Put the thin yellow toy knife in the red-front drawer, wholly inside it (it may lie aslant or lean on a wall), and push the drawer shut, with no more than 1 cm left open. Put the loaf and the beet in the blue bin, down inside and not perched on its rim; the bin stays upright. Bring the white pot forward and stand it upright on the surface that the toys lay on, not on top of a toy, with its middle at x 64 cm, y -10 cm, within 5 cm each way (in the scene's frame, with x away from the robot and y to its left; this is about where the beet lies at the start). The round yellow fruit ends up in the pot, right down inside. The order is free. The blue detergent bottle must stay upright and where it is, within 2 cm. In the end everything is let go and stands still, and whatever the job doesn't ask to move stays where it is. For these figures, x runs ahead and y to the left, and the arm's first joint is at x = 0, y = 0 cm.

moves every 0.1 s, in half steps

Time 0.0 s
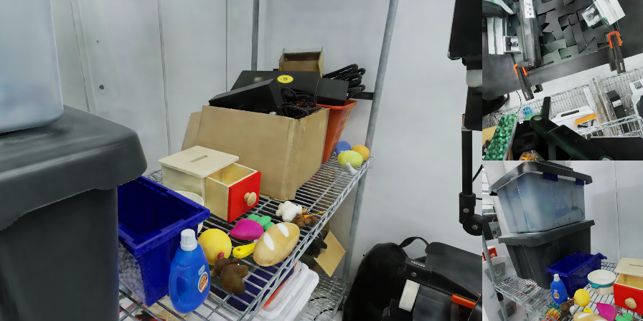C521 R543515300515599497419510442088e630409243

R485516519498482504500
R470530541498466506500
R451554568496442510500
R438570589493426512500
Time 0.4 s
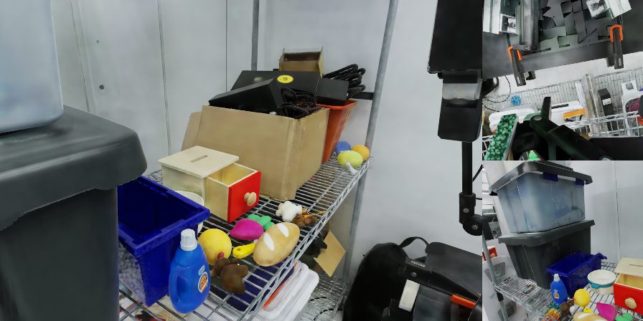C521 R539518305511599499430507429088e626408246

R427580601491416512500
R421584607491412512500
R419586609491410512500
R417586608493410512500
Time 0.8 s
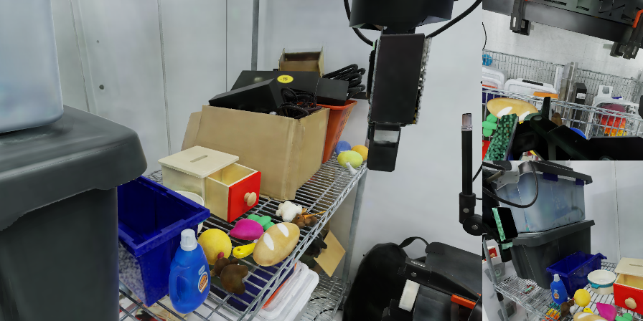C521 R529530320504600498466500406088e612406260

R415586608493410514500
R413586606493410514500
R411586606491410516500
R411586606491410516500
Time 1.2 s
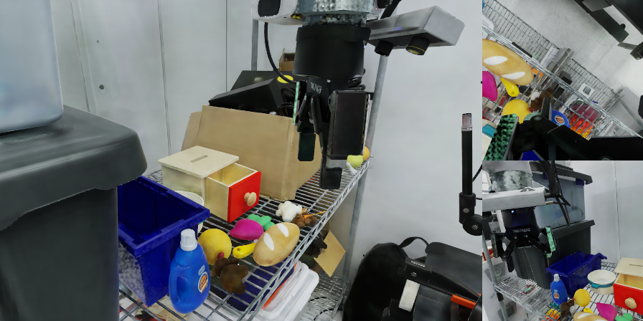C521 R519542334499600495511496401088e596409275

R411586610493410516500
R413586614493410518500
R411586614493410518500
R409586612491410520500
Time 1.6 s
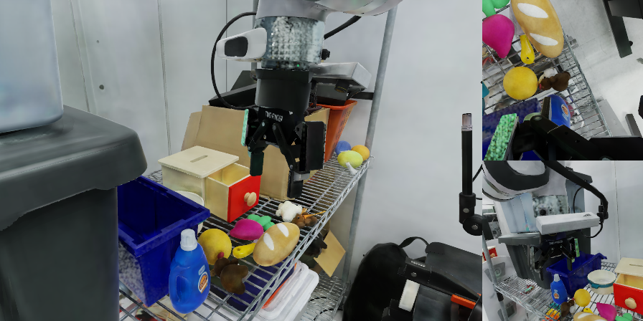C521 R508553349495599491554495416088e582419290

R407586610491410520500
R409586606489412518500
R420574591489422516500
R428564579489434514500
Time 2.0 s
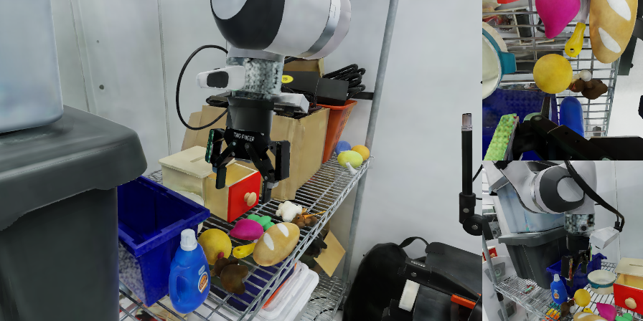C521 R497565363492599485584499445088e574432304

R450540554492456510500
R469520533496474504500
R483506515498484502500
R494496506498490500500
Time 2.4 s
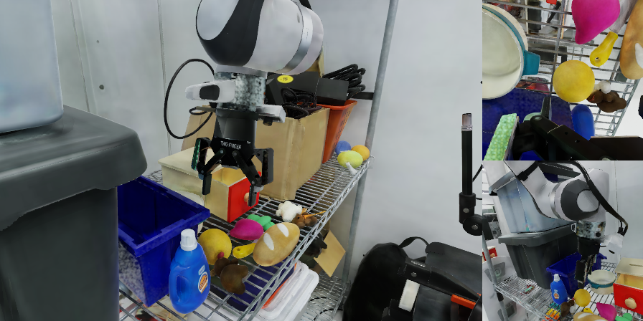C521 R492570368491598482590500457088e571441311

R498494500498492500500
R502494500498494500500
R504498500
R504500500
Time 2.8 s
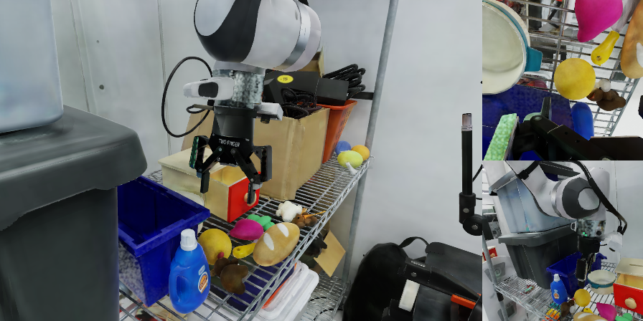C521 R492569369491598481591500459088e571441311

R504502500
hold
hold
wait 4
R490524498498500504490
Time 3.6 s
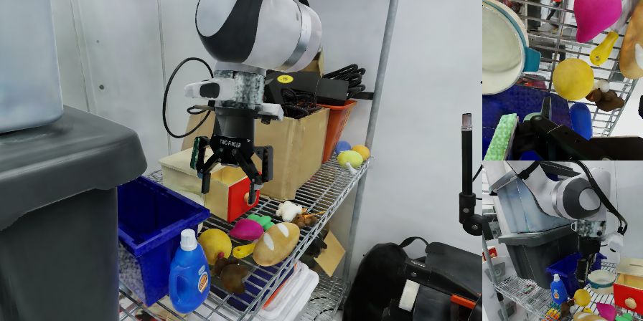C521 R492569368491598481591500460087e571441312

R480550493494500508490
R472574491491500512492
R464588490491502516500
R464588492493504514500
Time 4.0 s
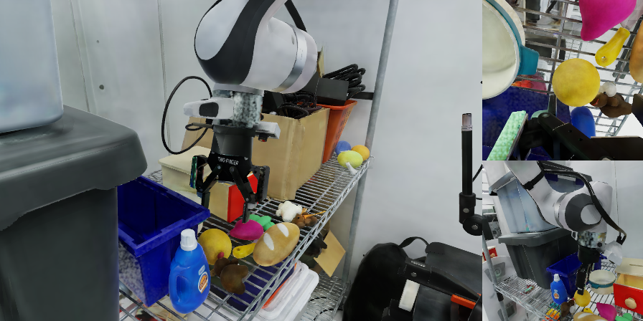C521 R491578366489597477592501461077e570447315

R468580495497504512500
R470568495500504508500
R472560493500504508500
R476540495500504506500
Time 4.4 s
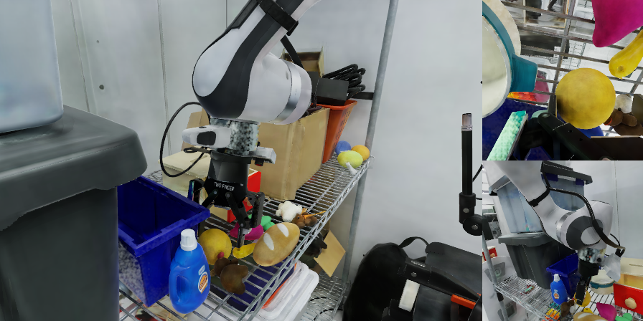C521 R488589364487596475592502460077e568453318

R480522499502504506500
R484508503502502504500
R486502505
R488500503
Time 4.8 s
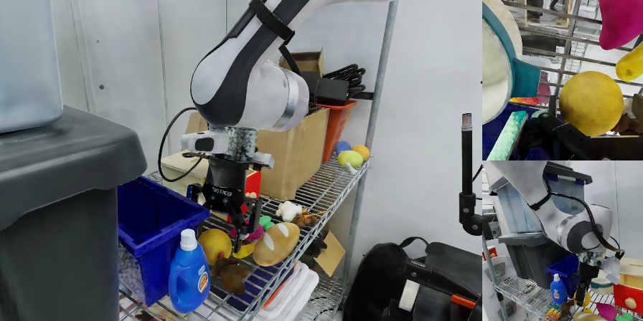C521 R487590364487596475592502460077e567455319

R490502502
R492504500
R494504500
R498504500
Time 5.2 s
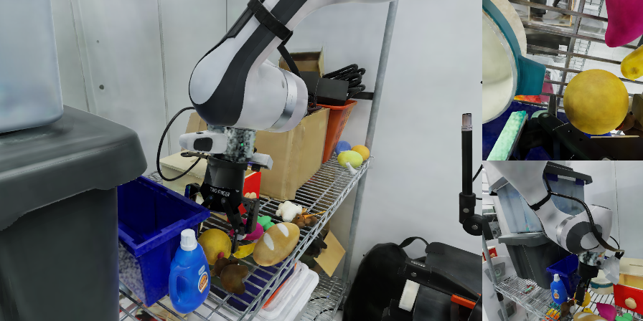C521 R486591364485596475591504460077e567456318

hold
R504500504
R504500504
R504498502
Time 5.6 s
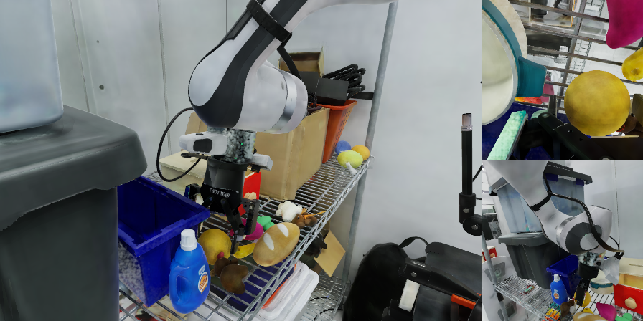C521 R486591364485596476591504459077e567456318

hold
hold
hold
R500496500500500500460
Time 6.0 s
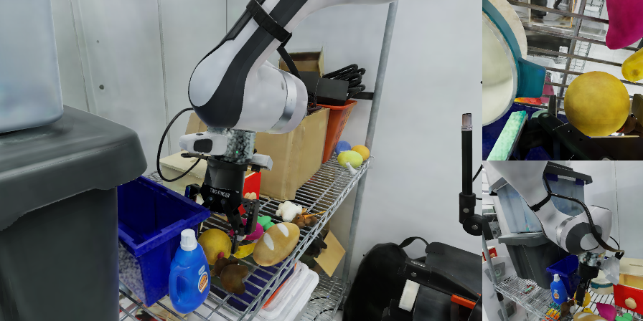C521 R486591364485596476591504459076e567456318

R502496500500500500460
R502494500500500500460
R502494498500500500460
R502492498500500500460
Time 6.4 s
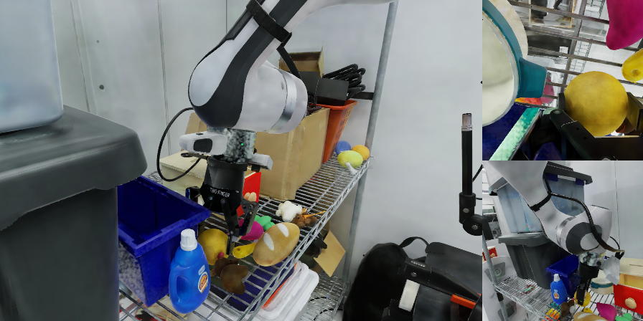C521 R486591365485596476591504459060e567456318

R502492498500500500460
R504468502502500500460
R506442506504500500490
R505402516508502500490
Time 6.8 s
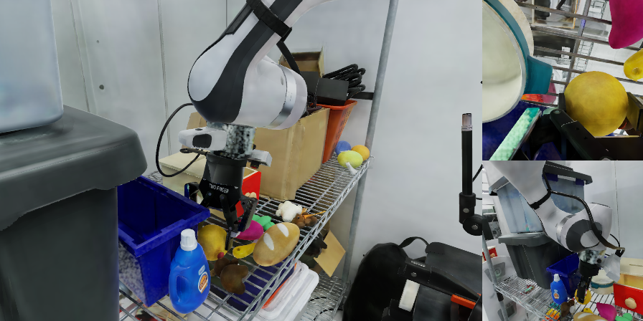C521 R485588366484596477591506459060e567454317

R509370520510502498490
R488376538512502497490
R468394551512502495490
R441438567512502493490
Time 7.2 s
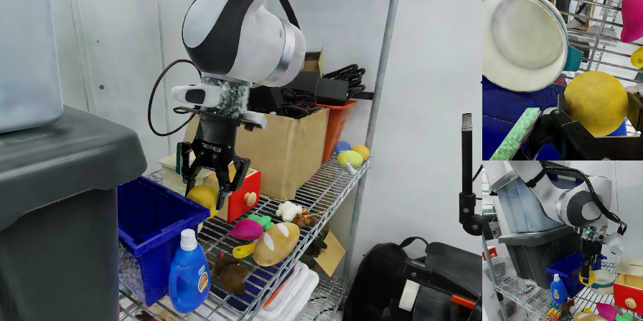C521 R480570374481597484591511460060e568448315

R418476582510504490490
R410514588510504490490
R408540594510504492490
R428570579508504492490
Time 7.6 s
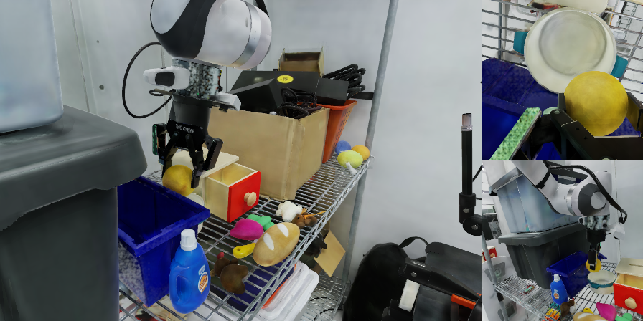C521 R467567383482598489591512461060e562459315

R451586564504506494490
R476596547502506494490
R492598536502506494490
R503592526502506494490
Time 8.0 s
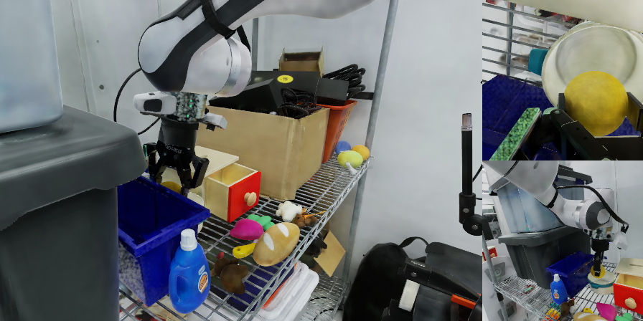C521 R461579388482598491592513462060e557476317

R507584520502506494490
R509558518502506494490
R511534519502506494490
R511516519502506494490
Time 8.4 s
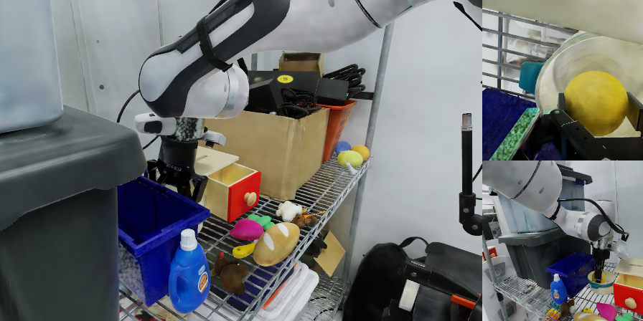C521 R461587388483598491591513462060e556485317

R513506517500506494490
R515506513500506494490
R520508511500506494490
R518510509500506494490
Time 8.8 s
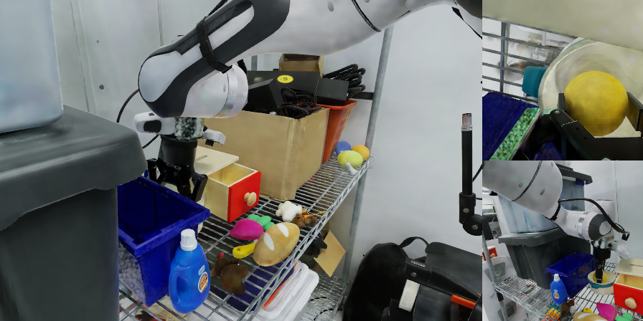C521 R461587389484598492591512461060e556487317

R514508507
R508504504
R504500502
hold
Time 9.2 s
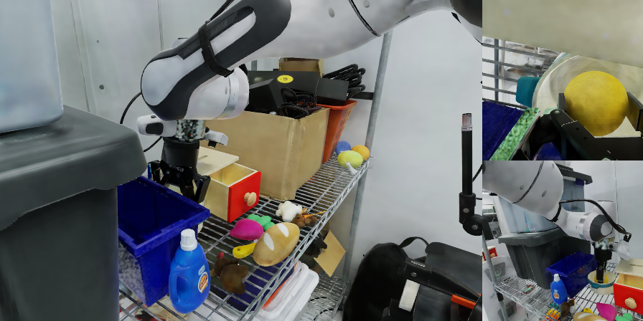C521 R463588390485599492591510459060e556488317

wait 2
R498498496
R498498496
R498498496
hold
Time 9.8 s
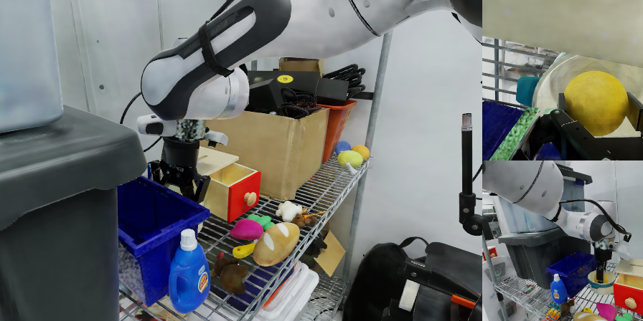C521 R462588390485599492591510459060e556488317

hold
hold
hold
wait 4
R502482498500498500514
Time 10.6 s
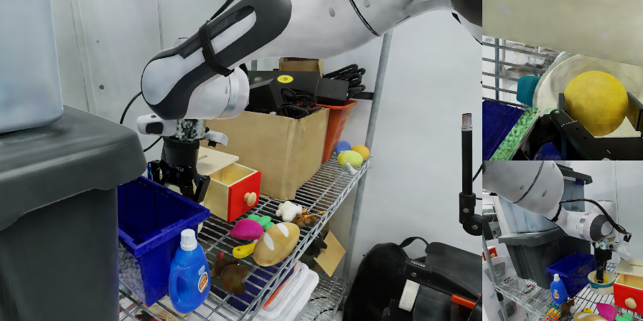C521 R462588390485599492591511459060e557487318

R504464498500498500508
R514428493500500500508
R527396485
R558404466506504492500
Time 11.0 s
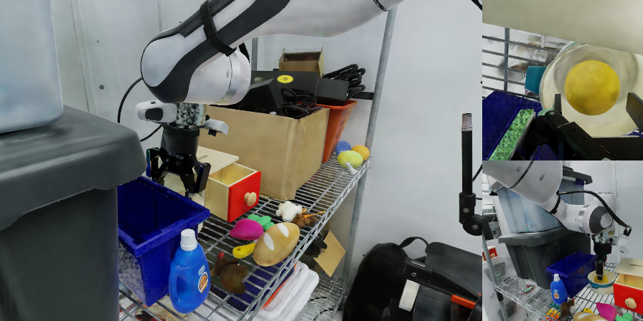C521 R463579391484598493591511459068e558479317

R564430461508504490500
R599456436515510481500
R632492416521514473500
R658508405527518469500
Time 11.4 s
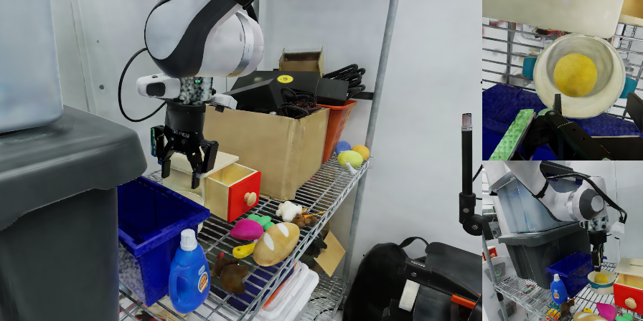C521 R468567388488599504589513457068e560458313

R683526382528520463500
R708552359524522459500
R727572346520524459500
R729576348520524461500
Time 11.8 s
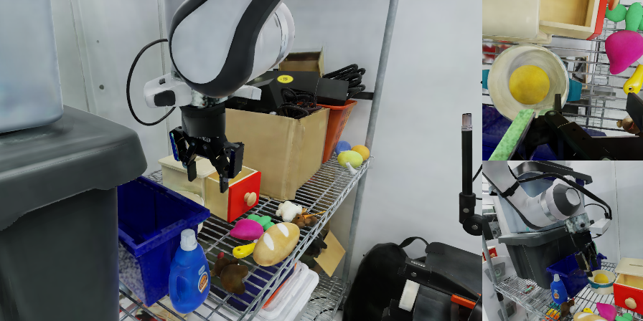C521 R487567376505598520587506450068e561440301

R702558371517520467500
R654526403519516477500
R580490451516510491500
R531472485512506501500
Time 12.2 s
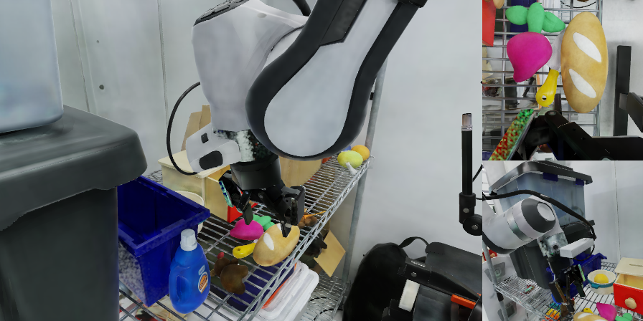C521 R511576360521594525583496445068e562433291

R502470506508504506500
R491474518508504506500
R487480521508502506500
R485484519506502504500
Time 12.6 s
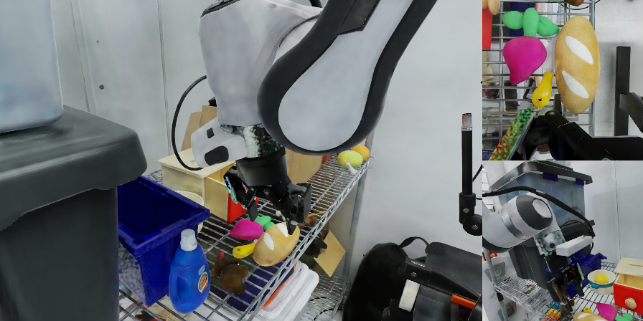C521 R512574360521594526583498444068e563430289

R487488515506502504500
R490492510
R492496506
R494498504
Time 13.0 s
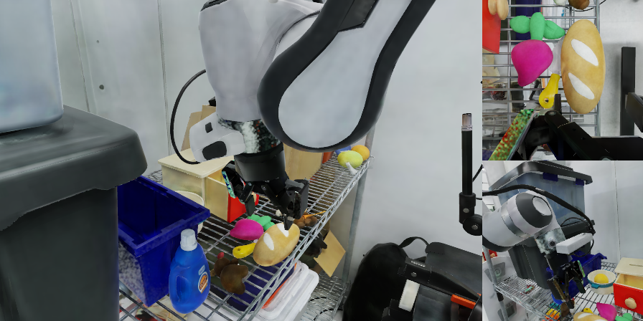C521 R511573361519594528582500443068e563430288

R496500504
R498500504
R498500504
hold
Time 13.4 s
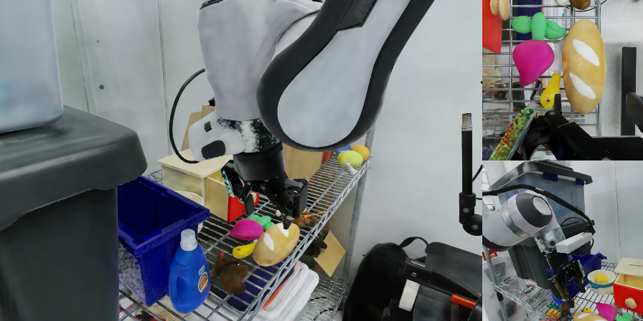C521 R511572361519594528582501443068e563430288

hold
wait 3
R504524502498500498508
R506546506498500498508
R506568508498500498506
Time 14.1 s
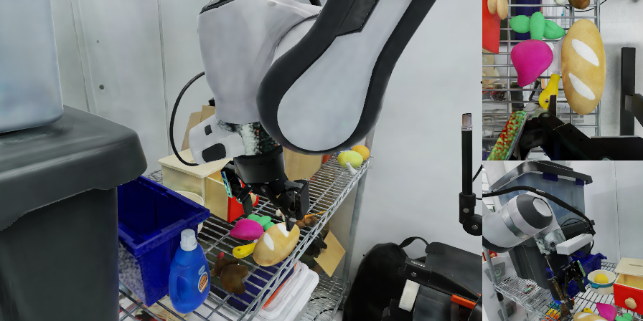C521 R512574361520594528582500443077e562431289

R503584512
R501584514
R499580516
R495572516
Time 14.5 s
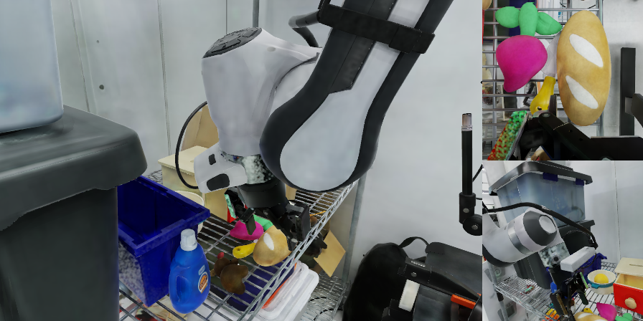C521 R513585362521594528582498443076e558437291

R493566514
R493546512
R494532508
R492518506
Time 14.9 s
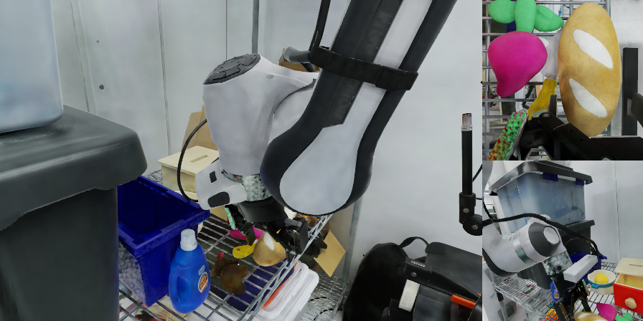C521 R513591363521594528582498443076e555442293

R492510506
R494508504
R496510504
R498510502
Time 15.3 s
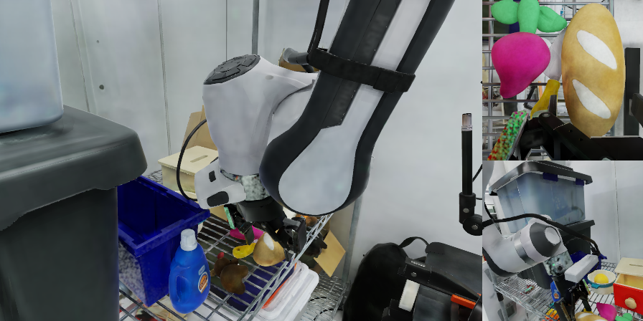C521 R513591363521594528582499443076e555442293

R498510500
R496506498
R496502498
hold
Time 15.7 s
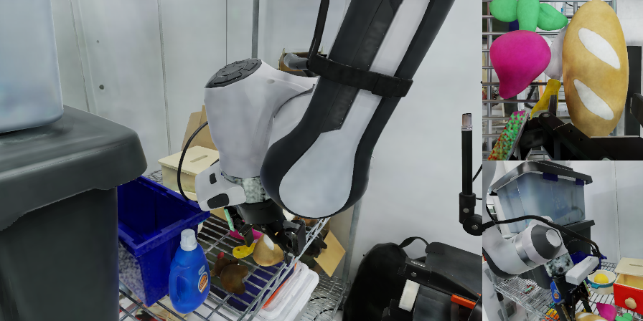C521 R512592363520594528582500443076e555443294

hold
hold
hold
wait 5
R502498500500500500460
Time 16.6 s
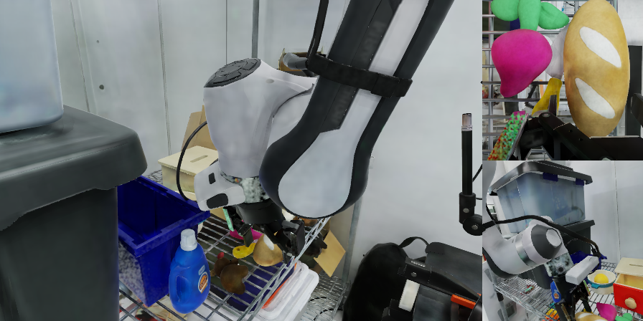C521 R512592363520594528582500443075e555443294

R502496498500500500460
R502496498500500500460
R502494498500500500460
R502494498500500500460
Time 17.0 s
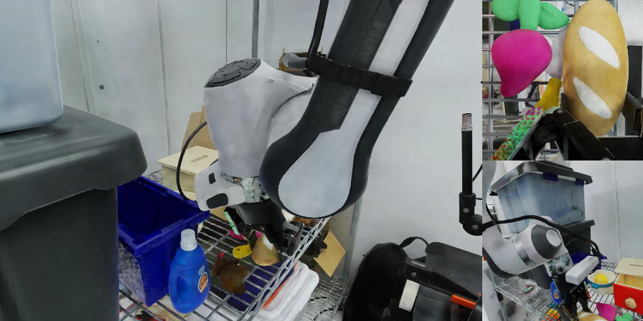C521 R512592363520594528582500443056e555443294

R502492498500500500460
R502466498496504508460
R500440496489508516490
R496396494479512527490
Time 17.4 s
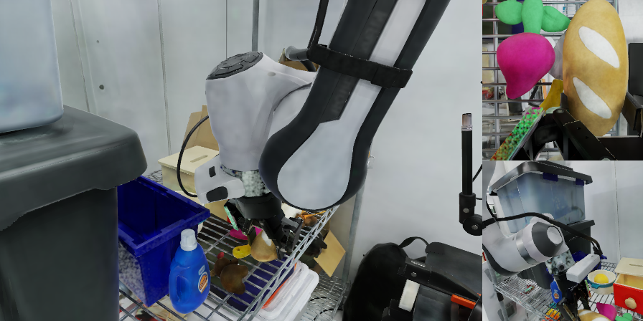C521 R511589364517595526581502441056e558440296

R497360486470514537490
R483338483464516542490
R471330481462516544490
R441348475462516544490
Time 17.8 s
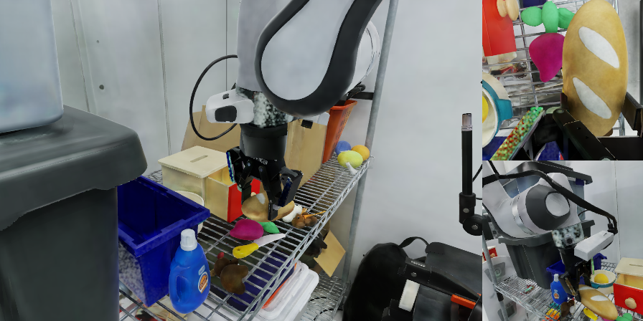C521 R505568366497599510572509432056e573429300

R415370472462514544490
R389400473462512542490
R369422482462512540490
R356434490464512540490
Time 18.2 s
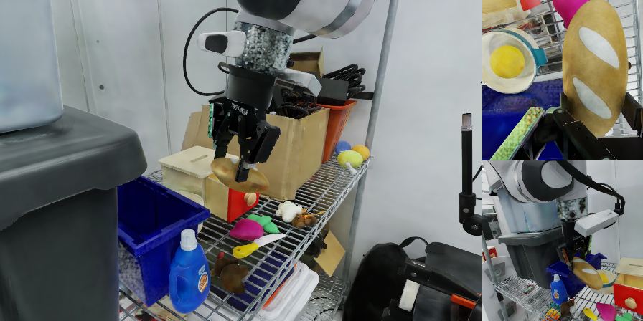C521 R490551364476597495563512423056e581425301

R348440497464512542490
R342448503462512542490
R340452507462512544490
R335462513466510539490
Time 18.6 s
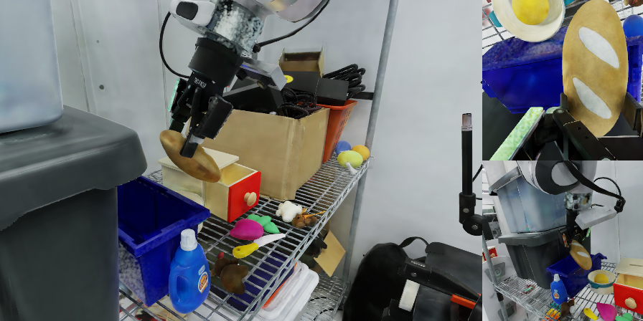C521 R469540364456588484553512416056e579431307

R331472515473506533490
R329488516481502523490
R325500518485500513490
R341510515490500508490
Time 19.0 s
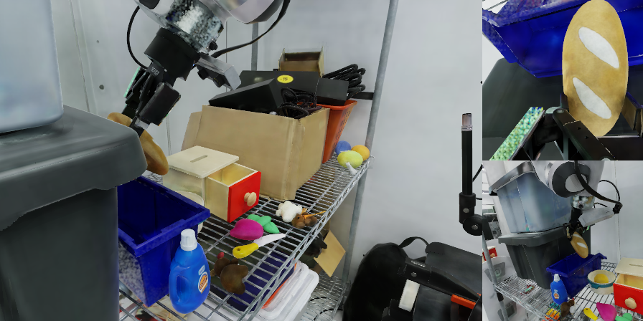C521 R448536366446581478550511414056e572442313

R361518514494498504490
R407522512
R446522510
R472518507
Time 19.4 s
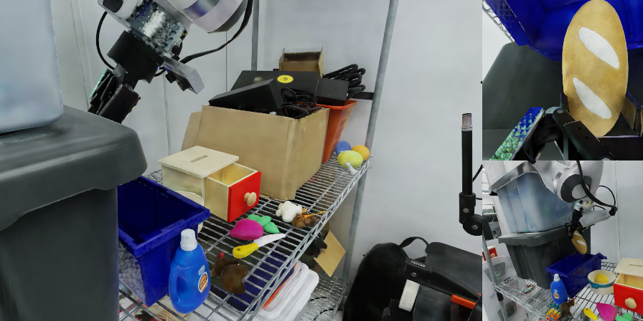C521 R435537368444580477550510414056e564453315

R486514503
R492512498
R492512494
R492512492
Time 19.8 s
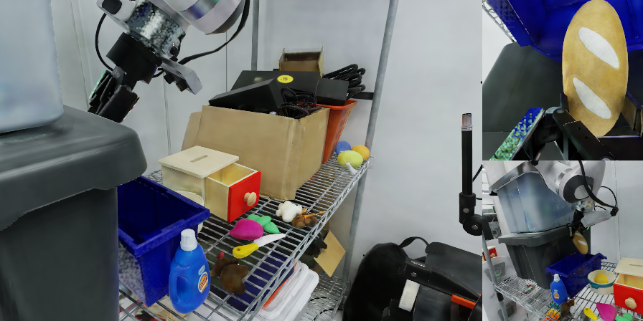C521 R434537369445580477550510414056e563456315

R494510494
R498506496
hold
hold
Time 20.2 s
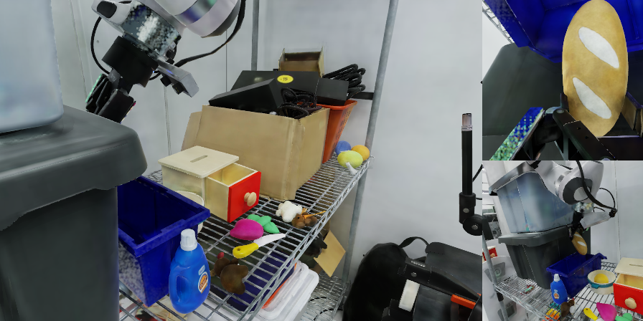C521 R433539368446581477551510415056e562457314

R502498500
R502498500
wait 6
R502522504498510502490
R504544508498520502490
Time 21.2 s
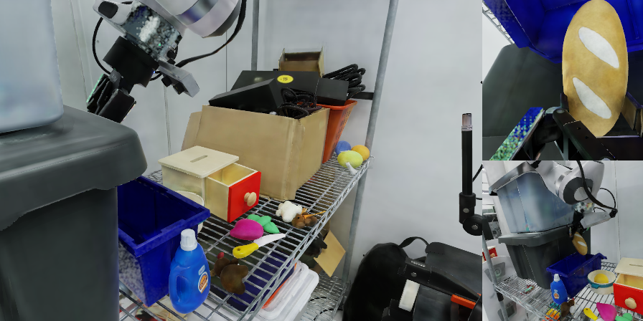C521 R433539369445580477549509414056e562457315

R504582508498518502490
R504614506500514500490
R500628504502508500490
R498632504504504502490
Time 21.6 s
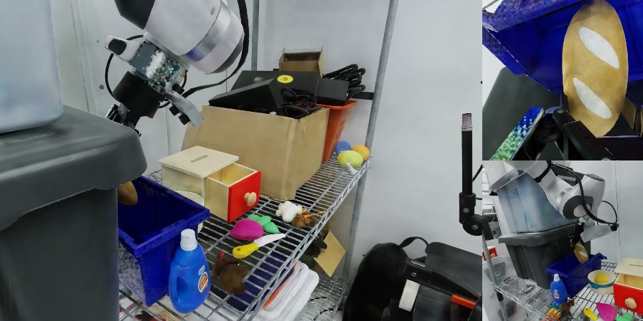C521 R435554369445580478544506410056e561462316

R492612504506502504490
R488592505506500504490
R482568505506500506490
R478554507506498506490
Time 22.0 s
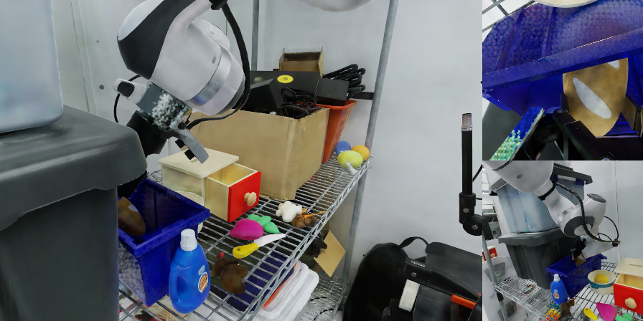C521 R436569369445581478543505410056e559470318

R476534507508498506490
R478518507508498506490
R478506507508500506490
R480500505508500506490
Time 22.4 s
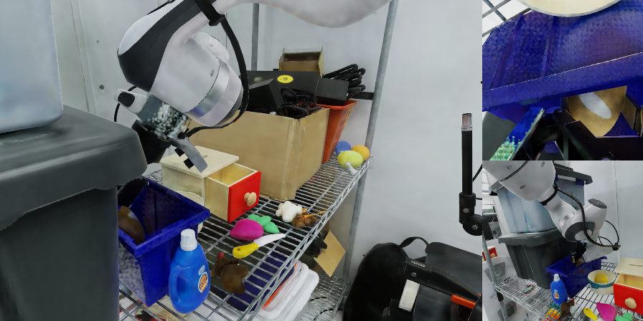C521 R436572369445581478543505410056e558474318

R482500505508498506490
R484502503508498506490
R488504501506498504490
R492504502
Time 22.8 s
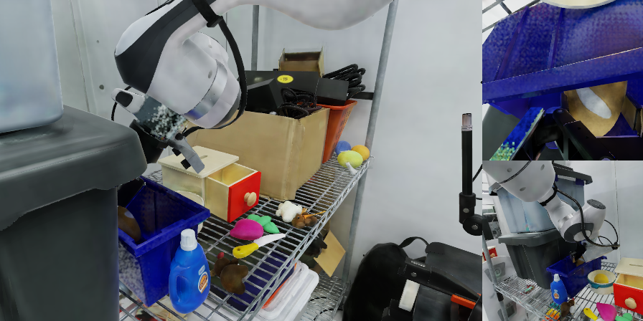C521 R434572369443580480543508410056e558474318

R496502502
hold
hold
hold
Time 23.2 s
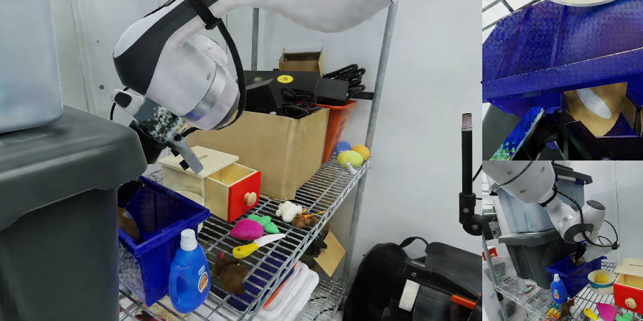C521 R433572370443580480543509410056e558475317

hold
hold
hold
hold
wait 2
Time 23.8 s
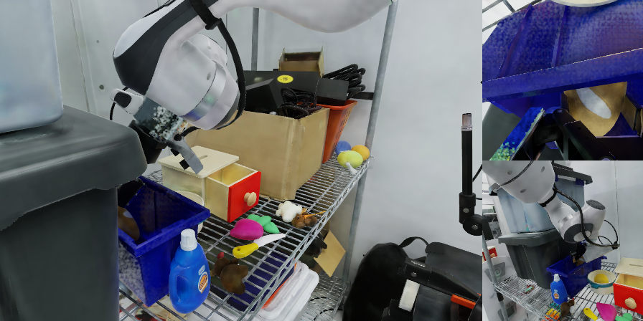C521 R433572370443580481544510411056e558475318

R510488500498502500514
R516474503498502500512
R530440507498502500512
R544408512498500498507
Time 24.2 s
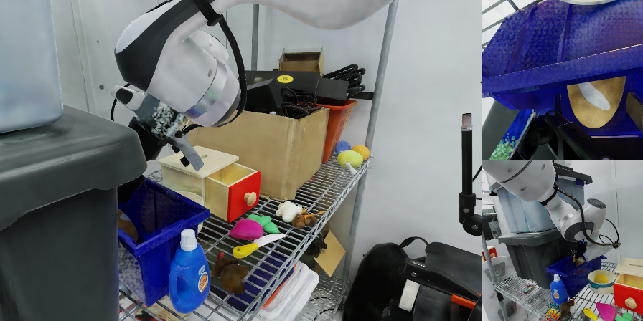C521 R433570371442579481543510410068e559473318

R581402514507492486500
R616408513513484475500
R652444509522474459500
R674476510528470451500
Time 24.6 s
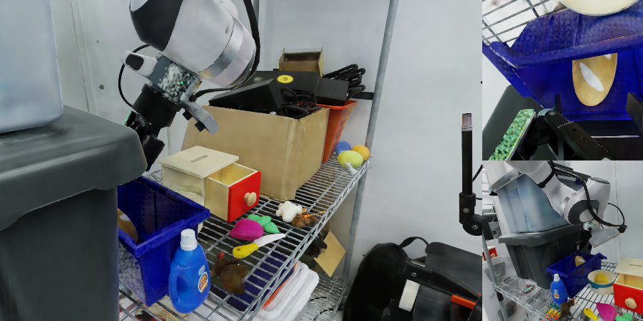C521 R444558377450585484551514415068e563461318

R686498510532468445500
R688508510533468443500
R686508510535466443500
R682504512534466445500
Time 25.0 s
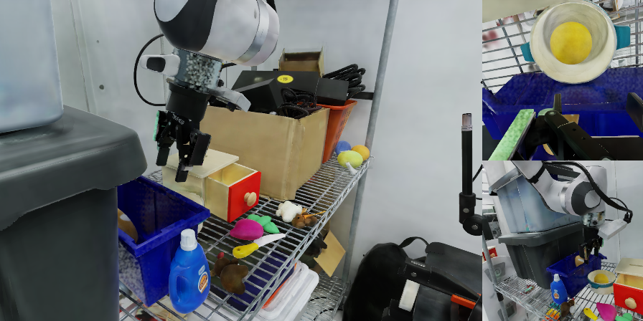C521 R467561382476597495568513428068e566450314

R678508508536464446500
R676512506537464444500
R662534495537464444500
R647550486536464446500
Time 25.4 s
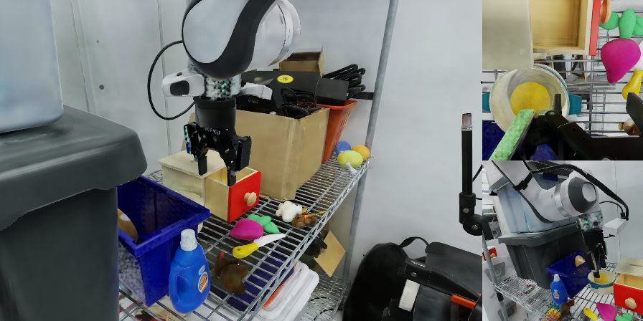C521 R489566385503599513583504445068e565444309

R613556481532472457500
R585556478527478467500
R555530482517488481500
R534510492510496490500
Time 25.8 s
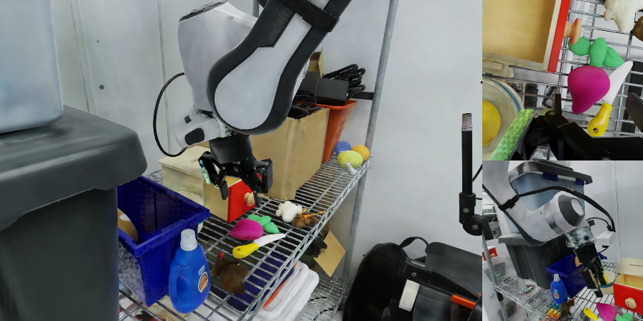C521 R500576382518595526590495457068e561443304

R520496499506502496500
R516490505504504500500
R514490505
R514490503
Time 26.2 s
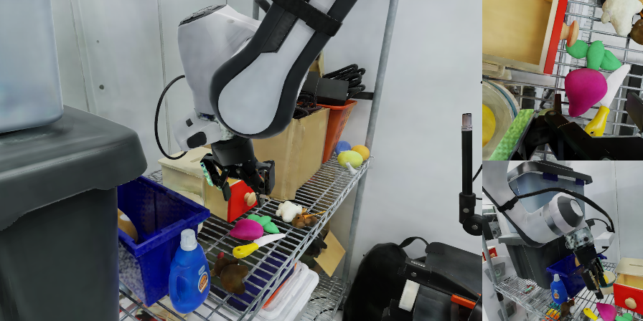C521 R501576383519594527590494457068e561443303

R512490499
R508490494
R504490492
R502492494
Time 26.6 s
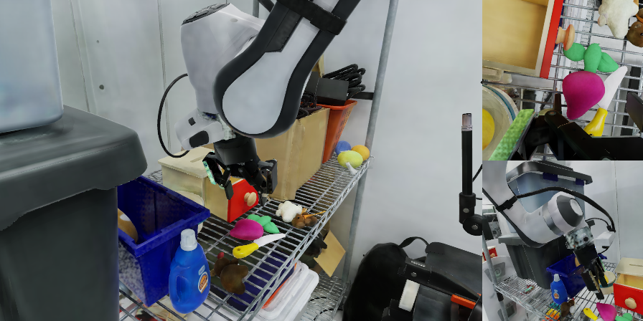C521 R502575383519594528589495455068e561442303

R502494496
hold
hold
hold
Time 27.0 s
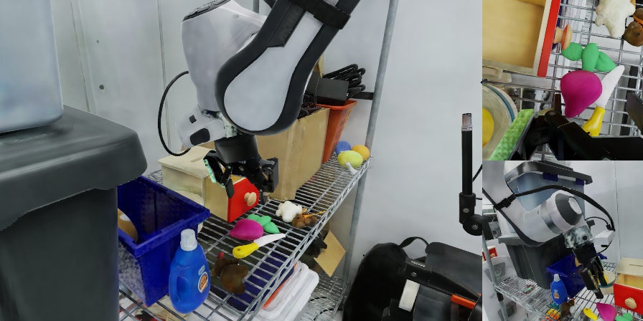C521 R503574382519594528589495455068e561442302

R498504502
R498504502
R498504502
R498504502
R498504502
R498504502
R498504502
R500524504500500500510
R502544506500500500510
R504566510500500500509
R503582514
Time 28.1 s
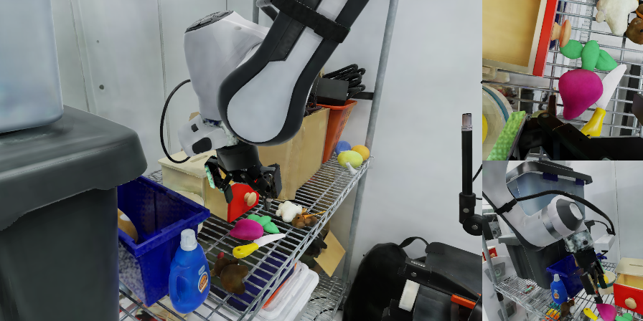C521 R504579382519594527589495456078e560444303

R501580516
R497574520
R493564522
R493558524
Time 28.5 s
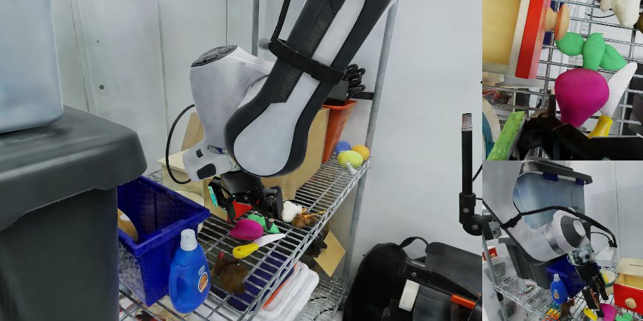C521 R505590382519595526589495455078e558450305

R491542522
R491526520
R491514518
R493506518
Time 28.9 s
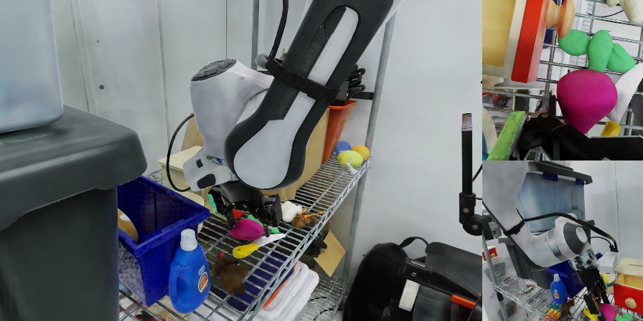C521 R504593382519595527589495455078e557453306

R493504516
R495506514
R495506512
R498506506
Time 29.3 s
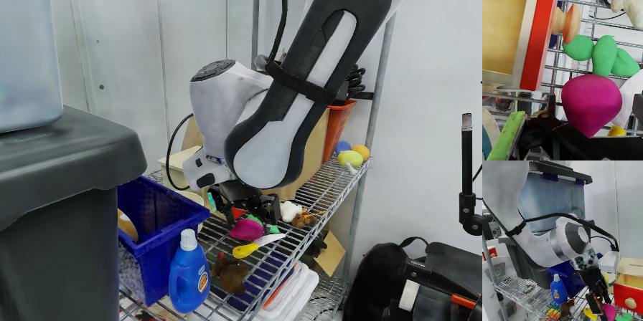C521 R504593384519594528589495455078e556454307

R498506502
hold
R498500496
R498498496
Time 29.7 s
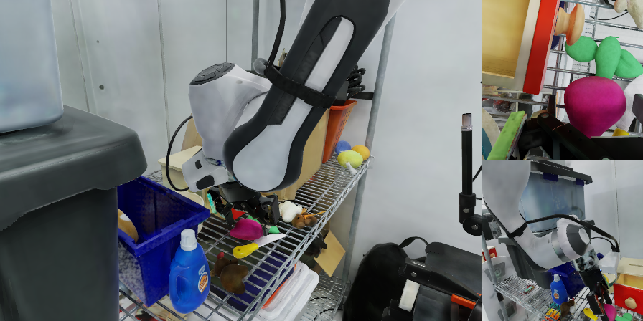C521 R504594385519594528589496455078e556455307

R500496496
R502496496
R504498496
R504498496
R504496498
R504496498
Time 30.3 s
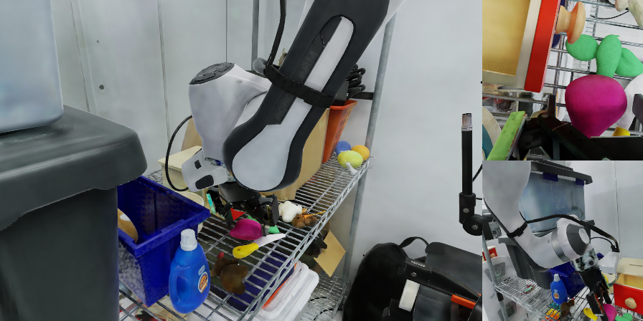C521 R503594385519594528589496455078e556455308

R504496498
R502496498
R502496498
R500496498
R500496498500500500460
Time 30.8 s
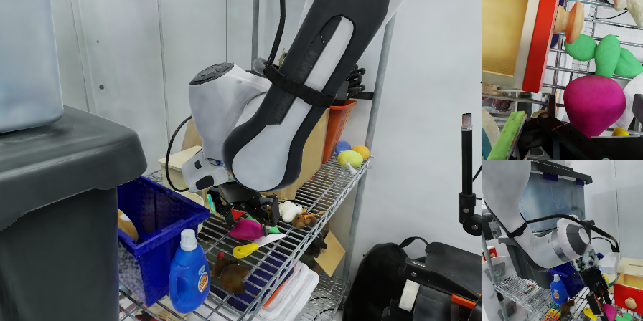C521 R504594384519594528589495455077e556455308

R500494498500500500460
R502494498500500500460
R502494498500500500460
R502496498500500500460
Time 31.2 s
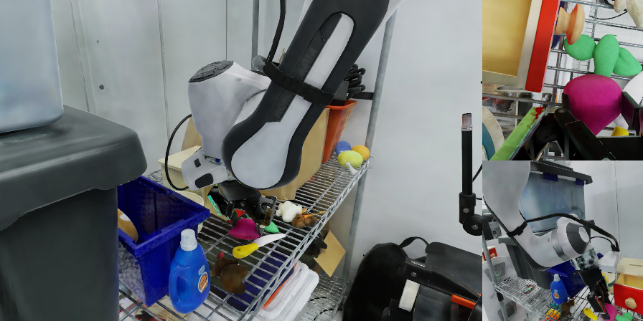C521 R503593385519594528589495455054e557454307

R502496498500500500460
R515478485500500500460
R525458471500500500460
R532418457498500502490
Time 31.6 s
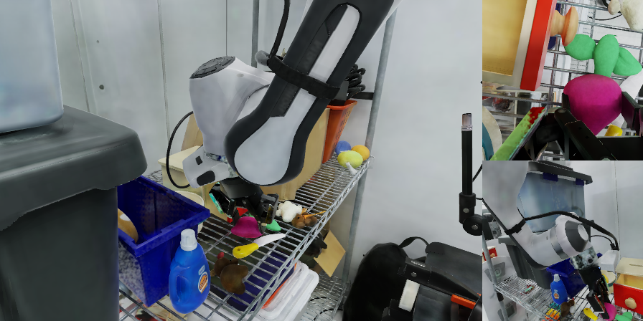C521 R505591384519594528589495455054e558451306

R534384447496502504490
R512358458488508509490
R493344470477512515490
R469346483469516521490
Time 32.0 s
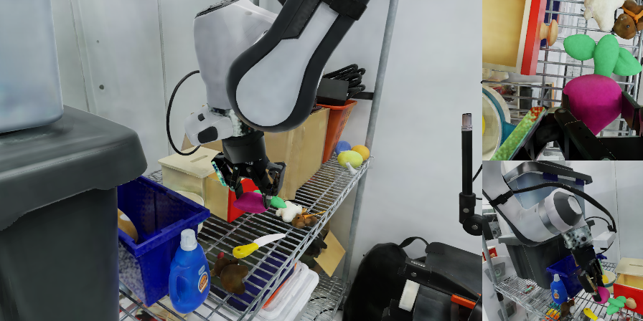C521 R505571379517596522587496451054e565438303

R454352492465514524490
R425380483463516526490
R399404472461516526490
R372444452463516526490
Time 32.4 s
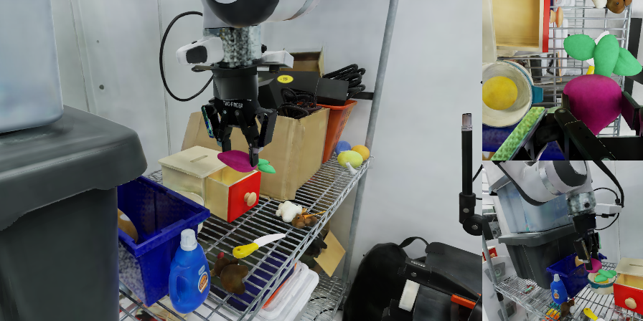C521 R496550375507600504582497443054e573432303

R357474440463514526490
R347500433465514526490
R345516433465516526490
R347520439465518524490
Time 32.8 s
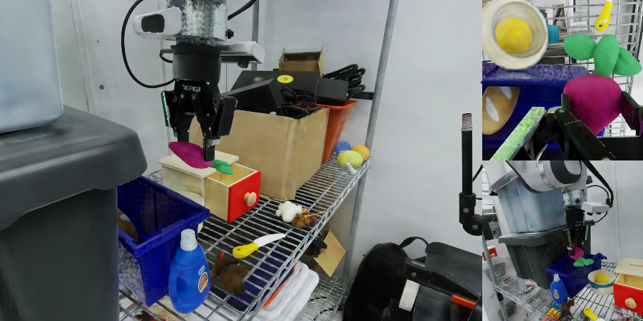C521 R477545363495599488579497438054e570435304

R346520441465520524490
R364516454469518523490
R382516463473516519490
R419516482481512513490
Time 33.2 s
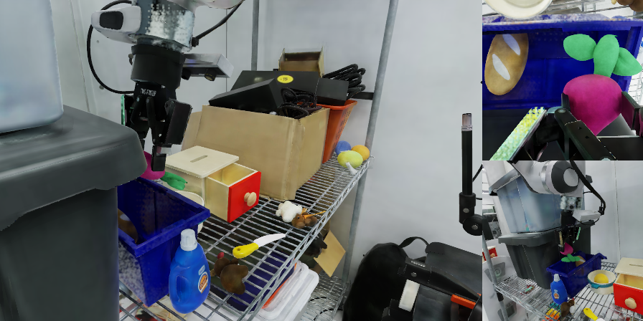C521 R461546354485596476574495433054e566442307

R444516496488508509490
R462512502492506508490
R472510505494506506490
R476510503494504504490
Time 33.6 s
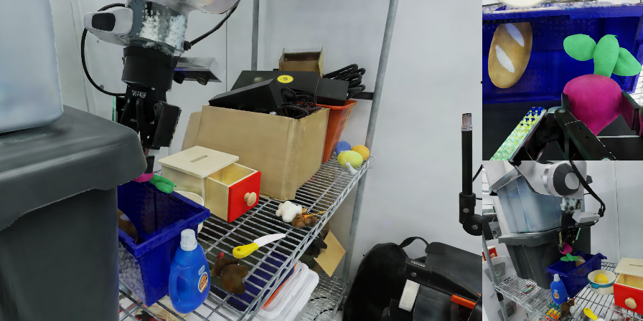C521 R458546354483595474573495432054e564445308

R478512503494504504490
R480512503496502504490
R486514503
R492510502
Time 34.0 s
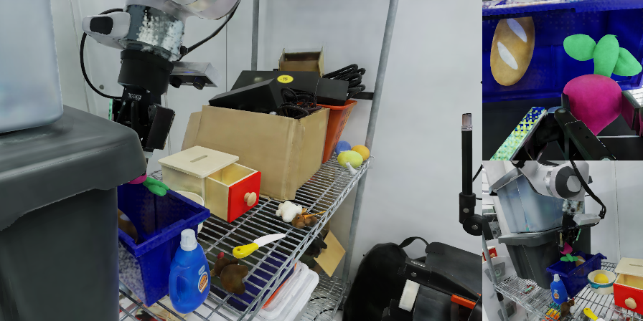C521 R455547354481594472572494431054e563447309

R498504502
hold
R504496504
R506498502
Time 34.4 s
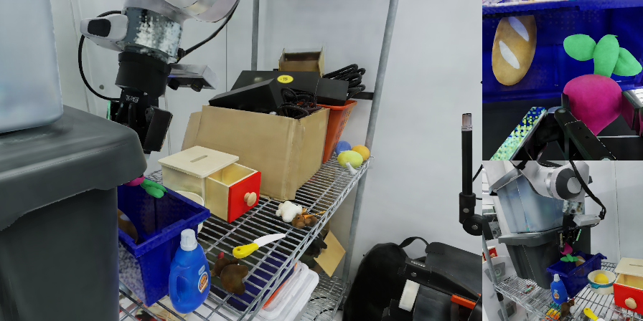C521 R454548354481594472572495431054e562448309

R506498500
R506498500
R506498498
R506498498
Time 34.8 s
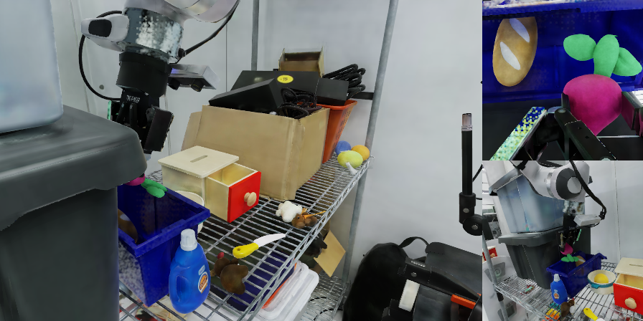C521 R454548354481594472573495431054e562448309

R504498498
R504498496
R504522498500504500490
R502544498500508500490
R502582498500508500490
R498612500500506500490
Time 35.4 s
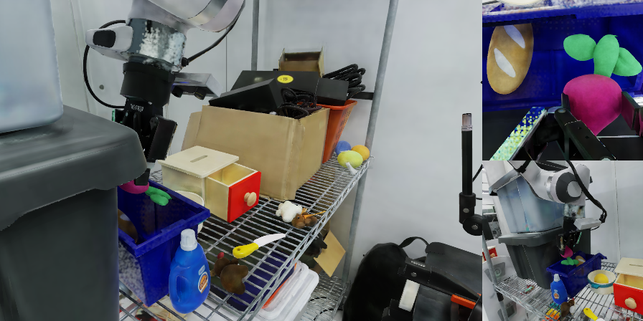C521 R456553354481594472572494431054e562450310

R492632502
R488640503
R486624507
R484604509
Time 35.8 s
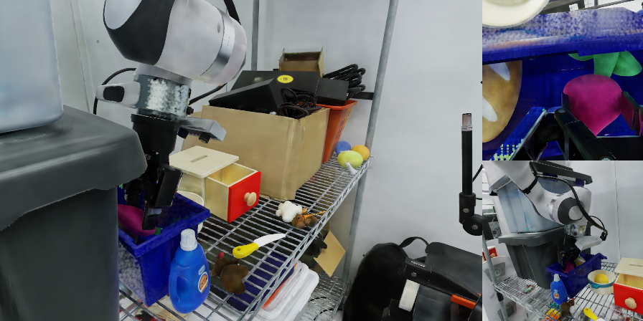C521 R457571352482594471571492430054e559457312

R479582513504502504490
R479568515504502504490
R479546515504502504490
R479530513504500504490
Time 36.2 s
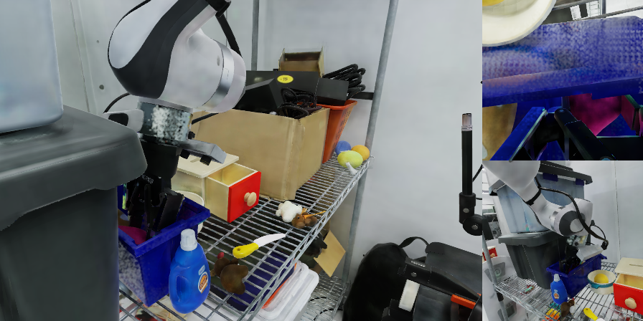C521 R457580352482594471570492430054e558462313

R479518513506500504490
R481512513506500504490
R481512511504502504490
R485512511
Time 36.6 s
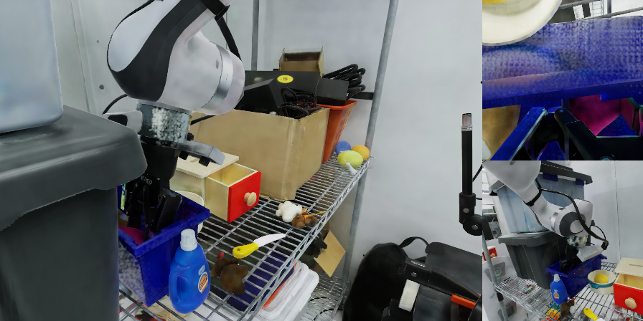C521 R456580353481594471571493429054e557463313

R488512509
R492510506
R494506502
R496502500
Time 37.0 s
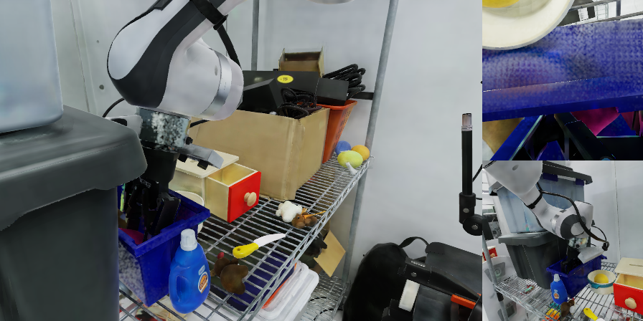C521 R455582354480594473570495429054e557465314

R496498498
R498496498
hold
hold
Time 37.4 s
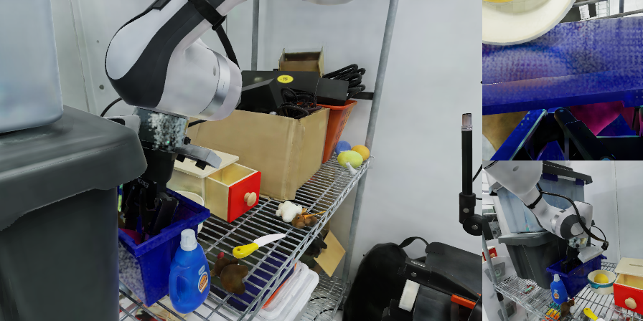C521 R454582354479594473571495430054e557465314

R504500500
R504500500
R504500500
R504500498
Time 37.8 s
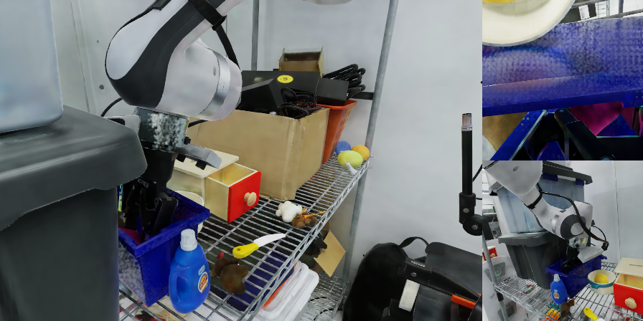C521 R454582354479594473570495429054e557465314

R504500498
R504500498
R504500498
R504500496
R502500496
R502500496
R502500498
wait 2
R504482500500498498517
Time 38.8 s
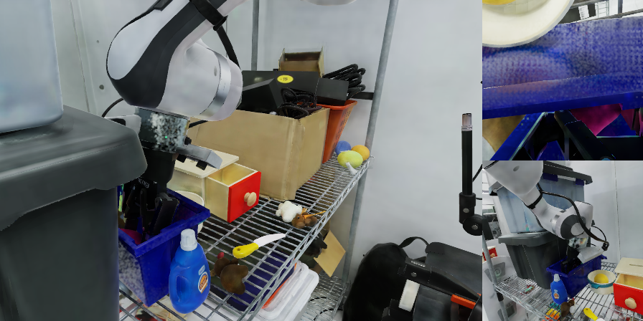C521 R454582354479594473570495429054e557465314

R504464502500498498517
R508424506500500498517
R512388509500500500511
R527358515
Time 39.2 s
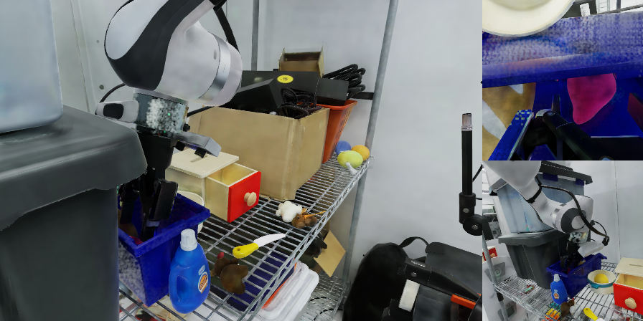C521 R454574356479594473570496429070e559461313

R543346516
R587382522513498485500
R623422525527498473500
R651466527536498464500
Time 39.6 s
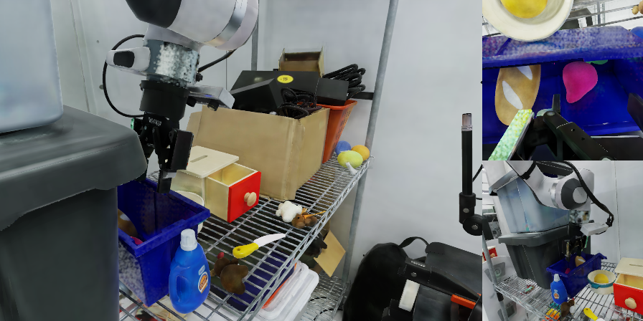C521 R463558362485597480571496429070e564449311

R663492525540498462500
R661514527544500462500
R655526529546500464500
R633554518548498464500
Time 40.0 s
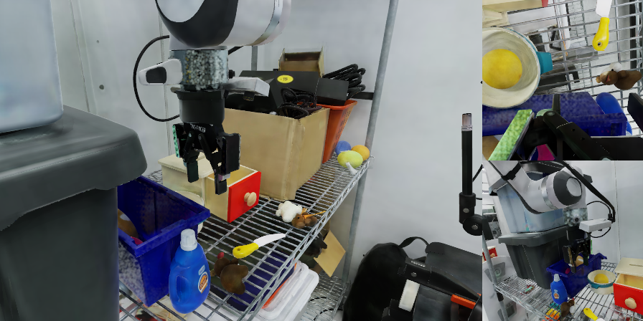C521 R486562367506600500571496430070e566439305

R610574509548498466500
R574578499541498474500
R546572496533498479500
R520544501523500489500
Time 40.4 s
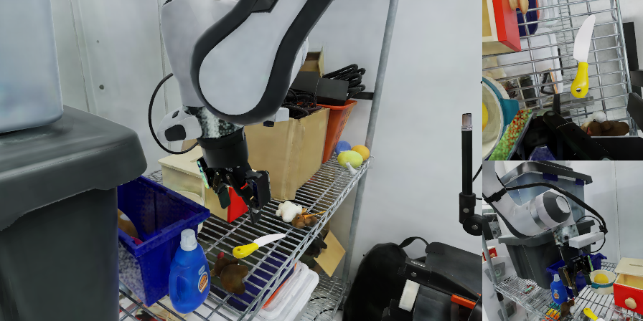C521 R500574366522596518571497430070e562439300

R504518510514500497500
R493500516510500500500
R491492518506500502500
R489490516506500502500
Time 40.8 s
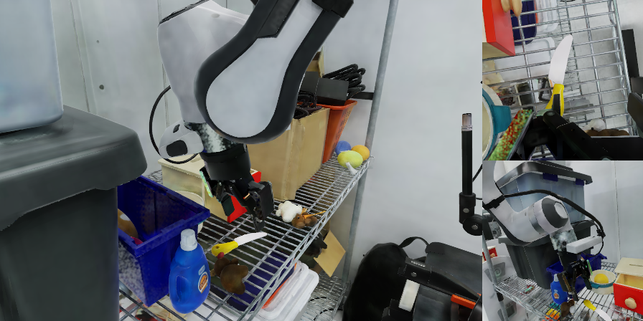C521 R501577366523595520571497430070e561440299

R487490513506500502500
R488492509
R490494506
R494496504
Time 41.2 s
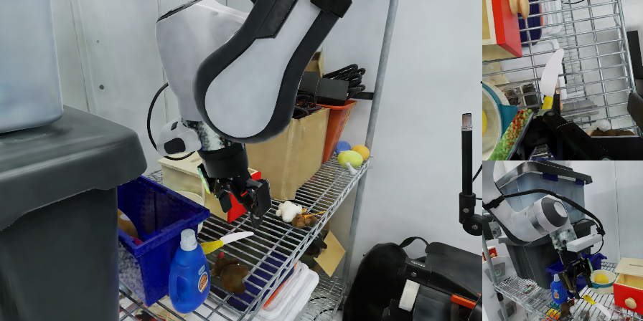C521 R500576367523595523572500430070e560440298

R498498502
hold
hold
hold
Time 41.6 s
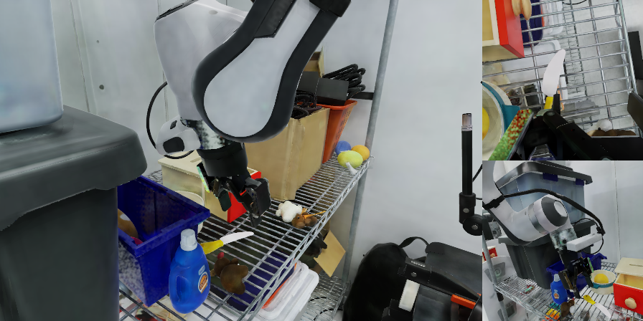C521 R499576368523595523571500430070e560440298

hold
hold
R493516516494510508468
R487532533489520514468
R480550551483528519470
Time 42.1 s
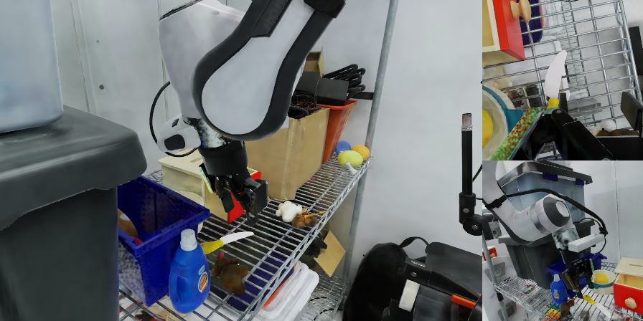C521 R499576370521596520567501426053e560441300

R475564565479534523480
R471572559479530523489
R470574551481524521500
R471572533485514515500
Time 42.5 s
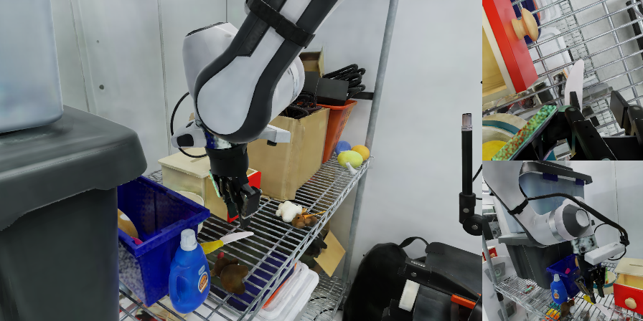C521 R498585378515598511554501416037e560450308

R469568519489506512500
R472564509492500508500
R474560503494498506500
R480544501494498506500
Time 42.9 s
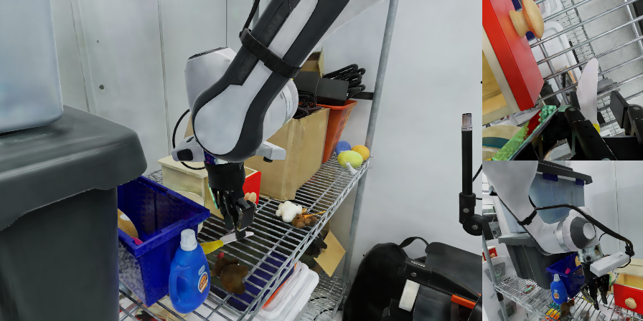C521 R496593380513599509553501415037e559457311

R484528501496498506500
R486516501496498506500
R488508499494498504500
R490506500494498504500
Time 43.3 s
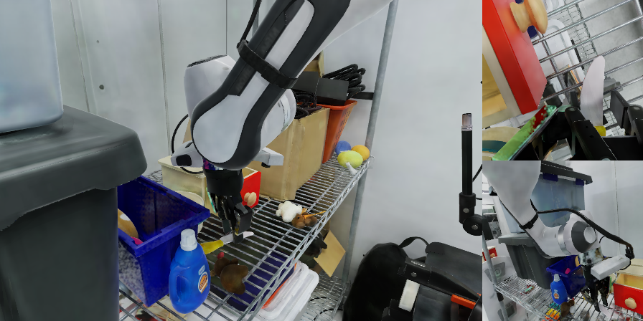C521 R495595381512599509553501415037e558459312

R492506498494498504500
R496508496494498504500
R500506496
R500504498
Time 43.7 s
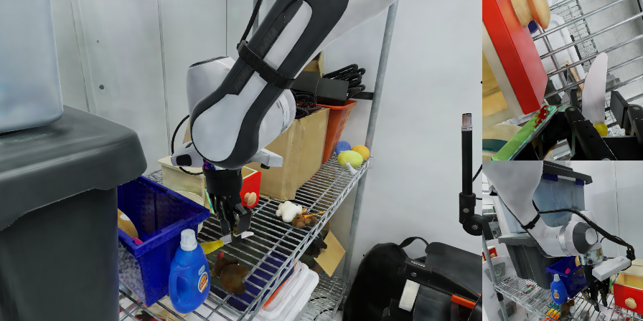C521 R495596381511599507553500415037e559460313

hold
hold
hold
hold
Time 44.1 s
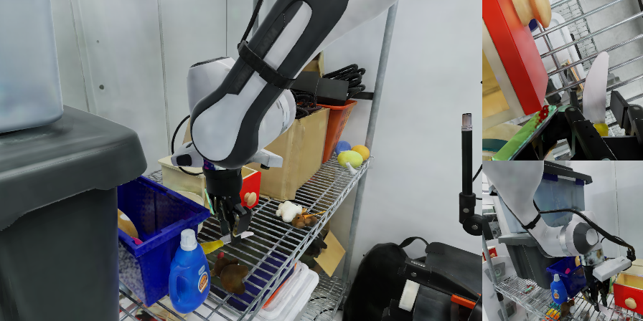C521 R494596381510599507554500416037e559460313

hold
hold
hold
R502498500500500498463
R502496500500500498463
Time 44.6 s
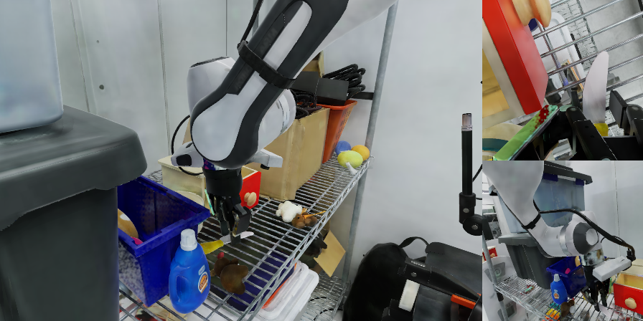C521 R494596381510599507554500416031e559460313

R502496500500500498464
R502494500500500498474
R506490492500500498476
R511484486500500498476
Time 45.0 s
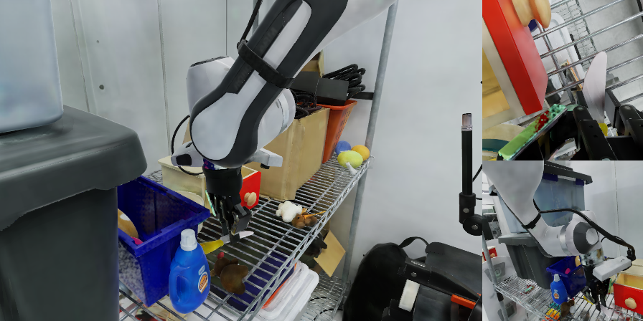C521 R494596381511599506554500416024e559460313

R525482477502500498476
R539480468
R560478465
R576478467
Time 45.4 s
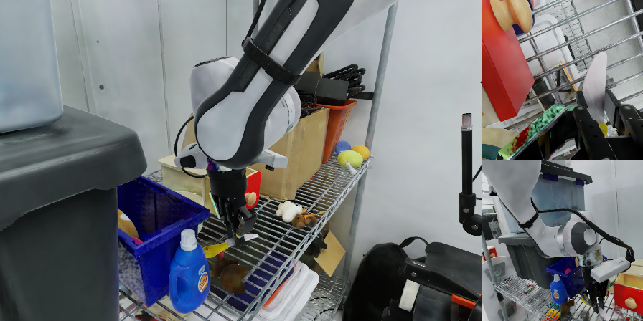C521 R498596378512599505554498416024e560457313

R584478492
R587480516
R577484531
R566488537
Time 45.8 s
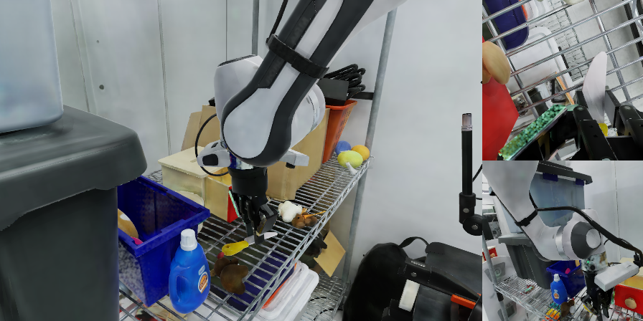C521 R508595380512599505552498415024e563453314

R547498528
R531504519
R518504509
R510502502504496502490
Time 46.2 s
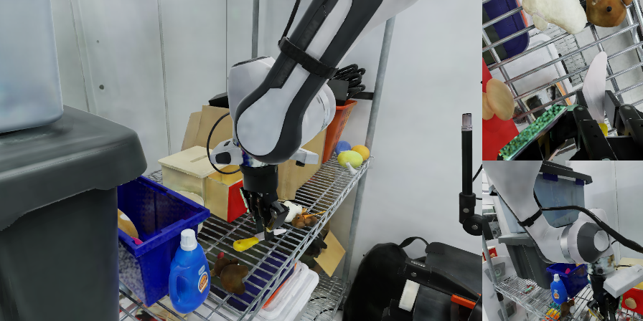C521 R512596383512599505552498415024e565453315

R506500502504496502490
R506500502504496502490
R506500502506498502490
R506500502506498502490
R508500502
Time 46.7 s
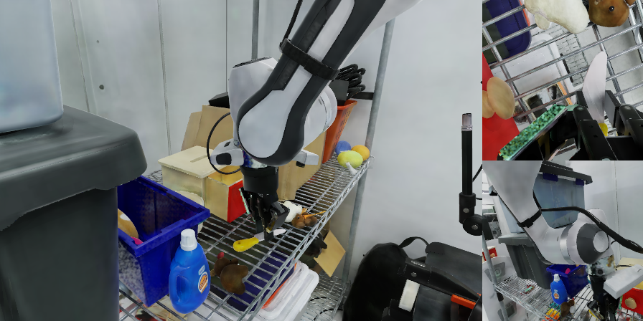C521 R512596383511599506553499415024e565453315

R508498500
R508498498
R508498498
R506498498
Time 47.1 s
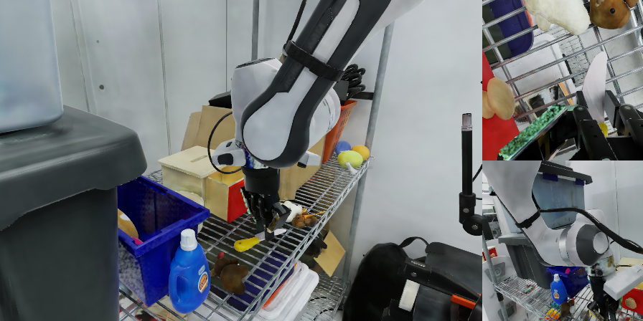C521 R513596383511599507554500416024e566452315

R506498498
hold
hold
hold
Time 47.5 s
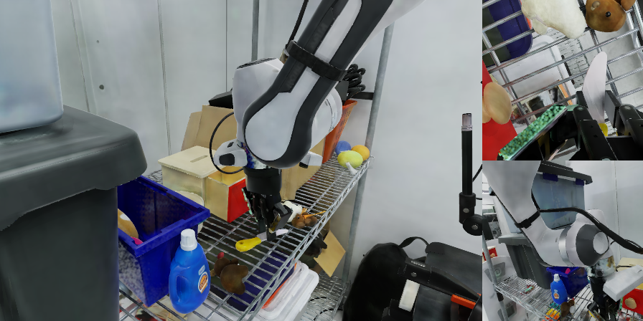C521 R513596383511599507553500415024e566452315

hold
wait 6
R498496500500500500522
R498494500500500500522
R494486498502496496522
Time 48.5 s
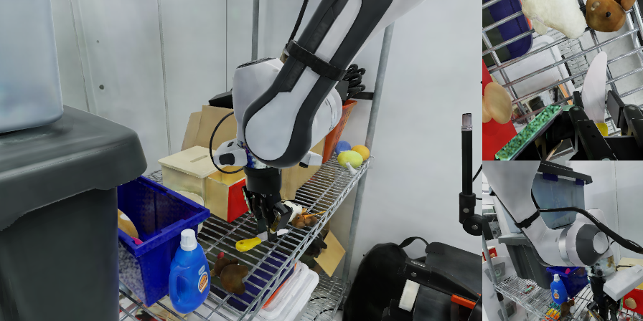C521 R513596383511599507553500415035e566452315

R492480496504492492515
R481470481513482481506
R469462469521474469500
R456474454526472465500
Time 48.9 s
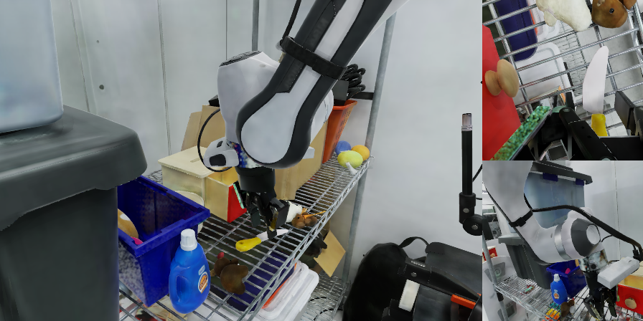C521 R511592381518597515561501421046e562450311

R446488446528470463500
R456512456519480475500
R467532475511490484500
R486536497504496492500
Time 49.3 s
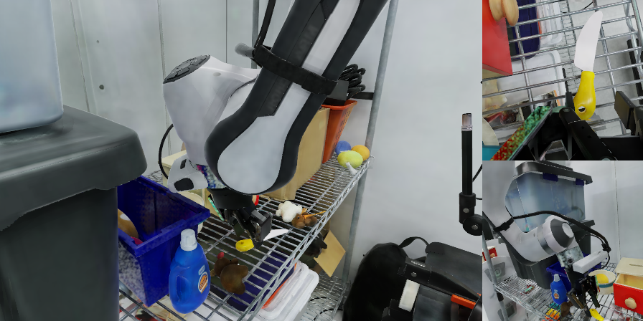C521 R504591372527593526569500428046e554450301

R497532516
R497522522
R491516520
R487516513
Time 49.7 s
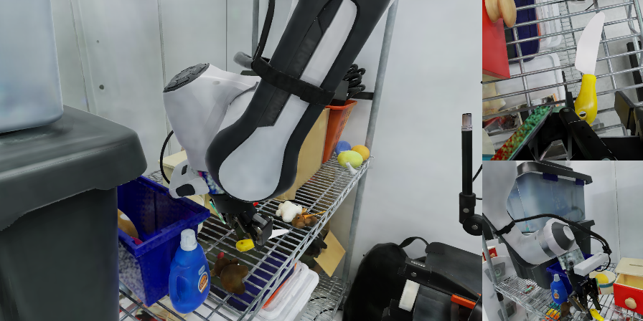C521 R504593373528592527569500428046e553452301

R490514510
R494512506
R496508504
hold
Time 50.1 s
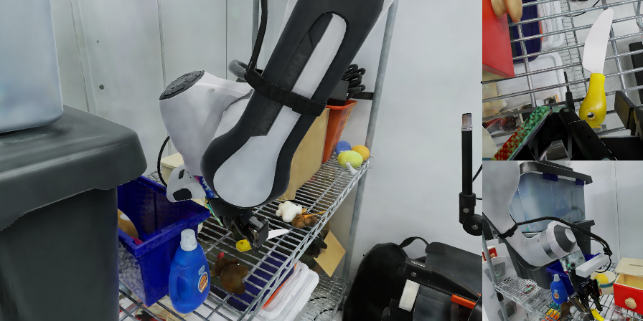C521 R503595374529592528569500428046e552455302

hold
R502496498
R502496496
R502496496
R502496496
R502496496
R502496496
R502496496
R502496496
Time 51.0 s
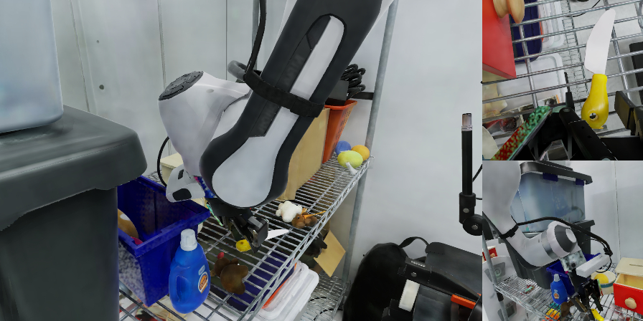C521 R503595375529592528569500428046e552455302

R502496496500500500460
R502494496500500500460
R502494496500500500460
R502492496500500500466
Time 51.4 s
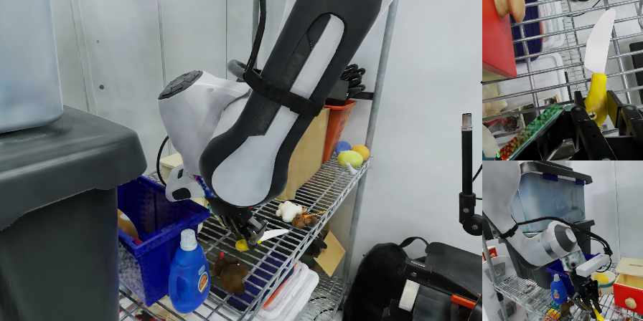C521 R503595375529592528569500428028e552455302

R504494496500500500473
R504494496500500500473
R506470500500500500473
R506446502
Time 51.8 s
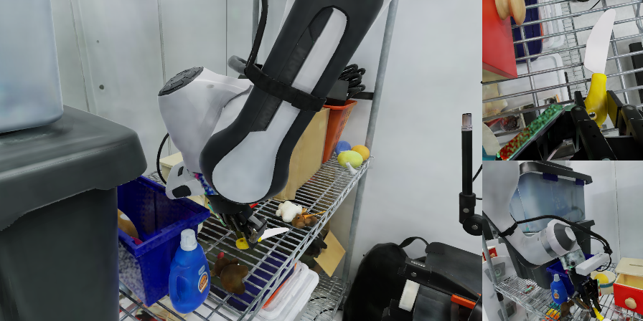C521 R503593375529592528569500428028e553453302

R502412504492478506490
R500388502483456511490
R498372500475436517490
R498366500471426523490
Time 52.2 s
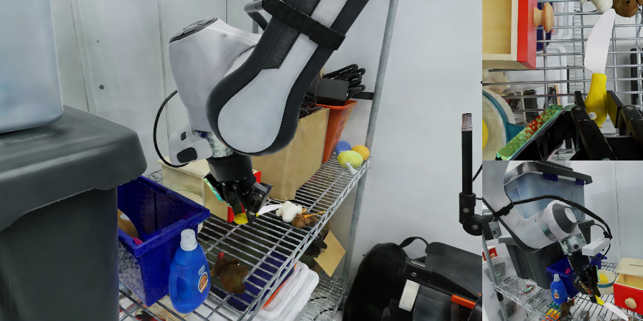C521 R501578376520595525583498444028e561443303

R498368498469422527490
R496374496469422527490
R492398502469420529490
R486422509469420529490
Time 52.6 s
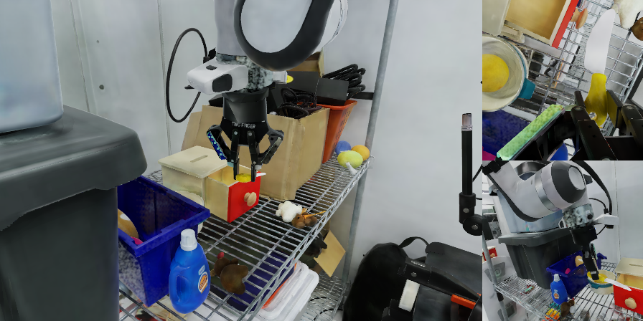C521 R500558378500599514598502483028e578431306

R483466527469422527490
R480502543467424525490
R473532557469432523490
R463554564471442523490
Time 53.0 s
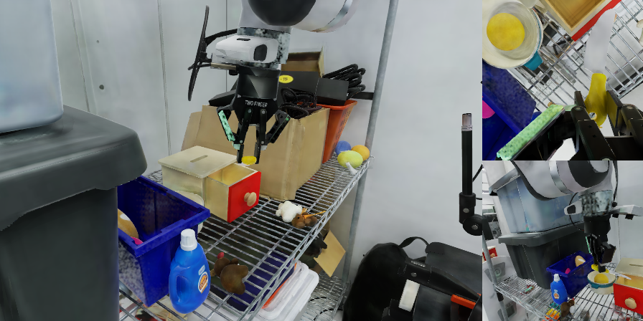C521 R501553382490599497597511521028e586432313

R460556552479464519490
R462548536485482513490e497578562
R465534520490494510490e496554542
R471522513492500506490
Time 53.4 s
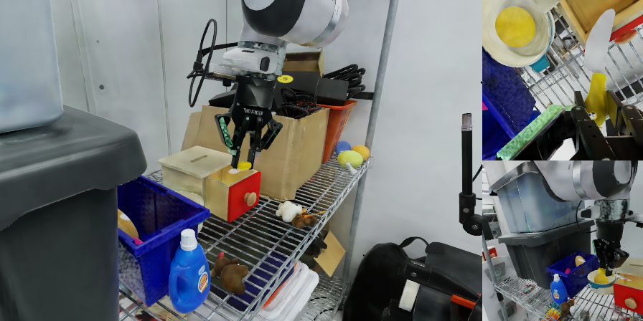C521 R499558386485598490593517532028e587440321

R481516513496502504490
R487516513
R491516512
R496514508
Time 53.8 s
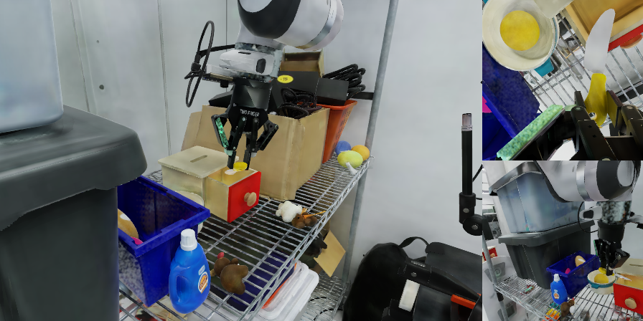C521 R497559387484598489593519532028e587442322

R498510504
hold
hold
R500496498
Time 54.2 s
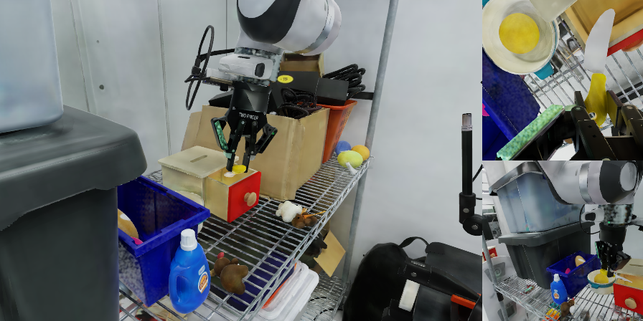C521 R496560388484598488593519531028e587444323

R500496498
R502496498
R502496496
R502496496
R502496496
R502496496
R502496496
R502496498
R502496498
R504498498
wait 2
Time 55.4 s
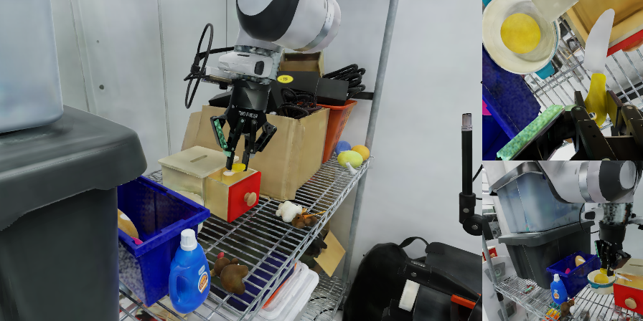C521 R496560388484598488593519531028e587443323

R502502498
R502502498
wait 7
R495506512498498502490
R493512524
R488520538496496502490
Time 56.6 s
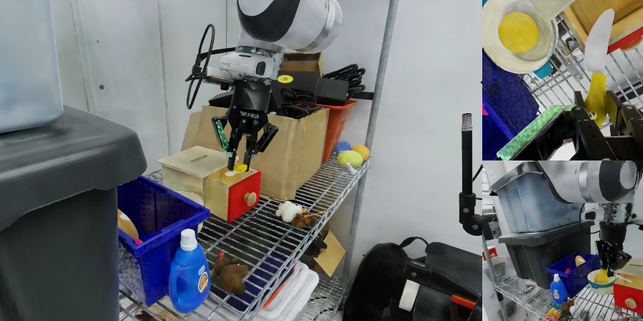C521 R497560388484598488593519532028e586444323

R482528549e498570542
R475540561e494592550
R471550571
R471554577
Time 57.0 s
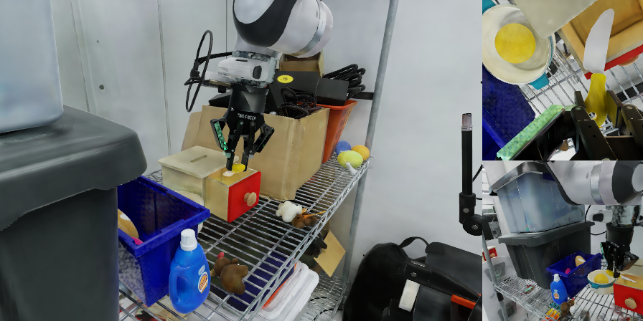C521 R496563394485598487593518533028e585450326

R472554581
R475550579
R475548575e480626535
R479542563e485612529
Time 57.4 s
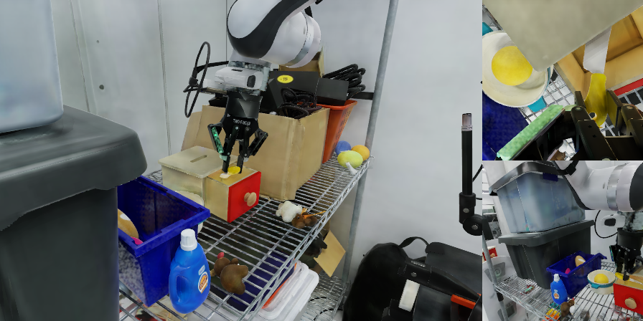C521 R493567402485598487592519534028e583461330

R484536551
R492530540498506502490
R501526532498506502490
R503526526498506500490e507556516
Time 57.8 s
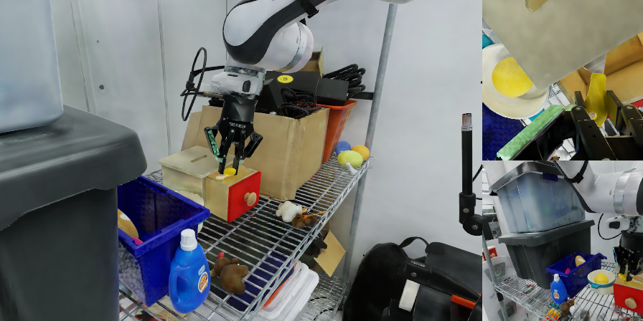C521 R491569405484598486592519535028e581468332

R503530520e509554516
R503536518498506502490
R509540520498508502490
R513542523496510502490
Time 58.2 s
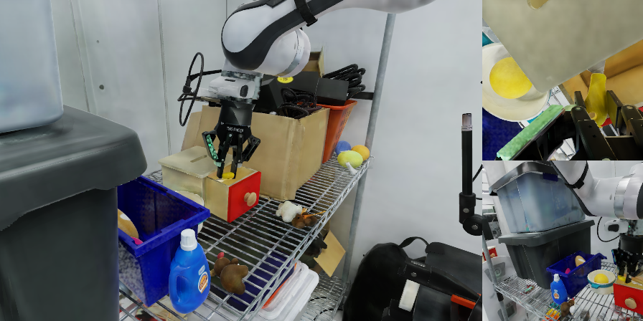C521 R491572404485598486591519536028e581471333

R511542525498510502490
R509540524498510502490
R509542522498508502490e515556515
R507534522500508502490e515550515
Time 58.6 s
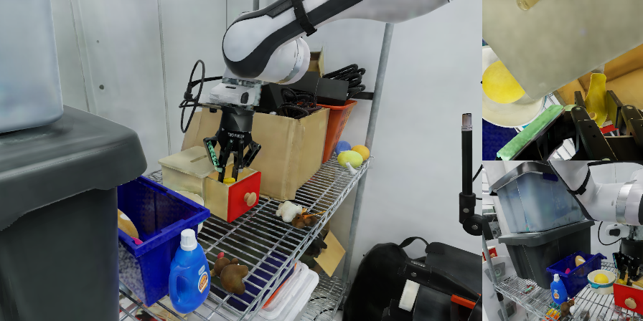C521 R491575405486598486591518537028e581473333

R507528520498510504490
R509524518496510504490
R511520519496510502490
R511518519498510502490
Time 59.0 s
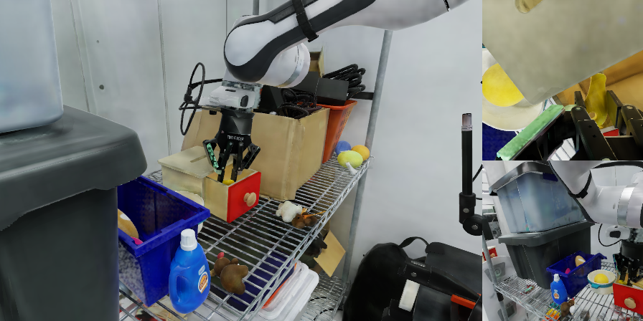C521 R491577405485598486591519536028e582476334

R511516519498510502490
R511516517498508502490
R509512512498506502490
R506506508
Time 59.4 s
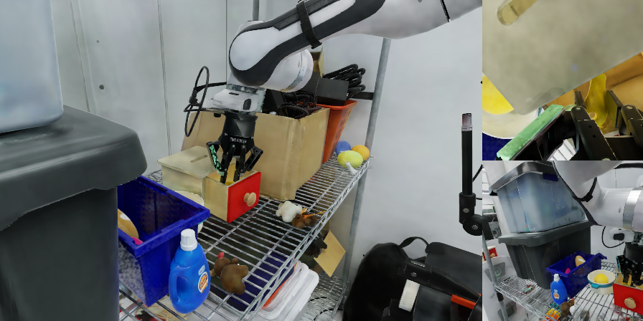C521 R492579407483598486592520533028e584478335

hold
hold
R498498496
R498498496
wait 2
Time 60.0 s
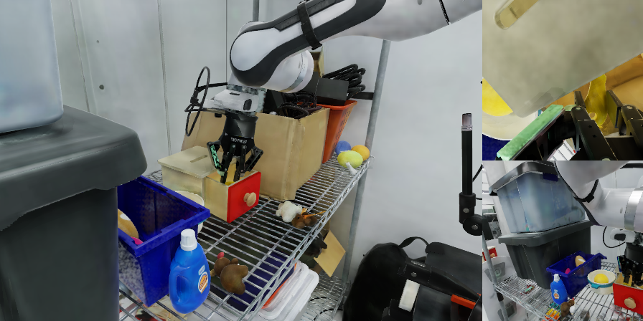C521 R492579408483597486592521532028e584479335

hold
R500486500500500498514
R502472500500500498506
R502442502500500498506
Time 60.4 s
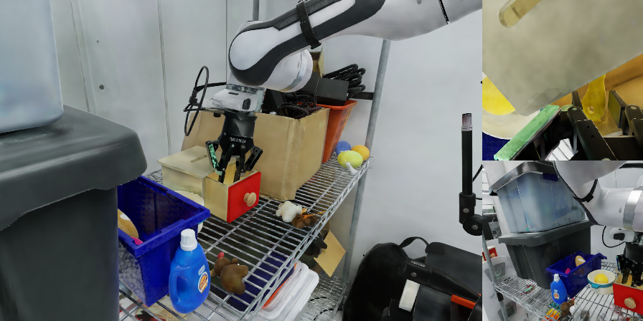C521 R491578407483598486592521532033e584478335

R500416504
R512402499506506498500
R522400491510510498500
R549430472518522499500e588372496
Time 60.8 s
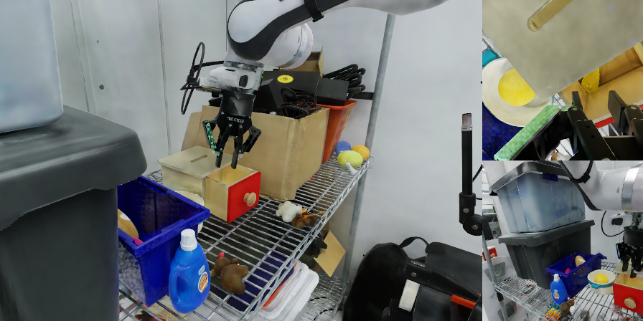C521 R490565409483598490594519529033e585471334

R562462463520524499500e596374492
R589490444530536499500
R581502443524528501500
R601508428532538499500
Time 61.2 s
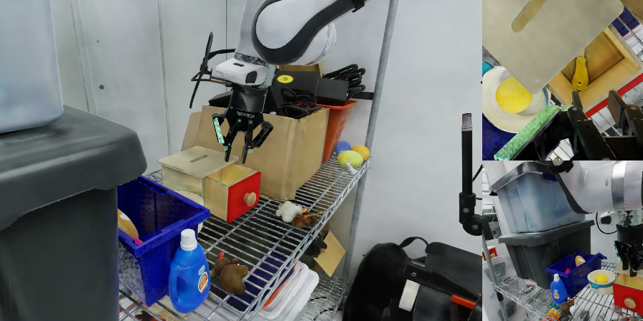C521 R496563406482598505597517517033e595457333

R620508419542548498500
R621522425546552498500
R619530427542550498500
R590554448528534499500
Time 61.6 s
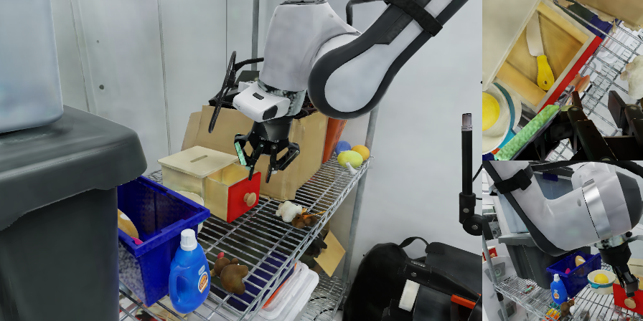C521 R511571398488595529599514497033e595444326

R555574470516520503500
R524576491508510504500
R506578504504504506500
R494554508502500506500
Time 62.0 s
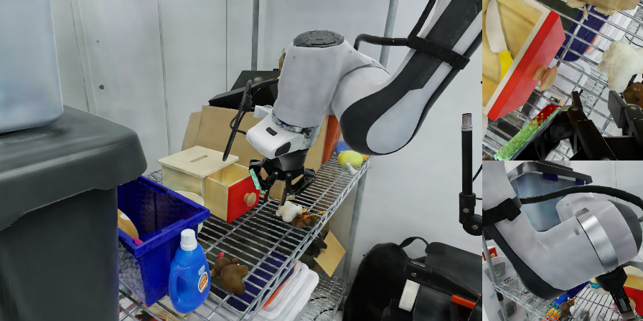C521 R517583395491594534599513491033e590444325

R485530511502500506500
R481510511502498506500
R481500511502498506500
R484496507502498506500
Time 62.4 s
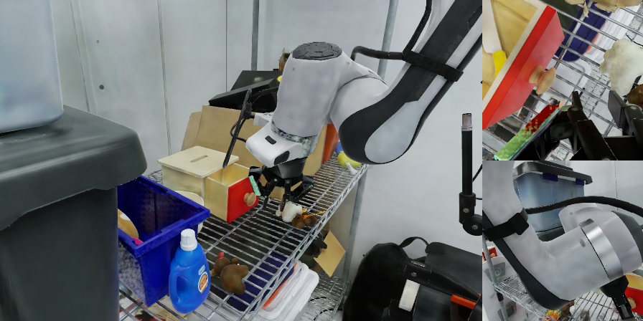C521 R517585395491593534599513490033e589447326

R486498505
R490500504
R494502502
R496502500
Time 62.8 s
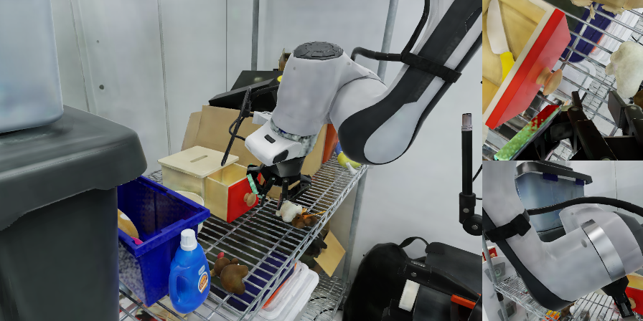C521 R516585396488593535598515491033e588447326

hold
hold
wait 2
R481500515
R463500530
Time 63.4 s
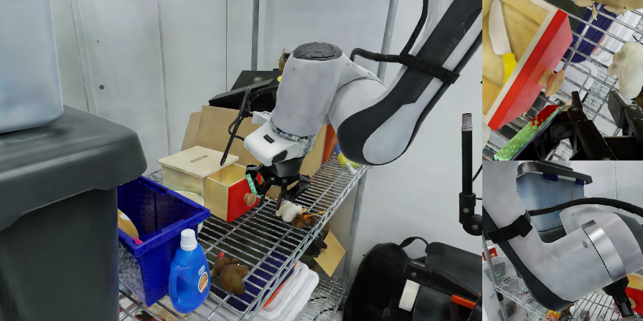C521 R514585397488593535598516491033e588448326

R442502543
R432504549
R430508549
R432508547
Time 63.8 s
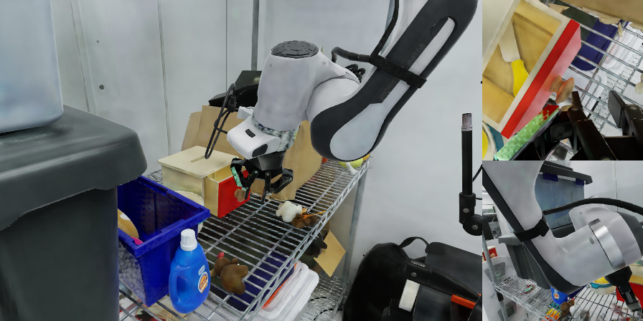C521 R506584404487592536598517491033e586453328

R442510541
R452510534
R463510528
R471508523
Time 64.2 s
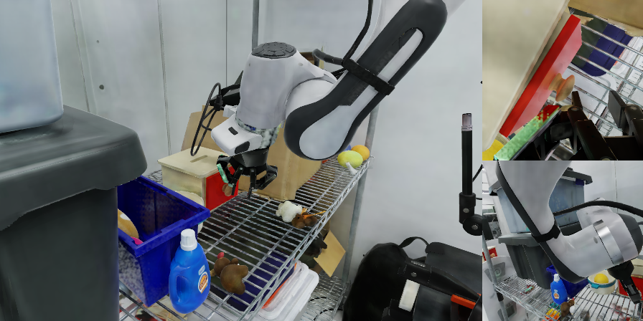C521 R499585409487592537598517491033e583459330

R483506513
R492504508494500498500
R496502502494500498500
R498500500494500496500
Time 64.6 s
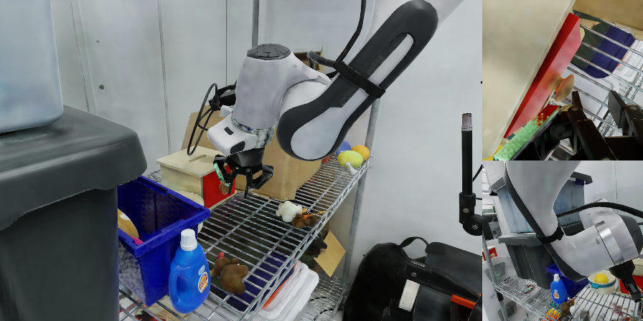C521 R497585410487592537598518491033e582461330

R498500498494500496500
R500500498494500496500
R504496492
R511494486
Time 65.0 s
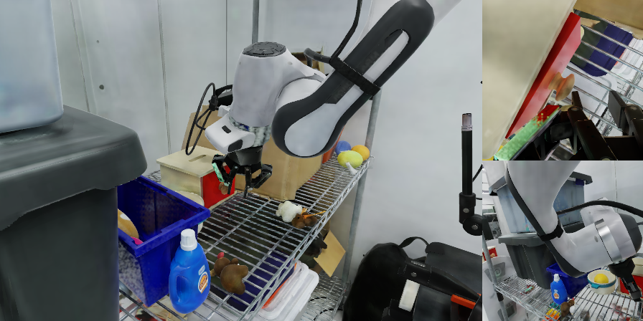C521 R497585410489593535598516490033e582461330

R525484467
R540472448
R517446425482492493500
R490418411468486489500
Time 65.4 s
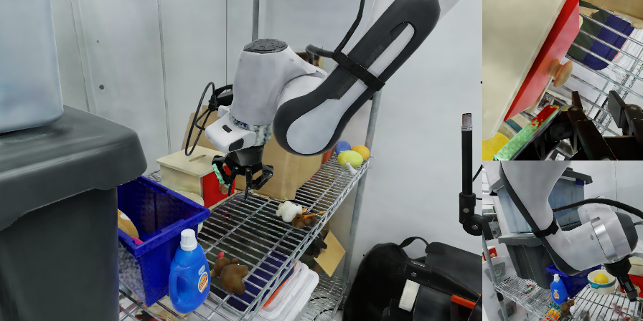C521 R497583405489594531599514491033e583459330

R454406410457480480500
R428408415453474478500
R419440436457476480500
R418476460463478484500
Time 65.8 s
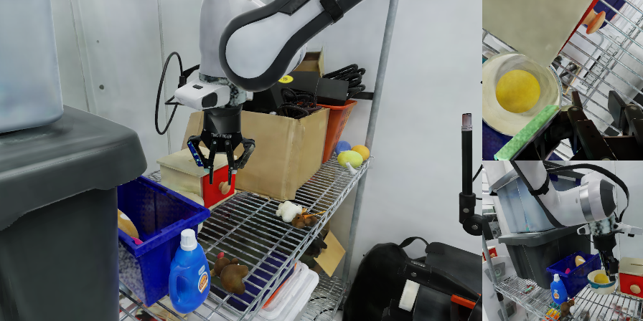C521 R486569392497600508600503501033e582457328

R443510485476486491500
R466526502486494495500
R489528512494498498500
R501516512
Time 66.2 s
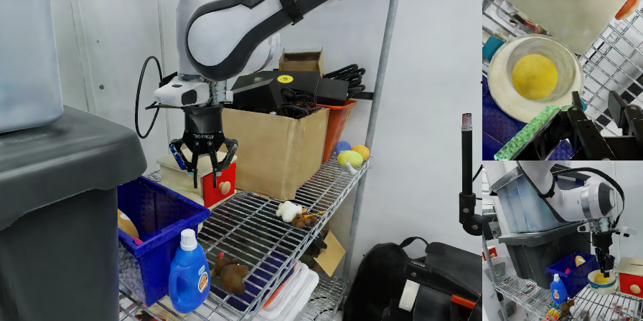C521 R480571391500600500600500505033e575465328

R506504510
R504496506
R504494502
hold
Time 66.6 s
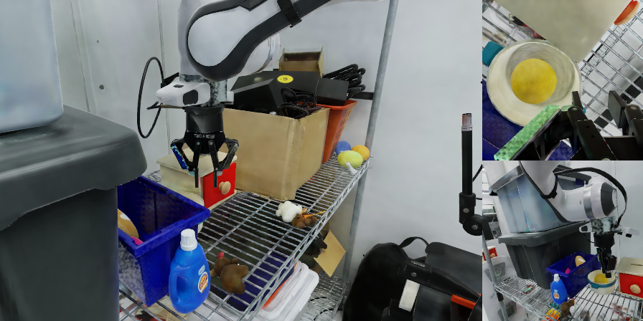C521 R481571392500600500600500505033e575467328

hold
hold
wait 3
R496524498500500500495
R490548498500500500495
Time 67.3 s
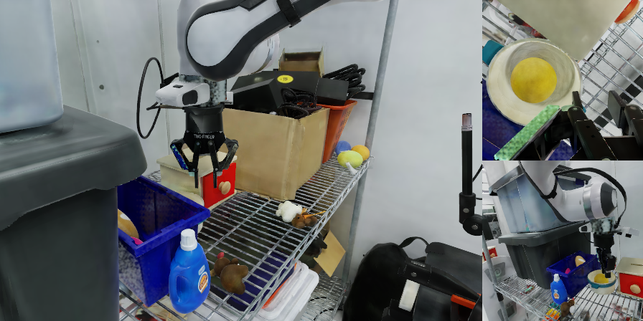C521 R481572391500600499600500505030e574467328

R488566497
R484576503
R484576509
R483572515506500504500
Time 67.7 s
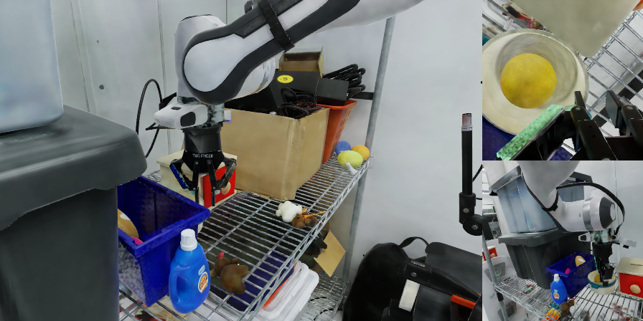C521 R480582388501600497600499505028e572472328

R487550519508500504500
R489528522508498502500
R491512524508498502500
R491502524508498502500
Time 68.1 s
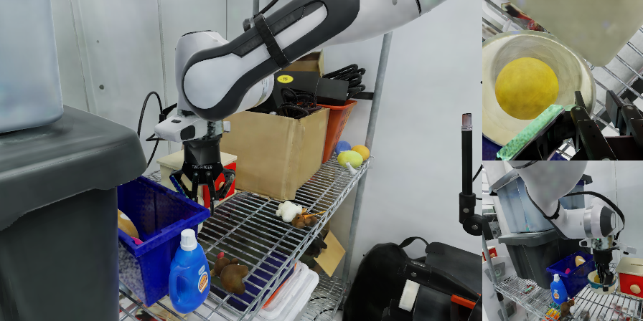C521 R480586389501600497600499505028e571476328

R491502520508498502500
R493504518508500502500
R493506514506500502500
R496506510
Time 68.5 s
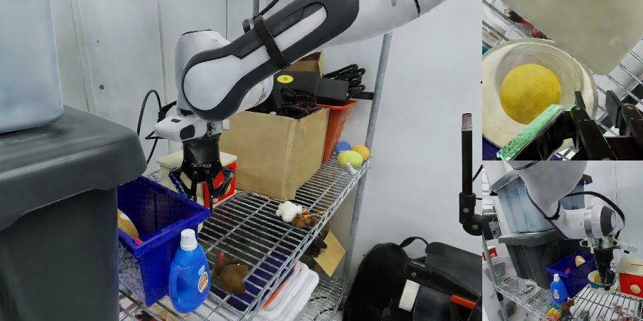C521 R479586391500600499600500506028e571476328

R498506506
hold
hold
hold
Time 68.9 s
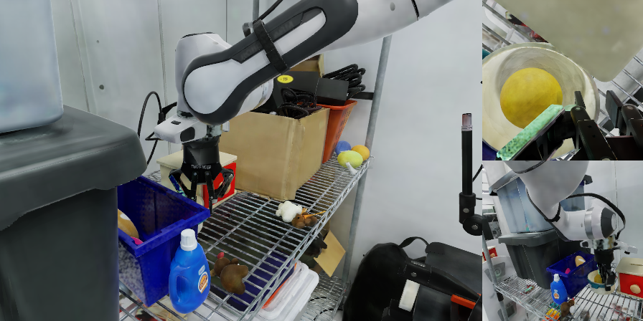C521 R478587391500600500600500506028e571477328

hold
hold
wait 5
R502498498500500498472
R502496498500500498472
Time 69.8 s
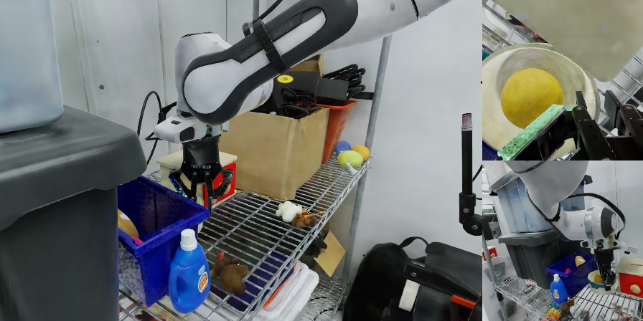C521 R478587391500600500600500505021e571477328

R502496498500500498474
R502494498500500498484
R504494500500500498492
R506496496498498498492
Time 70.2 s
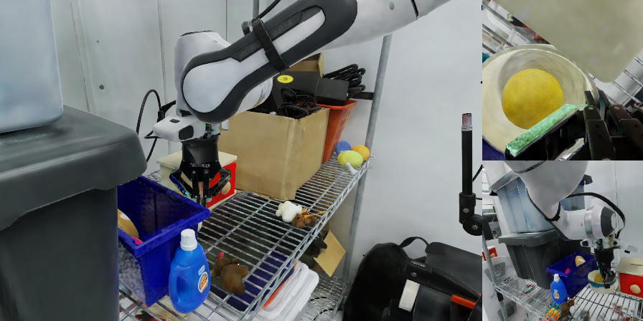C521 R478586392499600501600501505008e571477328

R514476491498498506493
R525456485497498514493
R560450463497498514493
R595446438498500510493
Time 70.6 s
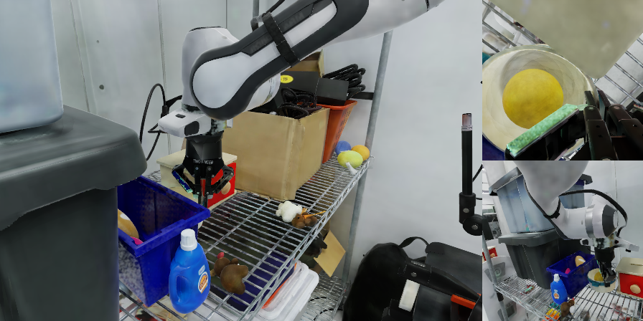C521 R480584391494600501600506505007e576472330

R637454428
R664462421
R679470434
R685476446
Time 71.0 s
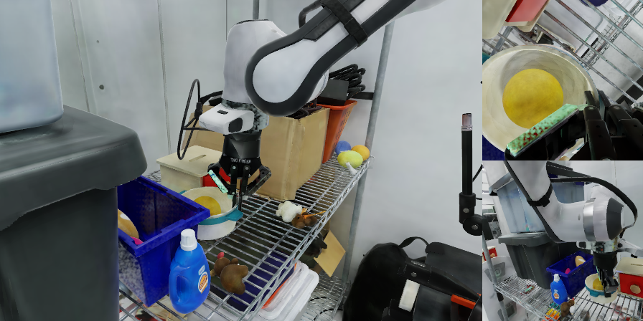C521 R500582386494600500600506504007e591457332

R660482457
R632486464
R583496470500494504493
R545504474502492504493
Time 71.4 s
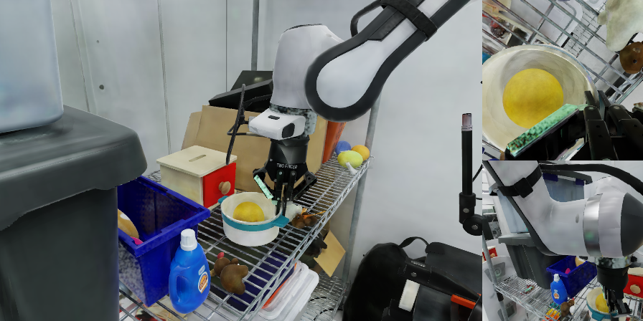C521 R520583383495600499600505502007e602449331

R515514481502492504493e504488494
R501522488502492504493
R496512494504494504493
R490504498504494504493
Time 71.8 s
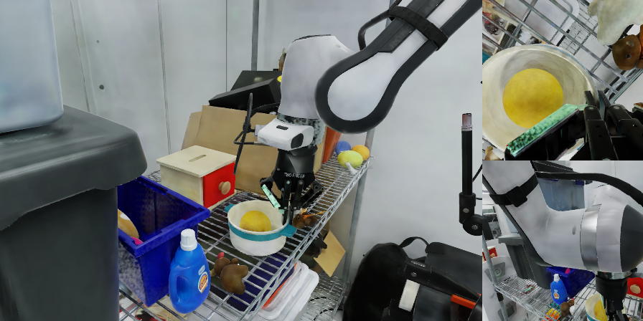C521 R522587381494600499600506503007e603449331

R488496499502494504493
R490496498502494504493
R490496498502494504493
R490496498502494504493
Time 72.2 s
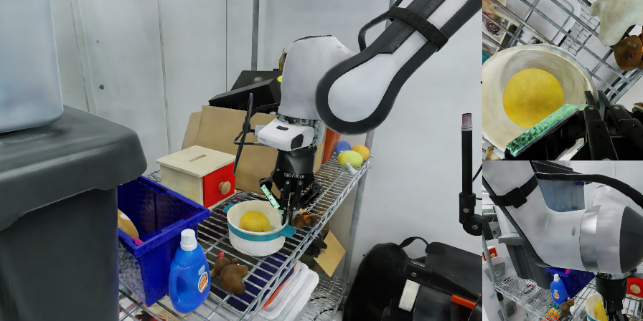C521 R522587381494600499600506503007e603449331

R490496500502494502493
R494494500
R496494500
R500496502
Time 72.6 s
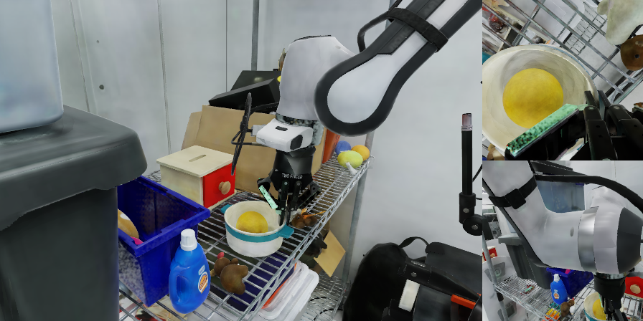C521 R521587381493600499600507506007e602449331

R502496502
R502496502
R502496502
R502496502
R502496502
hold
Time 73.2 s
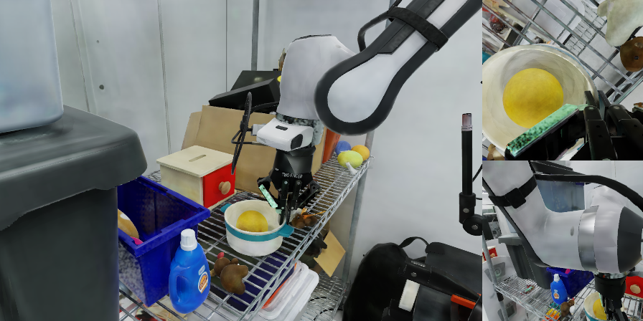C521 R521587381493600500600507506007e602449331

hold
hold
hold
hold
R500486496498500500523
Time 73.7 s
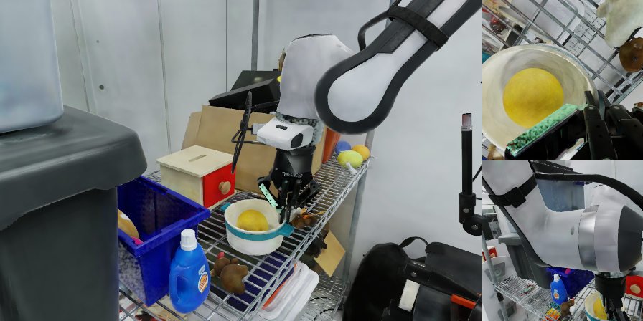C521 R521586382493600500600507506007e602449331

R500472496500500500523
R504434494498500500522
R507402488498500500513
R525374473
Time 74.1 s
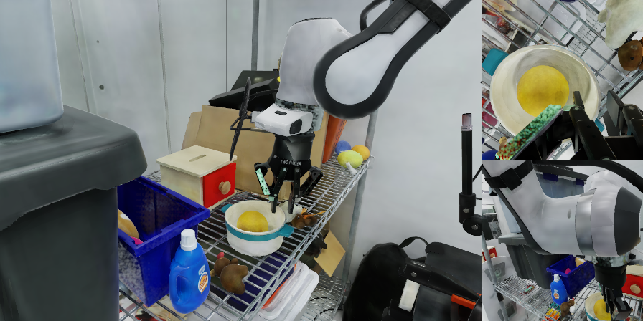C521 R520578382492600501600508505030e604444328

R546360462
R558376455
R562398453
R550438460
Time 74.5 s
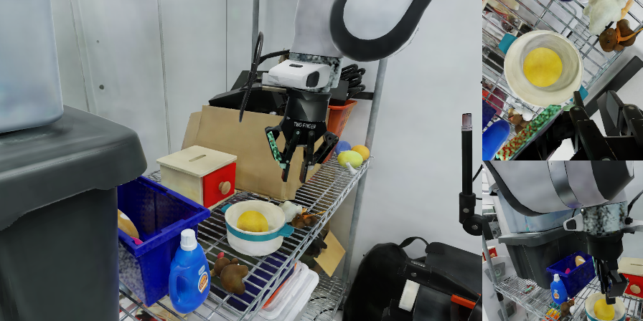C521 R525560379492600501600508505030e609432320

R533468469
R519488479
R509494486
R504494492
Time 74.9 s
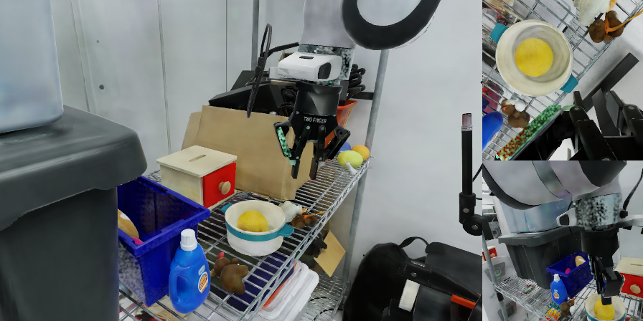C521 R528558376493600501600507506030e611428316

R502494496
R500494500
hold
hold
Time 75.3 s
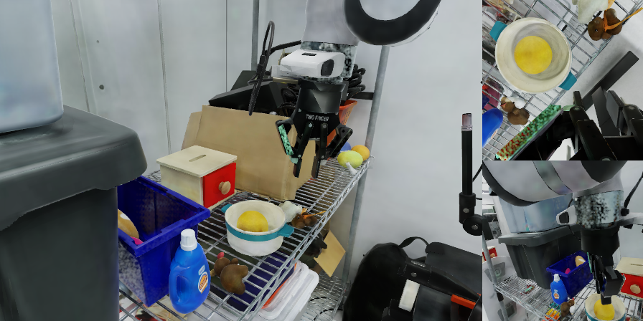C521 R528557376493600500600507506030e612428316

hold
hold
hold
hold
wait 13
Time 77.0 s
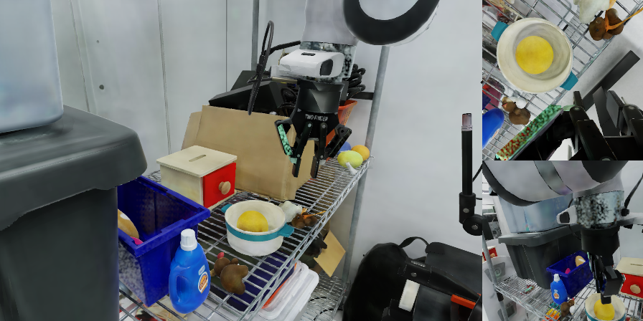C521 R528558376493600499600508506030e612428316

hold
hold
hold
hold
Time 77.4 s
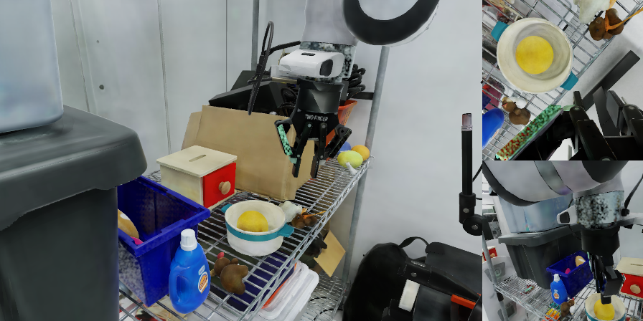C521 R528558376493600499600508506030e612428316

done
